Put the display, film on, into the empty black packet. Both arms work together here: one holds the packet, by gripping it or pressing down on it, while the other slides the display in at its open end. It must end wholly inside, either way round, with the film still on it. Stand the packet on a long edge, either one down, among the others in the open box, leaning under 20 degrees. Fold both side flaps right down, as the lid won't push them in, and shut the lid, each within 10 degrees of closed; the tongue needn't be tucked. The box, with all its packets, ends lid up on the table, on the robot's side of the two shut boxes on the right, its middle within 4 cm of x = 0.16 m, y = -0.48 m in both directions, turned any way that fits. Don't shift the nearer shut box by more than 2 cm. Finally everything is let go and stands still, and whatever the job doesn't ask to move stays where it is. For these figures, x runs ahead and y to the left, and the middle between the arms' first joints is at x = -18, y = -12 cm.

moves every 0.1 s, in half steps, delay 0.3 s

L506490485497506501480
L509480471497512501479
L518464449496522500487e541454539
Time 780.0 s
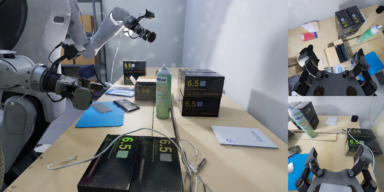C518 R470538368596527504504500400121e331515370 L513500511575557466461496408121e405512542

L523452430493528502500e555438547
L517452410496530505500
L511454388493532506500
L495468378495528509500e573454500
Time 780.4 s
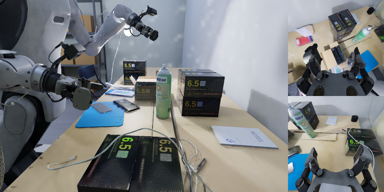C518 R470538368596527504504500400121e331515370 L516494500568556453448492415101e412506545

L482484375498524512500e563456498
L466510382505518515500
L455522382507514516500
L443538386509512516500e541486477
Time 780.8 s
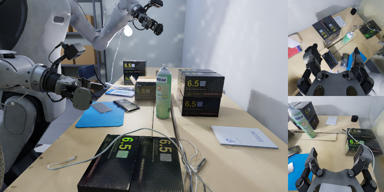C518 R470538368596527504504500400121e331515370 L515488476553559439434484427101e426499545

L438550395511508517500e536482484
L435568413514506518500
L433576418516506519500
L434588432518506520500e529492475
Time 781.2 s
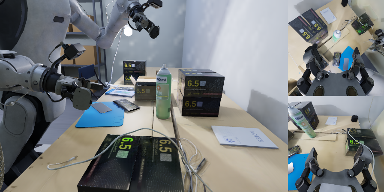C518 R470538368596527504504500400121e331515370 L505496454541568440432479430101e435496540

L434596443520506521500e528486478
L442610467526508521500
L447616477528510522500
L456622496531510520500
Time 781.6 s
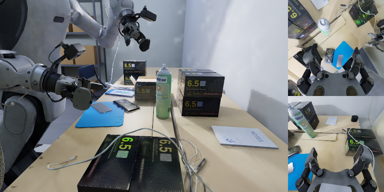C518 R470538368596527504504500400121e331515370 L492514440529580448433478429101e440496534

L464622510533512519500e523488479
L478622530536516518500e525478486
L493620547537520514500
L503616559536520512500
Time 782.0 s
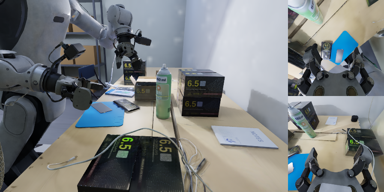C518 R470538368596527504504500400121e331515370 L482539438512593465431483430101e444496529

L507610565537520510500
L508600550528514506500e519488477
L507594533518510505500e518488477
L507570520510506502500
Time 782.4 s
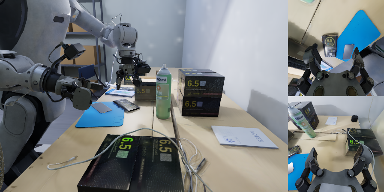C518 R470538368596527504504500400121e331515370 L483562449500600490421494439101e447494525

L502550507
L498526499
L497510501e505494498
Le506492500
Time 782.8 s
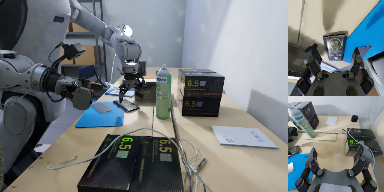C518 R470538368596527504504500400121e331515370 L484577453499600498419497442101e449494521

L504498501
hold
hold
hold
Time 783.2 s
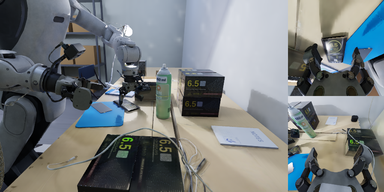C518 R470538368596527504504500400121e331515370 L483578453498600498419497442101e450494521

hold
L501504503
L502508505
L502512507500498500500
L500514506e509488499
L498514506e511484498
L505510508
L503510508502498501500
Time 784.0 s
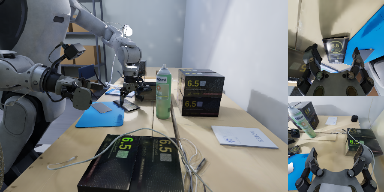C518 R470538368596527504504500400121e331515370 L483580453498600497420497441101e450494521

L502510505
L499512502
L496514499
L494512498e508490497
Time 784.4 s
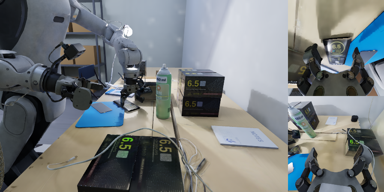C518 R470538368596527504504500400121e331515370 L485582455498600499420498440101e451492521

L496512499e508488497
L502510501
L500508500
L497510497
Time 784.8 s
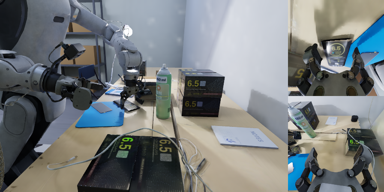C518 R470538368596527504504500400121e331515370 L484584455498600498420497440101e451492520

L496512499
L494512498
L496512499
L500500500
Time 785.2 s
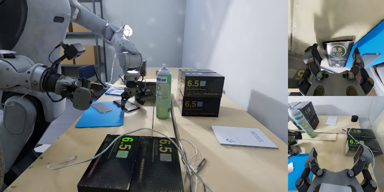C518 R470538368596527504504500400121e331515370 L485586455498600498420498440101e452492519

L500500500
hold
hold
hold
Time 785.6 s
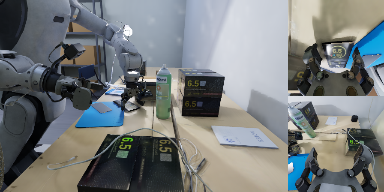C518 R470538368596527504504500400121e331515370 L485586455498600498420497440101e452492519

L500500500
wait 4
R500500500500500500460 L500500500500500500460
R500500500500500500460 L500500500500500500460
R500500500500500500460 L502502505501500498461
R500500500500500500460 L500502506501500498468
R500500500500500500462 L500502506503500499468
R500500500500500500477 L500502506502500501468
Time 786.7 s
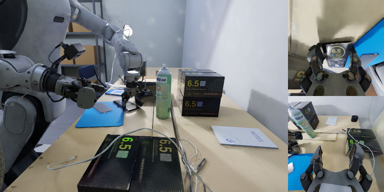C518 R470538368596527504504500400078e331515370 L485586454497600498420497440083e452492519

R500500500500500500492 L498502506
L499502504
L499502504
L499502504
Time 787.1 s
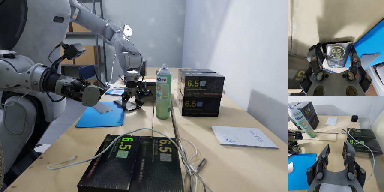C518 R470538368596527504504500400042e331515370 L485585454498600498420497440083e452491519

L499502504
L499502504
R498500499503500499500 L499484504
R494498500503500497500 L499468502
R490500498506500496500 L494448472487500495490
R487500499508498495500 L488436448474500490490
R484500498509498493500 L480428424462502487490
R482502497509500493500 L477424405454502485490
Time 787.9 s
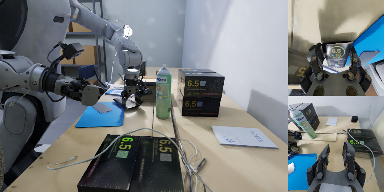C518 R469538368597524505504502400042e329514371 L484581454499600496420497440083e451490522

R478502496512500492500 L476422394455504489490
R475500497514498491500 L481422394458504492490
R471502497515500489500 L492420394460502493490
R468500499516500487500 L492422392461502496490
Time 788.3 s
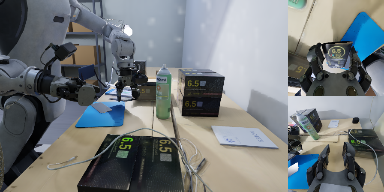C518 R466537368598517508506509401042e327511371 L480566437507594468419487443083e449490527

R466502500518500486500 L496422389463502496490e497530469
R465502497518500486500 L497422390465502497490e498534461
R464502499518502486500 L499422390464502499490
R463500501517502485500 L503422392466502500490
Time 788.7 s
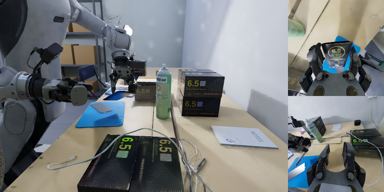C518 R460535369599505510509520402042e323507373 L479551416511582444418476449083e448493525

R464502503516502487500 L503422392466500500490
R468504505513502488500 L501420391466500500490
R473502504511502489500 L498422394468502499490
R474502505511502489500 L496422393468502499490
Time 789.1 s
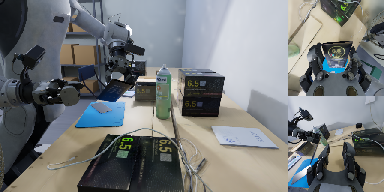C518 R453534369599492509511530405042e320504375 L480536394511566426417465456083e449498515

R479502505510502491500 L494428405471500497490e490524436
R481504505508500495500 L493436418474500496490e486524441
R485500505507500494500 L493454441479500498490
R488500504504500495500 L495466457485500499490
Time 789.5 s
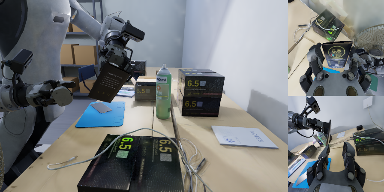C518 R449534370598483507513536408042e319502376 L480522373512549413416458465083e449501503

R493502502 L498480478492500499490
L499488491
L501492498
L501492498
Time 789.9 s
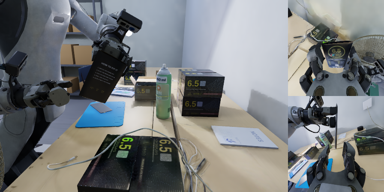C518 R446534370598480507514538409042e319502377 L478516364512540409415456470083e448503496

L501494498
L501494498
L498494499
L498496499
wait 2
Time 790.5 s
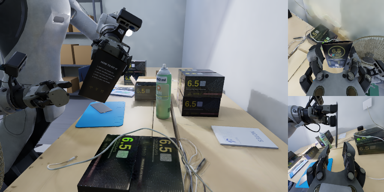C518 R446534370598480507514538409042e319502377 L479515364512539409416456470083e448503496

hold
R512498502
R523494502
R538490502503500499500
R546486503503500497500
R542484503
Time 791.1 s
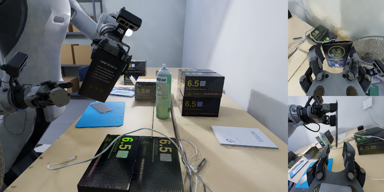C518 R448534371598481507514539409042e320503377 L478515364512539409415456470083e448503496

R533486502503500497500
R519492501
R506496500
hold
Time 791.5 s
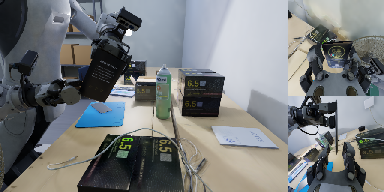C518 R455532371598480507515541410042e323507377 L478515364512539409415456470083e448503496

hold
R501500498500500500460
R503500499500500500460
R501500498500500500473
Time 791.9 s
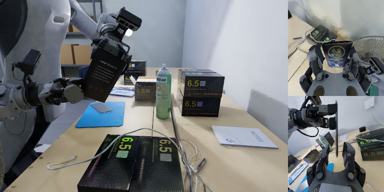C518 R456531371598479507515541410042e324509377 L478515364512539409415456470083e448503496

R500500500500500500492
R500500500500500500493 L500500500500500500469
R500500500500500500493 L500500500500500500470
L500500500500500500470
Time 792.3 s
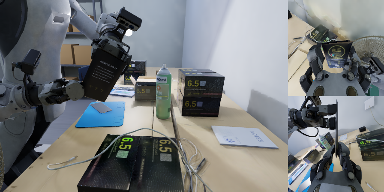C518 R456531371597479507515541410008e324509377 L478515364512539409415456470082e448503496

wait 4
L500500500500500500515
L500500500500500500515
L500500500500500500512
hold
hold
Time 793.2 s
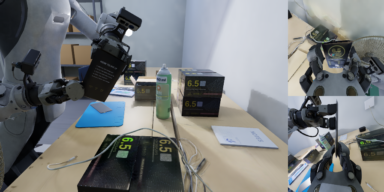C518 R456531371598479507515541410008e324509377 L478515364512539409415456470093e448503496

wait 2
L498492516
L495486535
L488504558511500504500
L479524571523502507500
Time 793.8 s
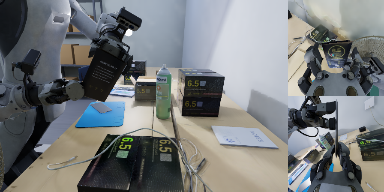C518 R456531371598479507515541410008e324509377 L478514365512538408415456470095e448503498

L471548585539502509500
L468566595550502511500
L463574597554504510500
L464578600557502509500e515474517
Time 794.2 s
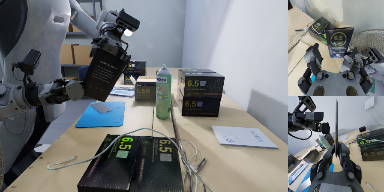C518 R456531371598479507515541410008e324509377 L474519379510554417418457463095e449501505

L466578600557502509500e513474509
L464578598555502508500
L468580599552502505500
L466582600550502504500
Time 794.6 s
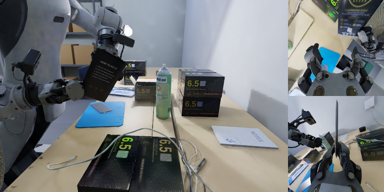C518 R456531371598479507515541410008e324509377 L466536400502584445420468448095e452495510

L467586601545500505500e517466506
L468586599542500503500e515466506
L474586601534500500500
L471586598528500500500
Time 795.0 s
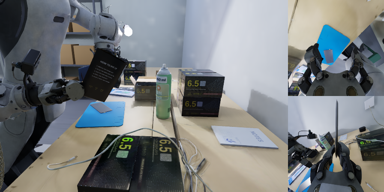C518 R456531371598479507515541410008e324509377 L458552420498597477421484440095e454491512

L472582577516498502500
L477576555508500501500e486510525
L488562532e492508510
L496552516
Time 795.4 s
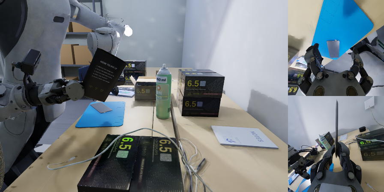C518 R456531371598479507515541410008e324509377 L453569439498600496422496438095e454489515

L500528504
L497510503
hold
hold
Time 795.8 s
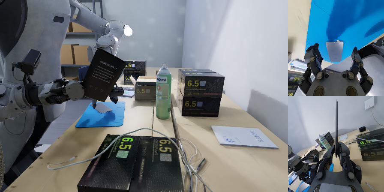C518 R456531371598479507515541410008e324509377 L452579443498600498422497438095e453492517

L501506503500500500485
L500508504498500499485
L501510509500500500491
L498510510
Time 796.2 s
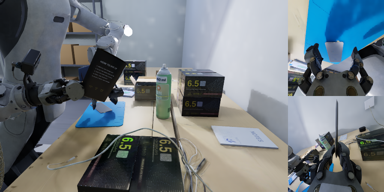C518 R456531371598479507515541410008e324509377 L452580443498600498422497438086e452492517

L499510508
L501510509
L502510511
L501508509
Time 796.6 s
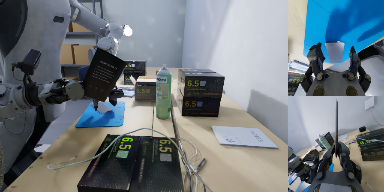C518 R456531371598479507515541410008e324509377 L452581444498600498421497438081e452493518

L500510506
L499512502
L499510502
L499510502
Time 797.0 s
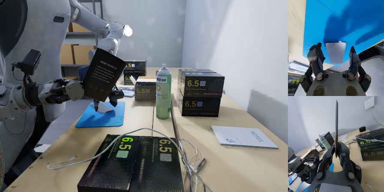C518 R456531371598479507515541410008e324509377 L452583445498600498421497438081e451493519

L499512502
L499510502
L500510500
L500500500
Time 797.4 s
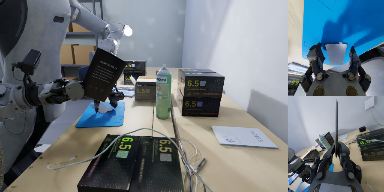C518 R456531371598479507515541410008e324509377 L452585445498600498422497438081e451494518

L500500500
hold
hold
hold
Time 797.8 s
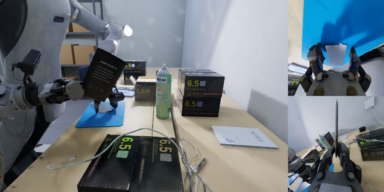C518 R456531371598479507515541410008e324509377 L452585445498600498421497438081e451494518

L499500502
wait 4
L499500502500500500464
L500500500500500500464
L497498501500500500476
L500498500500500500487
L500496500500500500487
L500498500500500500487
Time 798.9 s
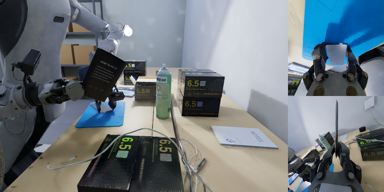C518 R456531371598479507515541410008e324509377 L452584445498600498421497438059e451493519

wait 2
L503480499
L503462499
L516438474490500498490
L526426454484500496490
L540412434477500493490
L545404421472500494490
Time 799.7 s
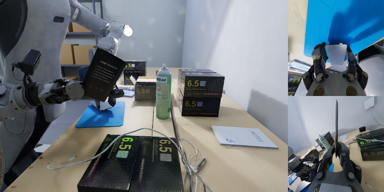C518 R456531371598479507515541410008e324509377 L453576442498600494421495438059e452490519

L551402417472500494490
L550402414472500494490
L550400414472500494490
L549400416472500494490
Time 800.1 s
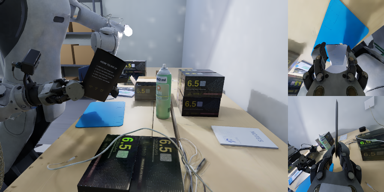C518 R456531371598479507515541410008e324509377 L461560429501598479421488440059e455487518

L549400416472500494490
L549402416472500494490
L549400416471500493490
L549400418470500495490
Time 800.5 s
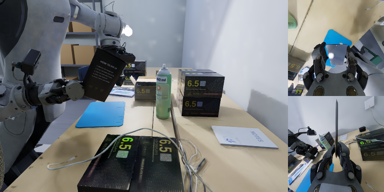C518 R456531371598479507515541410008e324509377 L470540412504592461420479443059e457484514

L547400417472498496490
L549400418472498494490
L547400417471500493490
L547400417470500495490
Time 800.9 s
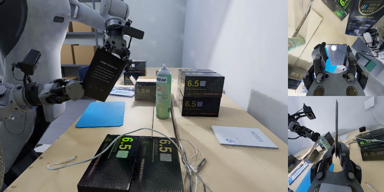C518 R456531371598479507515541410008e324509377 L480521396507582443420471448059e460481506

L547400417470500495490
L547400417470500495490
L546402419470498495490e497496435
L547402417470498495490e494494431
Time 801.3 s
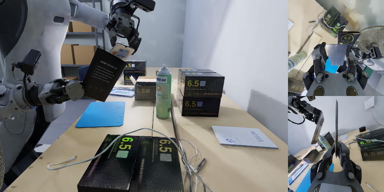C518 R456531371598479507515541410008e324509377 L489501379510568427418464456059e461479496

L540414425472500496490
L535426436474498496490
L525450452480498497490
L516470463486500497490
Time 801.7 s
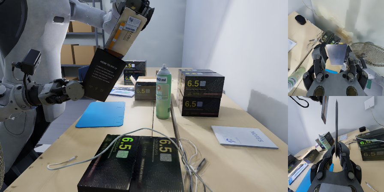C518 R456531371598479507515541410008e324509377 L498482362512550415416459464059e461477485

L505500476494500500490
L493520484
L492520493
L497508497
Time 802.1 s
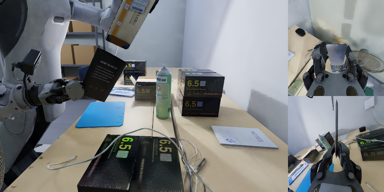C518 R456531371598479507515541410008e324509377 L501476354513541410416457468059e460476478

hold
hold
hold
hold
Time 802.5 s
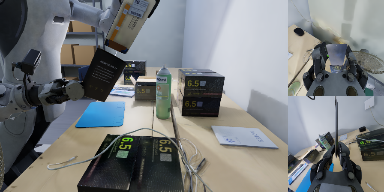C518 R456531371598479507515541410008e324509377 L500478353513541410416457468059e459477478

L498502499
L496508500501500498490
L491512501
L493512502501502498490
L493512502
L495512502
L496510500
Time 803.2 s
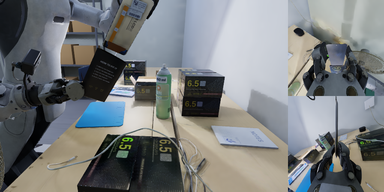C518 R456531371598479507515541410008e324509377 L499480353513541410415458468059e459478478

L500506500
hold
hold
L499502504
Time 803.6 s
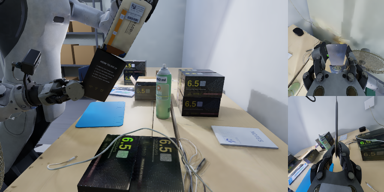C518 R456531371598479507515541410008e324509377 L498481353513541410415458469059e459479479

L500504506
L498506506
L497506503
L496506500
L498508499
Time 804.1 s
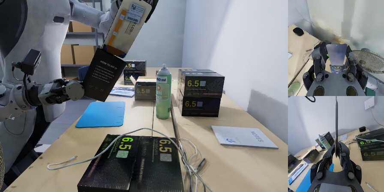C518 R456531371598479507515541410008e324509377 L498482354513541410415458469059e459479479

L498508499
L497508501
L497508503
L497508503
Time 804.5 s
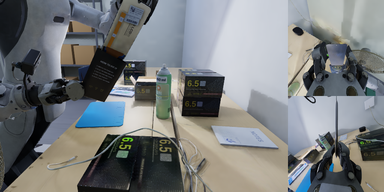C518 R456531371598479507515541410008e324509377 L498483354513541410415458469059e459480480

L497506503
L497506503
L497504501
hold
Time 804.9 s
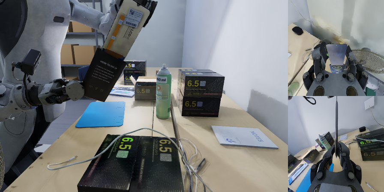C518 R456531371598479507515541410008e324509377 L497484354513541410415458469059e459481480

hold
hold
L492514505503502499490
L484526509
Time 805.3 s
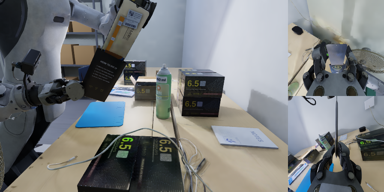C518 R456531371598479507515541410008e324509377 L497484354513541410415458469059e458482481

L478540513
L473546515502500501490
L467554519
L464556521
L464558522
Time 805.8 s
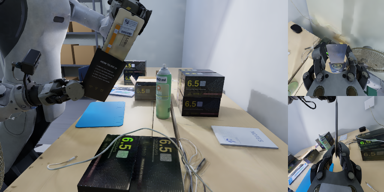C518 R456531371597479507515541410008e324509377 L493491357513542410414459468059e457486484

L463558524
L471548519
L477538515
L488518508
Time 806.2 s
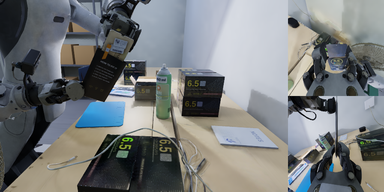C518 R456531371597479507515541410008e324509377 L486502361513542410414459469059e455492490

L495508502
hold
hold
L500500500502500501514
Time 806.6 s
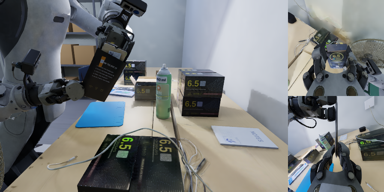C518 R456531371597479507515541410008e324509377 L483507363512543410414459469059e453496493

L500500500502500501511
L500498500500500500507
hold
hold
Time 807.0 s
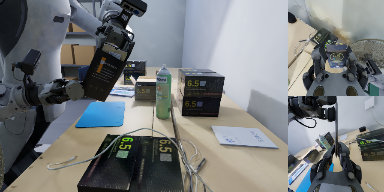C518 R456531371598479507515541410008e324509377 L483507363513543411414459468068e453496493

hold
hold
hold
L505494504497504503500
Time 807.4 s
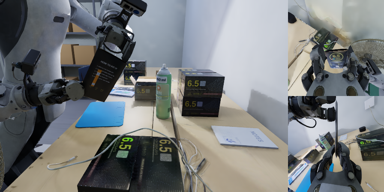C518 R456531371598479507515541410008e324509377 L483507363512543411414459468068e453496493

L507490509492508503500
R503496503502498501493 L524490522488516510500
R505492508506496500493 L533490530483522517500
R513468533526484499493 L563490559488520525500
R522452554544474498493 L576490581494520532500
R528440562547472495493 L581482596495516535500
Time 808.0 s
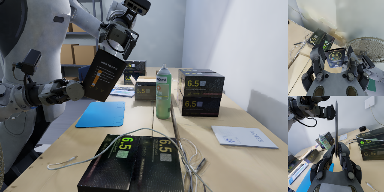C518 R457531372598479507516543411008e325509376 L485503365497534406414451484068e454495495

R527444564546472496493 L569482599493514536500
R527442564546470496493 L535492604490510537500e496508522
R527442564546470496493 L508502606489508539500
R527442564546472496493 L477508609487506540500
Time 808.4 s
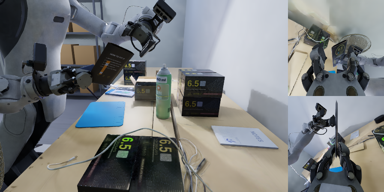C518 R461521383595475517530570435008e327511373 L497501383474525407429430501068e455493499

R526444566546472496493 L463512612485502539500
R517460545531480497493 L452518563482504530500
R510476525516488498493 L450522513481506521500
R504490512505494498493 L460510480488506510500
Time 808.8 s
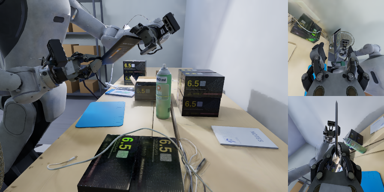C518 R467510395591466525541587471008e332515369 L493501405465507407452413512068e451498507

R502496507 L478506472e501500496
L490498481e506492500
L495502496
hold
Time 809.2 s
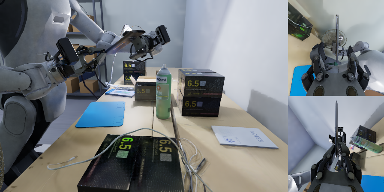C518 R468507398589463527543588479008e335518368 L487503405463495407460411521068e446503511

hold
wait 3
L500500500500500500460
L500500500500500500460
L500500500500500500460
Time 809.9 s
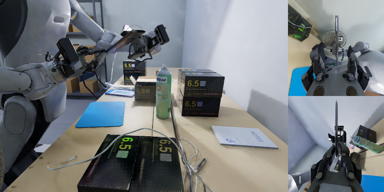C518 R468507398589463527543588479008e335518368 L486503404462496408460411520068e446503511

L500500500500500500464
L500500500500500500476
L500500500500500500493
L500500500500500500493
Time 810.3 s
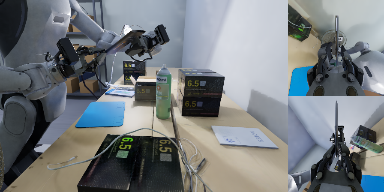C518 R468507398589463527543588479008e335518368 L486503404462496408460411520009e447503511

L500500500500500500493
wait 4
R498500499500500500533
R498500499500500500533
R501502498501500503525
R501500498501500503507
hold
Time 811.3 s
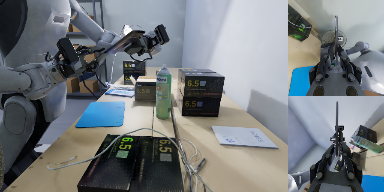C518 R468507398588462528544587479033e335518368 L486503404462496408460411521008e447503511

hold
hold
R487508491493504497500 L509498514
R472516483486508497500 L521496529
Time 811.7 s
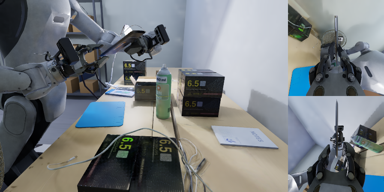C518 R468507398589463528543588479039e334517368 L486503404462496408460411521008e447502511

R449534470477514498500 L528494534508494501493
R432544461471520497500 L526494532514490503493
R411556453469528503500 L514494520525486503493
R397564450468534505500 L503498508533482504493e499470558
R390568451469538509500 L493498506540478502493e500464560
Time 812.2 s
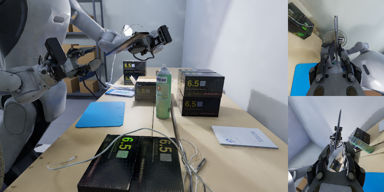C518 R458512393589463526545581461039e327510372 L490503410465501406461409514008e447500516

R390570451472542513500e455414560 L491504507549476502493
R401562457474540511500e467428530 L489502513548478499493
R410556472477530510500 L487500517546478498493
R434540481484522509500 L486504525548478499493
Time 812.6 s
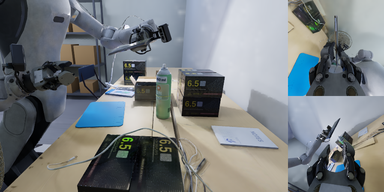C518 R437523383595470509528569433039e316495384 L491505413481529406467408478008e447494526

R453532484488518508500 L485506528548480497493
R476516491494510504500e494488489 L487510538550480493493
R491508496e495496474 L488512547550480492493
R499500504 L489516562549482491493
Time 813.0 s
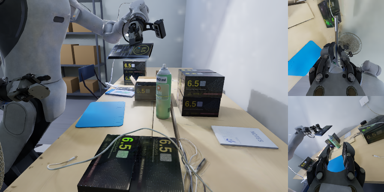C518 R423532379597475497512559420039e312486388 L489507419496561421475423442008e449485531

L490520571549482489493
L498528594548482486493
L511534627554480482493e481280523
L524536642548480480493e464344521
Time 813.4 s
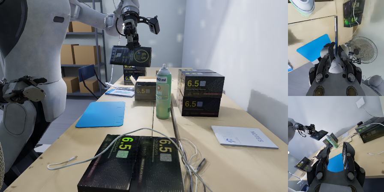C518 R422533379597476495510559420039e312485387 L486510430509584446483448416008e451468534

Re498500484 L530532644542486480493e459402523
Re498500482 L532532634529490486493
L536530623520494486493
L539530620515494489493
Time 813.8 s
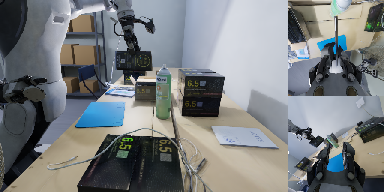C518 R422533378597476494510559420039e312485387 L490517456525594478490480403008e448441540

L543528617512496492493
L546526610507498492493
L550524605505498491493
L535534576502498494493
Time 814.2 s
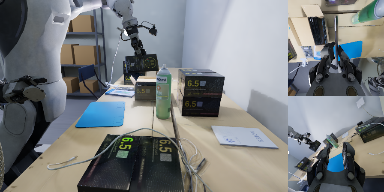C518 R422533379597476495510559420039e311485385 L498523480534594490491493401008e440437548

L523544552
L508550523
L501550509
L496530499
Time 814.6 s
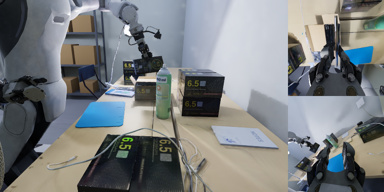C518 R422533379597476495510559420039e311485385 L506529496538592491491495401008e435439553

L496512500
hold
hold
L500504496
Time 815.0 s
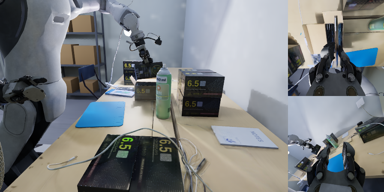C518 R422533379597476495510559420039e311485385 L507535497538592492491495400008e436442552

L498510495503502499493
L497512492
L496508494
L496508494
L498510493
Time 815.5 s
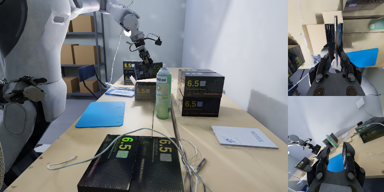C518 R422533379597476495510559420039e311485385 L507536497539592493491496400008e436442552

L497512492
L498508495
L499508497
L499512497
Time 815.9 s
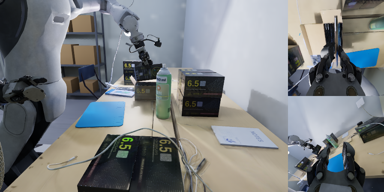C518 R422533379597476495510559420039e311485385 L506538496539592493490496401008e437443551

L499514497
L499508497
L498508499e505492493
L498510499e505492493
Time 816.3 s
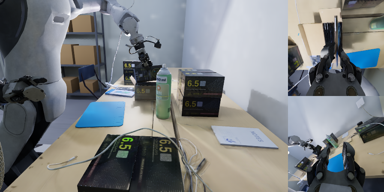C518 R422533379597476495510559420039e311485385 L506540495539592493491496401008e438443551

L499512502
L500506500
L494506500
L490506498
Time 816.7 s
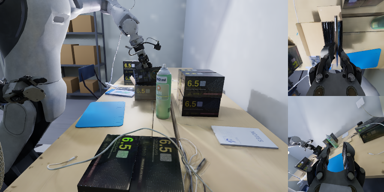C518 R422533379597476495510559420039e311485385 L506541495539592493491496401008e439443550

L487508499
L487512501500502504493
L489514500500502506493
L491512501
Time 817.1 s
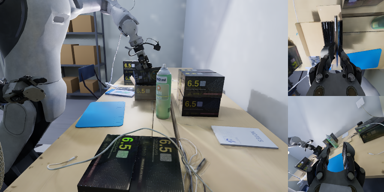C518 R422533379597476495510559420039e311485385 L505542495539592493490496401008e439443550

L493514502502500507493
L496516500501500509493
L498516499500500511493
L498512499501500509493e512492485
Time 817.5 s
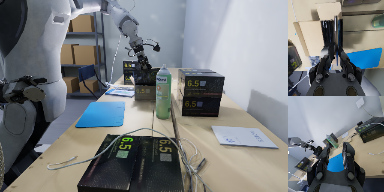C518 R422533379597476495510559420039e311485385 L505544495537593493490496401008e440443549

L498510499502500507493e512492485
L500512500502500507493
L502514501502500507493
L500510500
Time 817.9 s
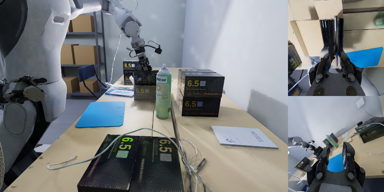C518 R422533379597476495510559420039e311485385 L505546495532595493490496401008e442443547

L501508498500500504493
L501512498500500506493
L503514499500500506493
L501508498
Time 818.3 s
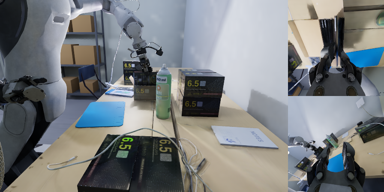C518 R422533379597476495510559420039e311485385 L506548495528596494490496401008e444442545

hold
hold
hold
hold
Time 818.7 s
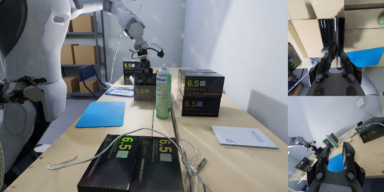C518 R422533379597476495510559420039e311485385 L506549495526596493490496401008e446443544

L500518500
L500534500
L497550501
L497560501501500503493
L497556501
L497546501
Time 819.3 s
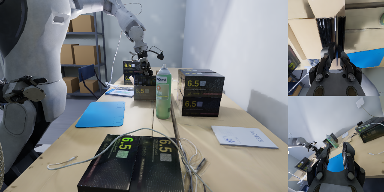C518 R422533379597476495510559420039e311485385 L506555495526596493490496401008e447446542

L500524500e502522501
L500508500e498514506
hold
hold
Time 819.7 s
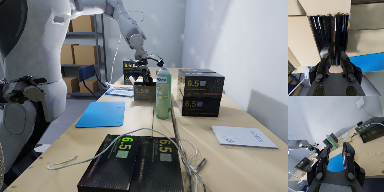C518 R422533379597476495510559420039e311485385 L506564495525597494490496401008e450450540

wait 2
L504500484500506500493
L508500469499512502493
L502500451497524501493
L496500443498532499493
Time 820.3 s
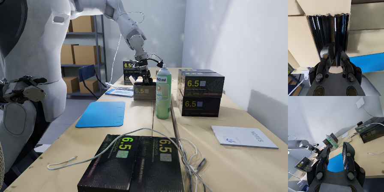C518 R422533379597476495510559420039e311485385 L506564495525597494490496401008e450451540

L489500451500536500493
L486500458500536500493
L483500466500536500493
L481500467500536500493e504500495
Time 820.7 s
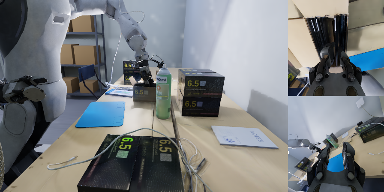C518 R422533379597476495510559420039e311485385 L506564484522597487466495406008e453451535

L477498470500536500493e501502496
L475498469499536502493
L477500476499536502493
L480500479500536500493
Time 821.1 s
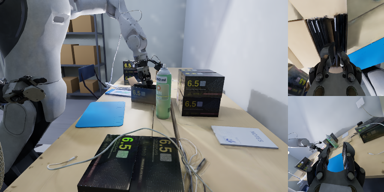C518 R422533379597476495510559420039e311485385 L504564478519597483446496416008e454450533

L480500486500536500493
L482498486500536500493
L485498490500536500493
L487498491500536500493e499504504
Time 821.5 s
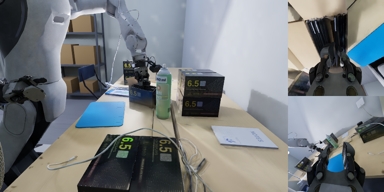C518 R422533379597476495510559420039e311485385 L500564474513597478425495434008e455449532

L490498494501536498493e498506506
L491500496498534499493
L493500497500534500493
L494500500500534500493
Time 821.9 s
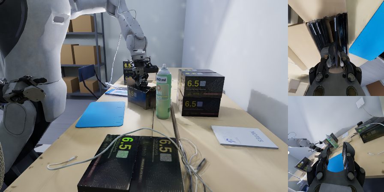C518 R422533379597476495510559420039e311485385 L497564472507597476410496456008e455448531

L496500500500536500493
L497500501500534500493
L497500501501534498493
L497500501501534498493
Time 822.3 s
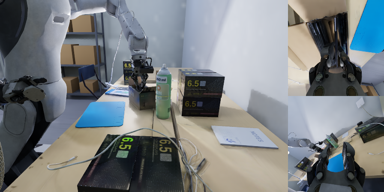C518 R422533379597476495510559420039e311485385 L495564471500597474402495481008e456448531

L497498501500528500493e502510501
L500500500500522500493e501510503
L501500498500510500493
hold
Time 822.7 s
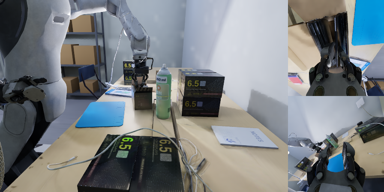C518 R422533379597476495510559420039e311485385 L494564471494597476400495507008e456448529

hold
hold
hold
L500500500500500500514
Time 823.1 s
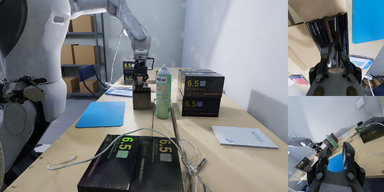C518 R422533379597476495510559420039e311485385 L494564471493597476401496509008e456449529

L500500500500500500507
hold
hold
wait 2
L501482496
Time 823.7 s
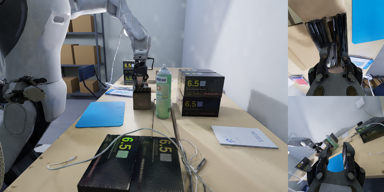C518 R422533379597476495510559420039e311485385 L494564471493597476401495509015e456449529

L501466492
L504446472501500496500
L507436453504500495500
L514434420509498488500
L520438398514498482500e521478440
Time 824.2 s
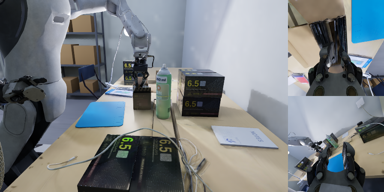C518 R422533379597476495510559420039e311485385 L495558469494597477400496508014e457446528

L516460380514500480500e528498416
L517482374514498482500
L510508384514500486500
L513518394511500487500
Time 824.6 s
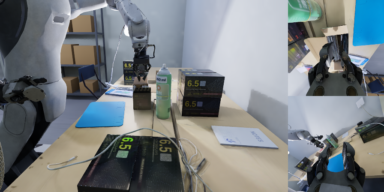C518 R422533379597476495510559420039e311485385 L500546451508599486400508505014e460441516

L504544429506500496500e511552432
L499562457e508562462
L494564498
L491554518
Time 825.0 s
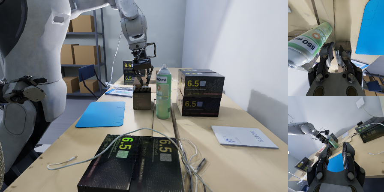C518 R422533379597476495510559420039e311485385 L503549430517598494402517506014e464446498

L495522547
L490496565
L494476571
L494472573e489480579
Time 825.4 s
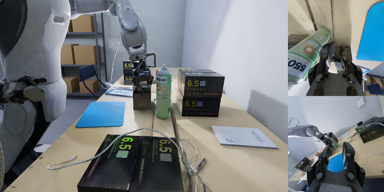C518 R422533379597476495510559420039e311485385 L502559435515599494401516506014e464451500

L494488573e486494574
L491506567
L490518560
L491524557
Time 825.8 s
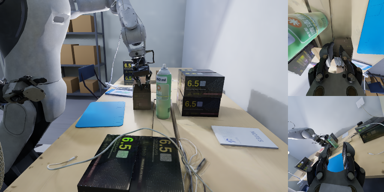C518 R422533379597476495510559420039e311485385 L502555448516599494402516506014e463449510

L492526544
L492528533
L491518518
L495508509e498510512
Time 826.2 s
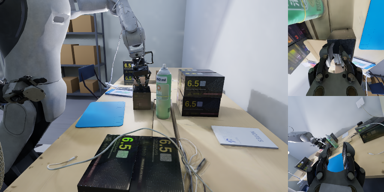C518 R422533379597476495510559420039e311485385 L501559459516598494402517506014e461450519

L495494518
L493484534499498502500
L493468564499494502500
L492456583499494502500
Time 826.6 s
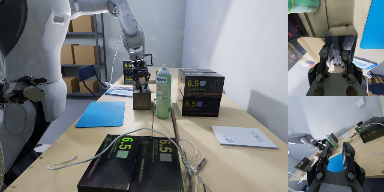C518 R422533379597476495510559420039e311485385 L500560462516599494401516506014e459450523

L492446604500492500500
L491440612500492500500
L489458622499490502500e416502601
L490476627499490502500e410522594
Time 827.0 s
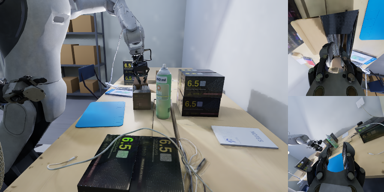C518 R422533379597476495510559420039e311485385 L499552477515599494401515502014e451447536

L487496623499490504500
L488504615499490502500
L492528587497494501500
L494550560
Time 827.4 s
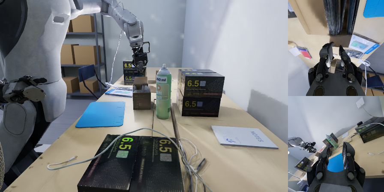C518 R422533379597476495510559420039e311485385 L497547503514599495401514497014e437447553

L491562522
L493566495
L495534462e531518482
L496504445e526514482
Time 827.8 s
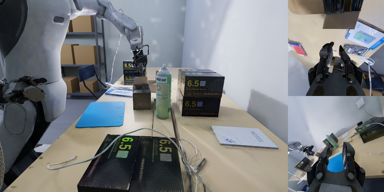C518 R422533379597476495510559420039e311485385 L496554516515599495401514493014e431450557

L503480426
L502474422
L502486422
L503502424
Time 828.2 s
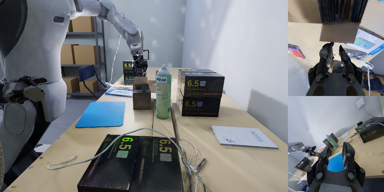C518 R422533379597476495510559420039e311485385 L497557506514599495401513493014e437452553

L500518434
L500526444
L499528457e526528471
L498530467e519530477
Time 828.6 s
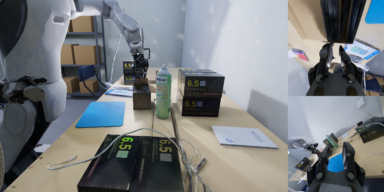C518 R422533379597476495510559420039e311485385 L498556491514599494401514494014e444452547

L496520481
L496508494
hold
hold
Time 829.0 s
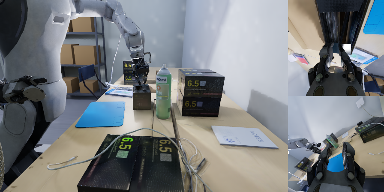C518 R422533379597476495510559420039e311485385 L498561484514599495401514494014e449455542

hold
hold
L510492512499498504486
L524484522495496507486
L554472542490492509495
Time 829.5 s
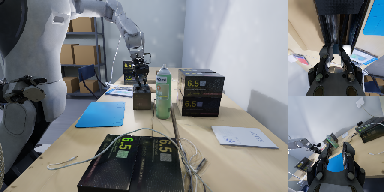C518 R422533379597476495510559420039e311485385 L498561484514599495401514494014e449456542

L571464555485490511500
L588482572482486514500
L592504578481484516500
L574524569486486514500
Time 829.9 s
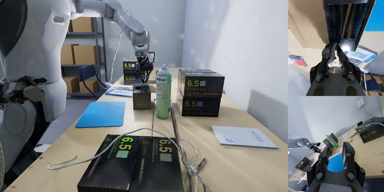C518 R422533379597476495510559420039e311485385 L505558492505599488401504491000e449456542

L557534552489488511500
L532560527493494506500
L517582513
L501574487
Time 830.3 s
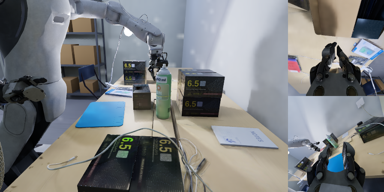C518 R422533379597476495510559420039e311485385 L520561505495597476402491483000e452462536

L500556472
L505518455
L504492450
L504454463
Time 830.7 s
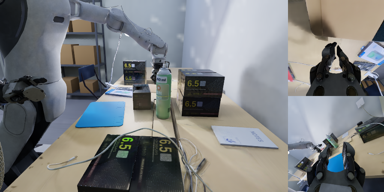C518 R422533379597476495510559420039e311485385 L522575504495597475402490482000e456470529

L501430481
L490414494
L474410494
L451418494
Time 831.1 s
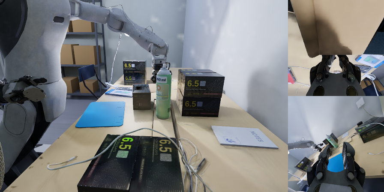C518 R422533379597476495510559420039e311485385 L521569498494597475402489482000e455468530

L436430493
L419456492
L411474491
L410504493
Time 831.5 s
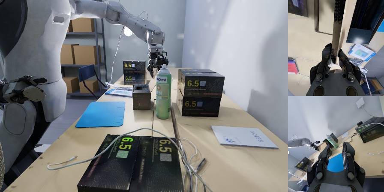C518 R422533379597476495510559420039e311485385 L512554497495597475402490481000e449457541

L419524492
L440538494
L455542495
L467538496e490524509
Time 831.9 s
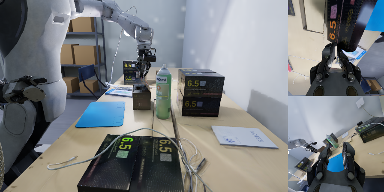C518 R422533379597476495510559420039e311485385 L496554496496597475402491481000e440455551

L473536498e492524505
L486520497
L494504498
L501496496
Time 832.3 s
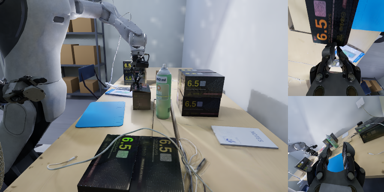C518 R422533379597476495510559420039e311485385 L488562496495597475402490482000e438457553

L501496498
L503498499
L503498499
hold
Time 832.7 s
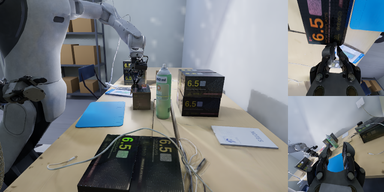C518 R422533379597476495510559420039e311485385 L488563496495597475402490482005e438458553

hold
L504490495503500499540
L507480492503502499540
L513470483503506497540
L516466480506508496540
L519474473506510496540
L522486470508512497540
L525506469510514495540
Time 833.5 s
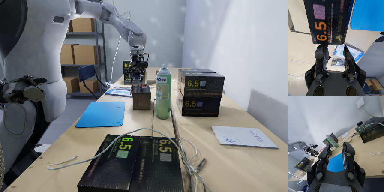C518 R422533379597476495510559420039e311485385 L490558493496598478402492484056e439457551

L527516468510514495534
L520520476508510497520
L513518483505508498507
L505510491
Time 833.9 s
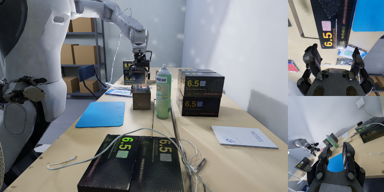C518 R422533379597476495510559420039e311485385 L495557487497599485400496493114e445456546

L501504496
hold
hold
hold
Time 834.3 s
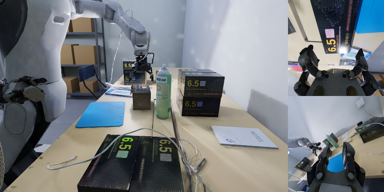C518 R422533379597476495510559420039e311485385 L497559484498599487400498497120e448457542

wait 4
L497506501
L496510500
L495512502
L495512502
L495512502
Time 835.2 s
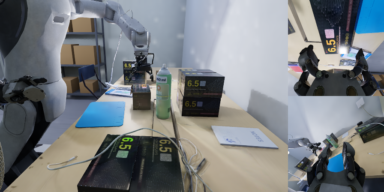C518 R422533379597476495510559420039e311485385 L497560484498599487400497497120e449458542

L497512501
L499514502
L501514503
L499514502
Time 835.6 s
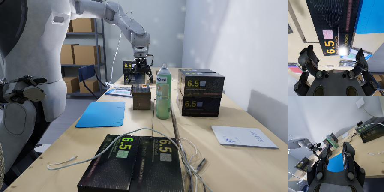C518 R422533379597476495510559420039e311485385 L496562484498599487400497497120e449459542

L499512502
L499514502
L501514503
L499514502
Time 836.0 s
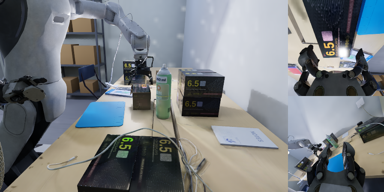C518 R422533379597476495510559420039e311485385 L496565484498599487400497497120e449460541

L499514502
L499512502
L499508502
hold
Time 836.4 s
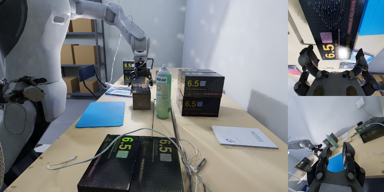C518 R422533379597476495510559420039e311485385 L496567484498599487400497497120e450461541

hold
hold
hold
hold
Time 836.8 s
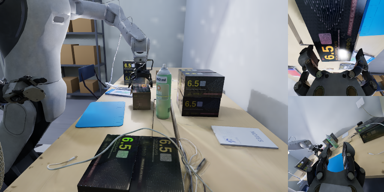C518 R422533379597476495510559420039e311485385 L496568484498599487400497497120e450461540

hold
L500500500502500501472
L500500500502500501472
L500500500500500500482
L497500501499500502490
L497500501499500502490
L497500501500500500490
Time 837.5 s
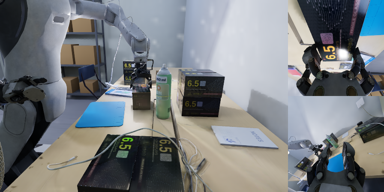C518 R422533379597476495510559420039e311485385 L496568484498599488400498496104e450461540

hold
L497502501
L496502481502502501490
L495502462502506501490
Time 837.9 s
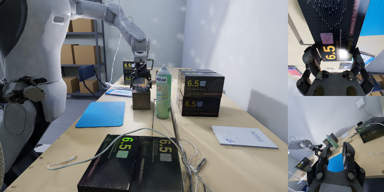C518 R422533379597476495510559420039e311485385 L496568484498599487400498496103e450461540

L492500437499506502490
L488500425
L489498434498504499490
L490498432
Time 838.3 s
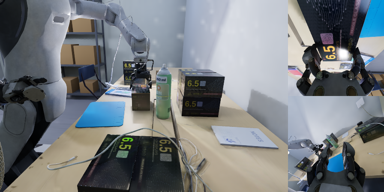C518 R422533379597476495510559420039e311485385 L496568479497599489400497498104e452462537

L494498427
L493496429e516524463
L497498430498498499490e514526463
L501502425
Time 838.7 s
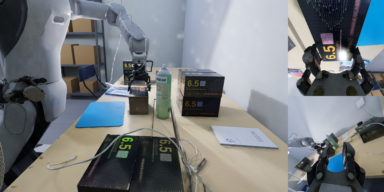C518 R422533379597476495510559420039e311485385 L494568466497599489400497499103e456464529

L499500429497498501490
L499496431
L500494427500498500490
L501494430
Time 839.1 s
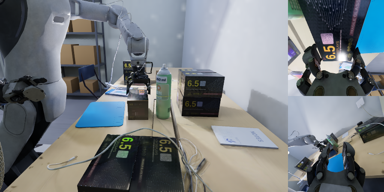C518 R422533379597476495510559420039e311485385 L493568452497599488400497498103e460467520

L504498429e506526451
L509502426e504530444
L504500429
L501498430
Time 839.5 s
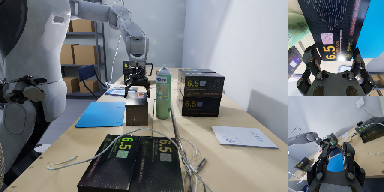C518 R422533379597476495510559420039e311485385 L494568440497599490400497498103e462470510

L503496426
L502498439
L502502439498504499490
L506506434498506499490
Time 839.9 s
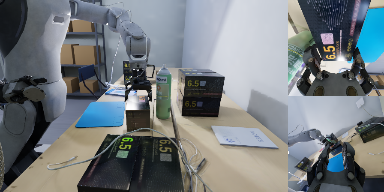C518 R422533379597476495510559420039e311485385 L495568426497599489400497497103e463473499

L507504415498508499490e485524417
L499496408498508499490
L496496432499508502490
L499496435498510499490
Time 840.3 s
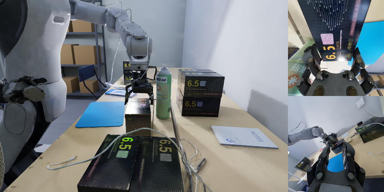C518 R422533379597476495510559420039e311485385 L496568413497599489400497502103e461475487

L492500433498510499490
L487504433498510499490
L469506441
L450502446
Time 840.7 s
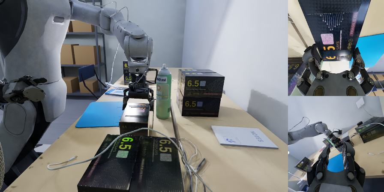C518 R422533379597476495510559420039e311485385 L495568401496599489400497509103e457478472

L436502465499498502490
L428500475499498504490
L430498488499496502490e506522528
L433500496499494502490e505524532
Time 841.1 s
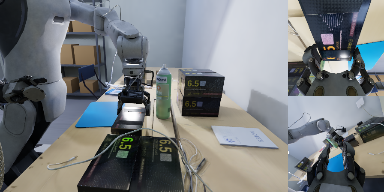C518 R422533379597476495510559420039e311485385 L487568391497599489400498509103e454480466

L427498494497494503490
L431498497
L452502497
L463502490499504502490
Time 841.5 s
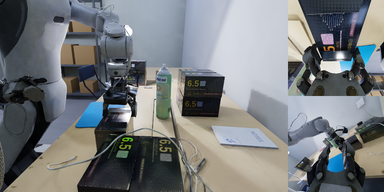C518 R422533379597476495510559420039e311485385 L476568391497599489400498504103e455482470

L466500487500504500490
L459500484499508502490
L465500484499508502490
L480498490
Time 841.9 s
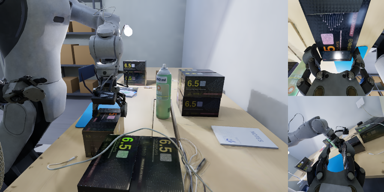C518 R422533379597476495510559420039e311485385 L468568390497599488400498506103e455483471

L487500489500504500490
L491500484
L494502483500504500490
L494502483
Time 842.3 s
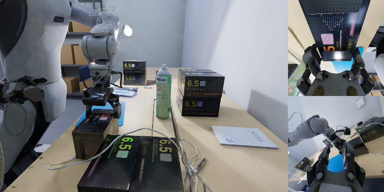C518 R422533379597476495510559420039e311485385 L464568388496599489400497510103e454483469

L496502483499504502490
L495496485
L494496487
L495498490
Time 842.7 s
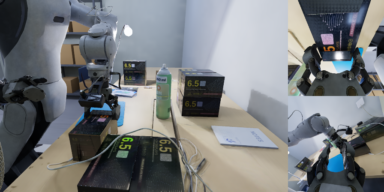C518 R422533379597476495510559420039e311485385 L463568385496599489401497513103e453483467

L497500492
L498504495
L497504497
L500500500
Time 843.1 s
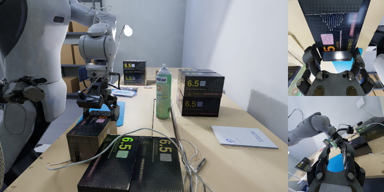C518 R422533379597476495510559420039e311485385 L463568384495599489401497513103e452483465

hold
hold
hold
hold
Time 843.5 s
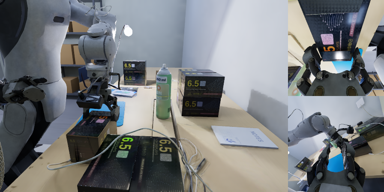C518 R422533379597476495510559420039e311485385 L463568383495599489401497513103e452483465

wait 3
L500500500500500500519
L500500500500500500519
L500500500501500498514
hold
hold
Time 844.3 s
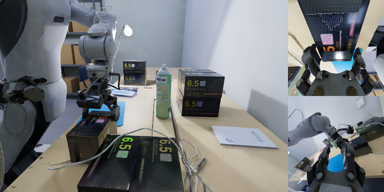C518 R422533379597476495510559420039e311485385 L463568383495599489401496513118e452483465

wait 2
L500488489497500501500
L499478480493498502500
L497460463485498501500
L496450449480496501500
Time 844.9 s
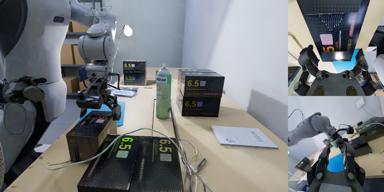C518 R422533379597476495510559420039e311485385 L462568383495599489401497513120e452483465

L492454426471494502500
L488464408464494503500
L485478411466496504500
L490490421469494503500
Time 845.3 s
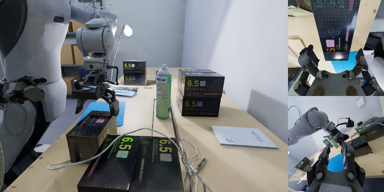C518 R422533379597476495510559420039e311485385 L462559372495597474401498510120e452482465

L494496444478494502500e482528491
L492498460484496502500e483524494
L493498478490498505500
L498500495
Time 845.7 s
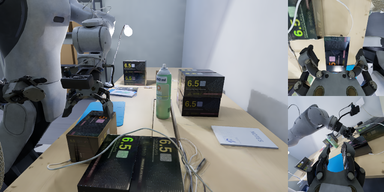C518 R422533379597476495510559420039e311485385 L460556357495589454400499508120e450484463

hold
hold
hold
hold
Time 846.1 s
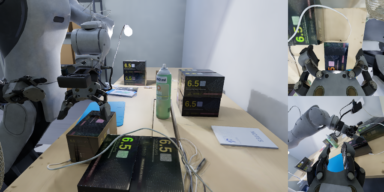C518 R422533379597476495510559420039e311485385 L459556354494586450400498507120e449486462

L501504498500498500460
L501508498500498500460
L500510500500500500460
L500512500500500500467
L500510500500500500479
L498508499500500500491
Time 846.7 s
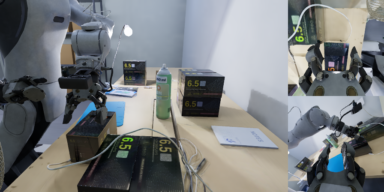C518 R422533379597476495510559420039e311485385 L459557354494586450400497506077e448487462

L498506499
L500506500
L500506500
L498508499
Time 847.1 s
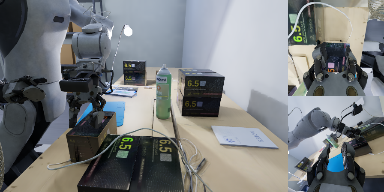C518 R422533379597476495510559420039e311485385 L459558354494586450400497506056e448487462

L498506499
L498506499
L500506500
L498506499
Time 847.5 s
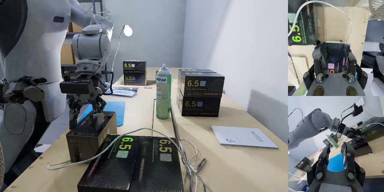C518 R422533379597476495510559420039e311485385 L459559354494586450400497506056e448488462

L499500502
L500494504
L502490507
L503488508
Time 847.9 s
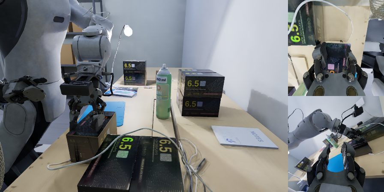C518 R422533379597476495510559420039e311485385 L459560354494586450400497506056e448488462

L502488507498500499500
L502488507e504508517
L502492505
L498496506497500501500
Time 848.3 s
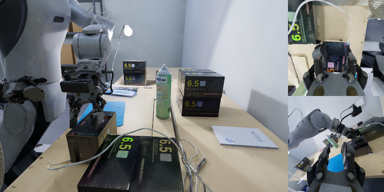C518 R422533379597476495510559420039e311485385 L459558355494586449400497506056e449488464

L499498508
L502500511497500501500
L502498511
L501498513497500501500
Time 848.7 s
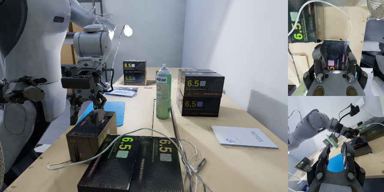C518 R422533379597476495510559420039e311485385 L460557357494585448400497506056e450489466

L500498511
L500498511498500499500
L502498511496500499500
L501498513
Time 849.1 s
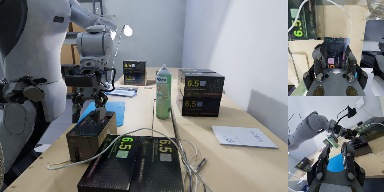C518 R422533379597476495510559420039e311485385 L460557359494584447400497506056e451490470

L501498513
L500498511497500501500
L502498511
L501500513
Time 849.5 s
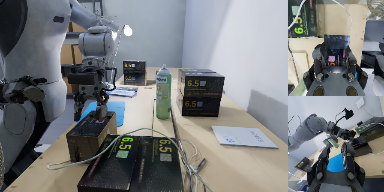C518 R422533379597476495510559420039e311485385 L460556362494583445400497507056e452490474

L499498508498500499500
L499500508
L500500511498500499500
L502500511
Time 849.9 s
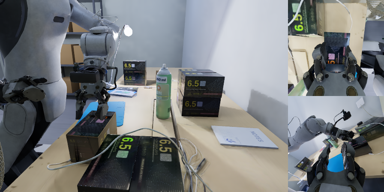C518 R422533379597476495510559420039e311485385 L460556363494583444400497506056e453491476

L501502513497500501500
L501500513
L501502513498500499500
L500500511
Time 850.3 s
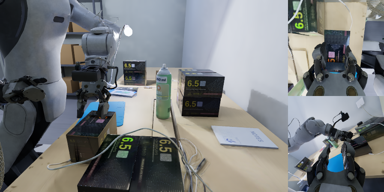C518 R422533379597476495510559420039e311485385 L461556366494582443400497506056e454491479

L499500513497500501500
L499500513
L501502513498500499500
L500500511
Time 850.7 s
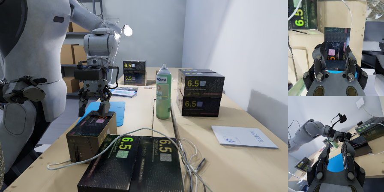C518 R422533379597476495510559420039e311485385 L461556368494581442400497506056e454492483

L501500513497500501500
L499500513
L501502513498500499500
L499500508
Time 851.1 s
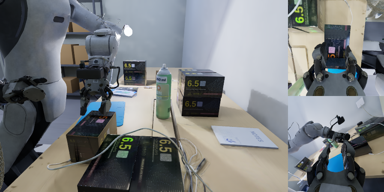C518 R422533379597476495510559420039e311485385 L461556371494580440400497506056e455492486

L501502509
L500504511
L500506511498500499500e494512515
L500508511e494512515
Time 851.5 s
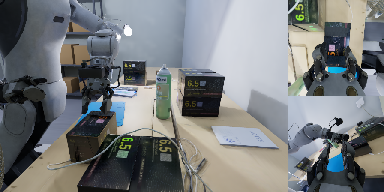C518 R422533379597476495510559420039e311485385 L461556373494579439400497506056e455493489

L498506512
L500504511
L500504511
L500504506
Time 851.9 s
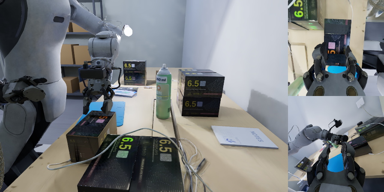C518 R422533379597476495510559420039e311485385 L462557375494579439400498506056e454494491

hold
hold
hold
L497504501
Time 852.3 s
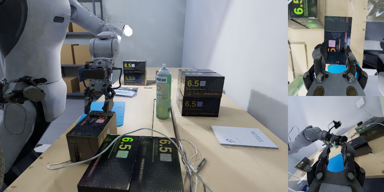C518 R422533379597476495510559420040e311485385 L462557376494579439400498506056e454494492

L498504499499502502500
L498504499
L502506501
L498506499
L500506500
L500504500
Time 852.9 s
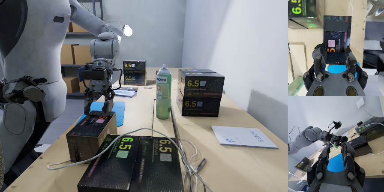C518 R422533379597476495510559420040e311485385 L462558376493579438400497507056e454495492

L500504500
L498506499498502499500
L498506499
L499506502
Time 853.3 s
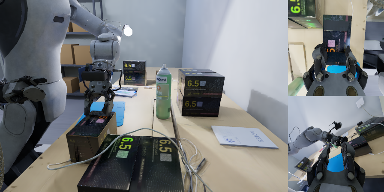C518 R422533379597476495510559420040e311485385 L462559376493579439400497507056e454495492

L503502503
L503502503
L501502503
L501502503
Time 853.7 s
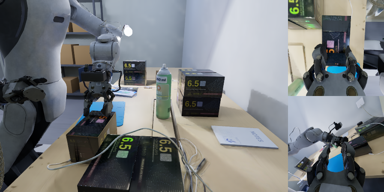C518 R422533379597476495510559420040e311485385 L461560376493578438400497508056e454495492

hold
hold
L500500500
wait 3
L501496503506500500460
L500492506513500499460
L499490508522500498471
L497488507527502497490
L500490506529502498500
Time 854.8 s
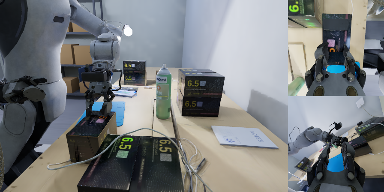C518 R422533379597476495510559420040e311485385 L462560378494581442400497507024e454494490

L503494508529502496500
L503496503523502496500
L502496501516500498500
L503496499507500498500
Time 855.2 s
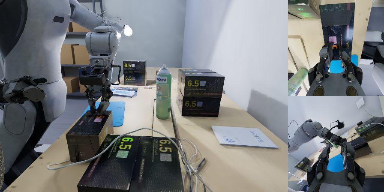C518 R422533379597476495510559420040e311485385 L461559381494592462400497507015e456489484

L502496494
L500496496
L500496496
L500496496
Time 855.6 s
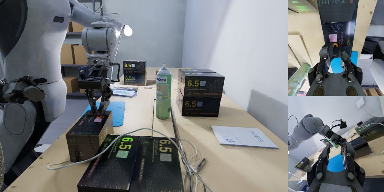C518 R422533379597476495510559420040e311485385 L462559382495595469400497507015e456487479

L498496495
L498496495
L500498496
L501498498
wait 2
L500502500
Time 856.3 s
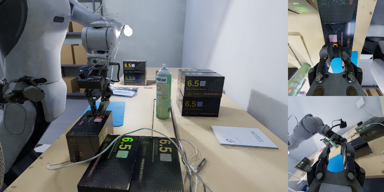C518 R422533379597476495510559420040e311485385 L462559381495595469400497507015e456487479

L500504500
L500506500
L500506500
L497508501
L497508501
L499508502
L500508500
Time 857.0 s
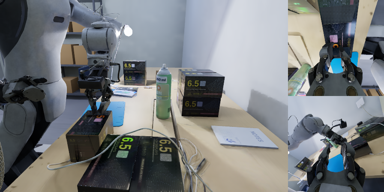C518 R422533379597476495510559420040e311485385 L462559381495595468400498507015e455487478

L500508500
L497508501
L497508501502498501500
L497510501
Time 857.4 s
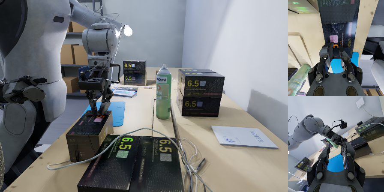C518 R422533379597476495510559420040e311485385 L462560381495595468400498507015e455487478

L497508501
L499506504
L499506504
L497506503
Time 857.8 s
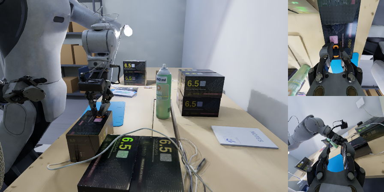C518 R422533379597476495510559420040e311485385 L462561381496595469400497506015e455488478

L499504504
L500500500
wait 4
L499490491498498499500
L496480481
L492478454494494500500
L491480430489488500500
L487488418487488499500
L486494415487488499500
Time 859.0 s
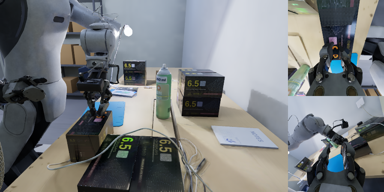C518 R422533379597476495510559420040e311485385 L461559377496595468400497504015e454488474

L487500433489490500500
L491504451493492502500
L498502478
L499498491
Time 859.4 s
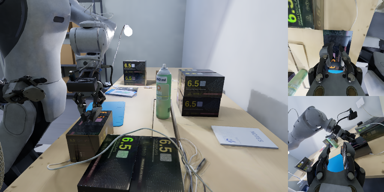C518 R422533379597476495510559420040e311485385 L459558362500592460400498495015e449488465

L501496496
L501496496
L501496496
L501496496
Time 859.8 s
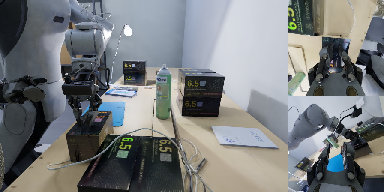C518 R422533379597476495510559420040e311485385 L458559359500591459400497493015e447489462

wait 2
L501500498
L500502500
L500504500
L500506500
L500508500
L498506499
L498506499
L498506499
L499508502
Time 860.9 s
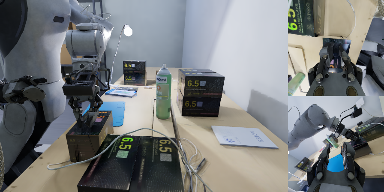C518 R422533379597476495510559420040e311485385 L459560359500591459400497493015e447489462

L499506502
L499506502
L500508500
L500506500
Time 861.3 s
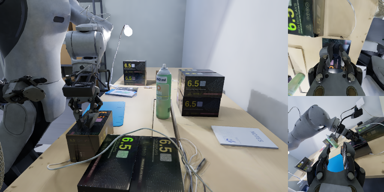C518 R422533379597476495510559420040e311485385 L459560358500591458400497493015e446489461

L499504502
L499504504
L499504504
L499504502
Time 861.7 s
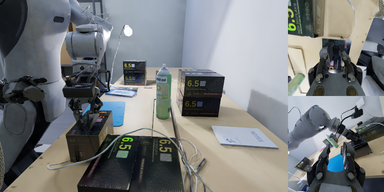C518 R422533379597476495510559420040e311485385 L459561358500591458400497493015e447489462

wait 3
L499488508498500499500
L500476517
L502476544492502499500
L504478562484502498500
L507488593475500497500
L501492610471500497500
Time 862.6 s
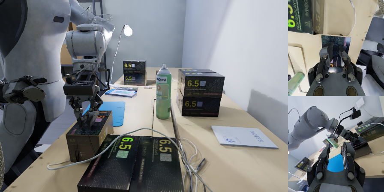C518 R422533379597476495510559420040e311485385 L458558365500589455400497494015e450491474

L501498620472500500500
L500496618472500500500e470528666
L501506599475500499500e458524638
L500516579477498500500
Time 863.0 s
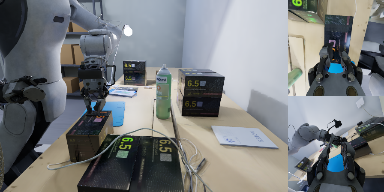C518 R422533379597476495510559420040e311485385 L459557383502580440400498495015e452495498

L500542551481498499500
L500566534485500499500
L497562518489500500500
L502550511494498500500
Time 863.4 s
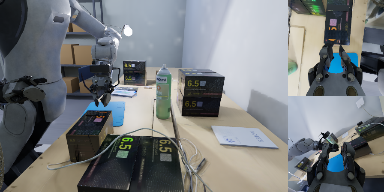C518 R422533379597476495510559420040e311485385 L460561400503568427400499495015e446499520

L501522503
L501506498
L504494495
L503494497
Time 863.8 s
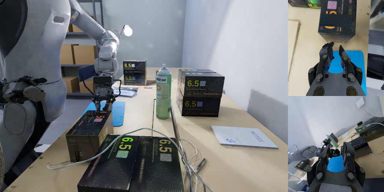C518 R422533379597476495510559420040e311485385 L459571403503565424400498495015e442502524

L503494497
L503494497
L503494497
L503496497
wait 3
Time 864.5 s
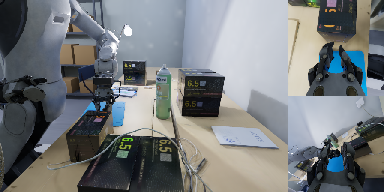C518 R422533379597476495510559420040e311485385 L459571403503564423400499495015e442502524

hold
L500500500500500500540
L500500500500500500540
L500500500500500500528
L500500500500500500509
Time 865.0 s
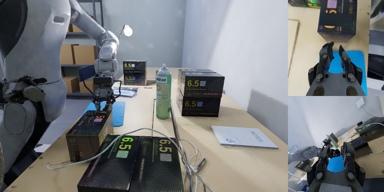C518 R422533379597476495510559420040e311485385 L460571402503564423400499495027e442502523

hold
hold
hold
hold
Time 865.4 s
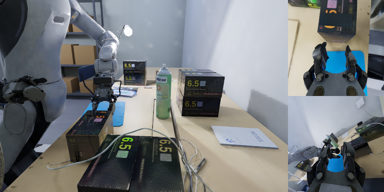C518 R422533379597476495510559420040e311485385 L460571402503564423400499495055e442502523

L500500489
L500500478499500502500
L498498465
L499500457499502502500
L499500442
L500500434500504500500
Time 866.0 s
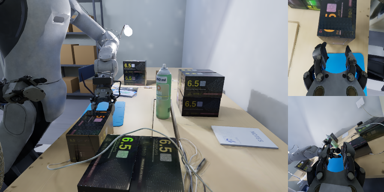C518 R422533379597476495510559420040e311485385 L459571398503564423400498495055e443503519

L496498426
L497498424500506500500
L496498426
L498498426500504500500e493512429
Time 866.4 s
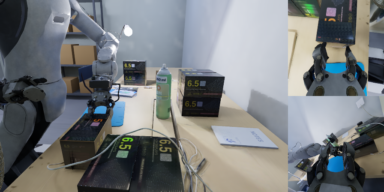C518 R422533379597476495510559420040e311485385 L459571385501563423400498497055e444505508

L496498426500504500500e488512427
L496500426500504500500
L495500436
L499500448500504500500
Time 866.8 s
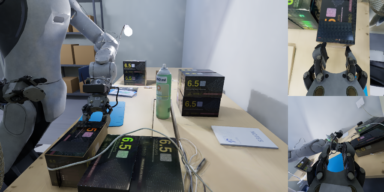C518 R422533379597476495510559420040e311485385 L459570370498564423400498501055e444507494

L499500474
L501498492
hold
hold
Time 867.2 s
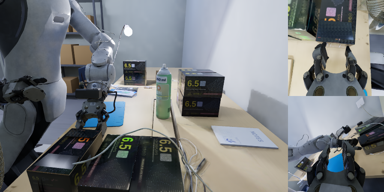C518 R422533379597476495510559420040e311485385 L458571360496564423400498504055e443507484

L501488513
L503474525
L507458543
L509446555
L509452549
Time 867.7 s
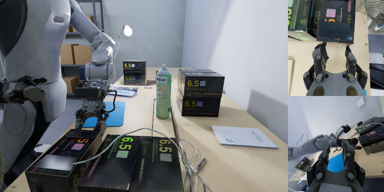C518 R422533379597476495510559420040e311485385 L459567364496564423400498504055e445506488

L505462536
L501480520
L502494507
hold
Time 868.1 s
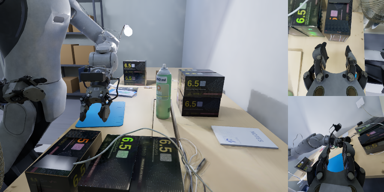C518 R422533379597476495510559420040e311485385 L460559372496564423400498504055e447504496

hold
L497496486502498501460
L497488469504498500460
L492484437509500499472
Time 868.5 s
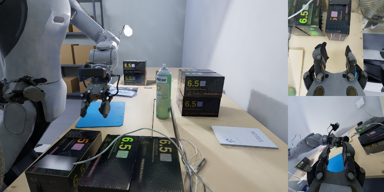C518 R422533379597476495510559420040e311485385 L460558372496564423400498504055e448503496

L492486415513500501491
L488494403513500501500
L490504404513498499500
L492508426511498500500
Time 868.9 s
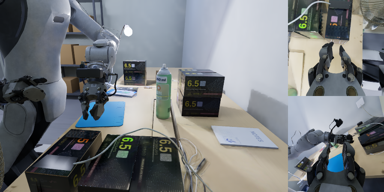C518 R422533379597476495510559420040e311485385 L459556361496569427400497503015e447502485

L492506448507500498500
L502506477
L500502494
L502502501
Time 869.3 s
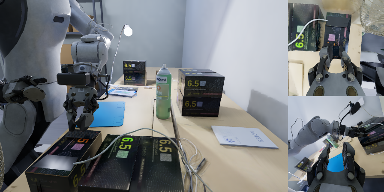C518 R422533379597476495510559420040e311485385 L457557346497573432400497501015e444498467

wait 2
L502504501
L502506501
L500506500
L498506499
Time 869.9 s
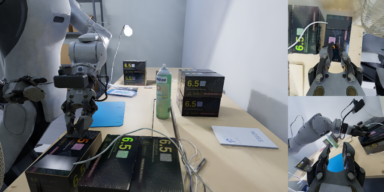C518 R422533379597476495510559420040e311485385 L457557345498574433400498501015e443497464

L498506499
L498506499
L498506499
L496506499
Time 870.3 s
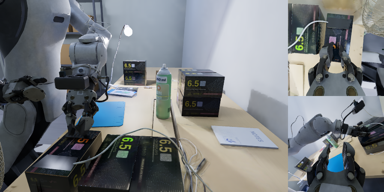C518 R422533379597476495510559420040e311485385 L458558345498574433400498501015e443497464

L496506500
L497506501499502502500
L498506499
L500508500
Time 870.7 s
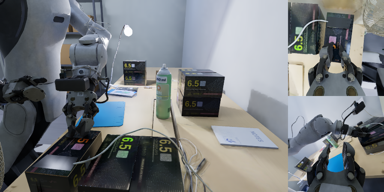C518 R422533379597476495510559420040e311485385 L457559345498574433400498501015e443497464

L500500500
L500500500
hold
hold
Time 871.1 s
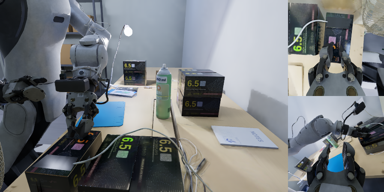C518 R422533379597476495510559420040e311485385 L457559345497574433400498502015e443497464

L500492504
L501484509
L503480510
L503480510
L500486504
L502494501
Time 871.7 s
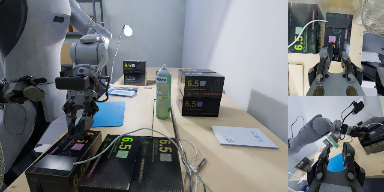C518 R422533379597476495510559420040e311485385 L457557346497574433400497502015e443497465

hold
hold
L501492513500500500540
L504486527500500500540
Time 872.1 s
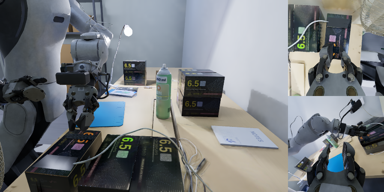C518 R422533379597476495510559420040e311485385 L457555347497574433400498502015e445497467

L507476548498500499540
L508468563498500499534
L509466570500500500522
L508466567500500500509
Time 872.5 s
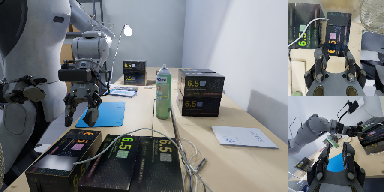C518 R422533379597476495510559420040e311485385 L458553352497574433400498502058e447497473

L506472552
L506480539
L503488520
L502496507
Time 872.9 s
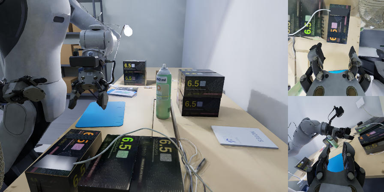C518 R422533379597476495510559420040e311485385 L459547365497574433400498502080e451497485

hold
hold
hold
hold
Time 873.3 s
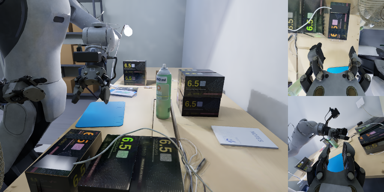C518 R422533379597476495510559420040e311485385 L460545368497574433400498502080e452497489

hold
hold
hold
hold
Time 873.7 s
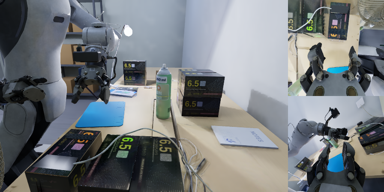C518 R422533379597476495510559420040e311485385 L460545368497574433400498502080e452497489

hold
hold
hold
hold
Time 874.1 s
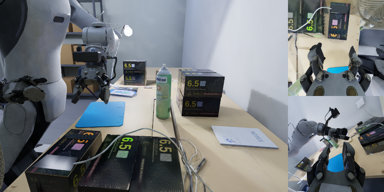C518 R422533379597476495510559420040e311485385 L460545368497574433400498502080e452497489

hold
hold
hold
hold
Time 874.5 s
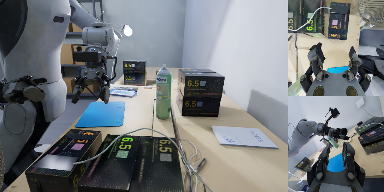C518 R422533379597476495510559420040e311485385 L460545368497574433400498502080e452497489

done
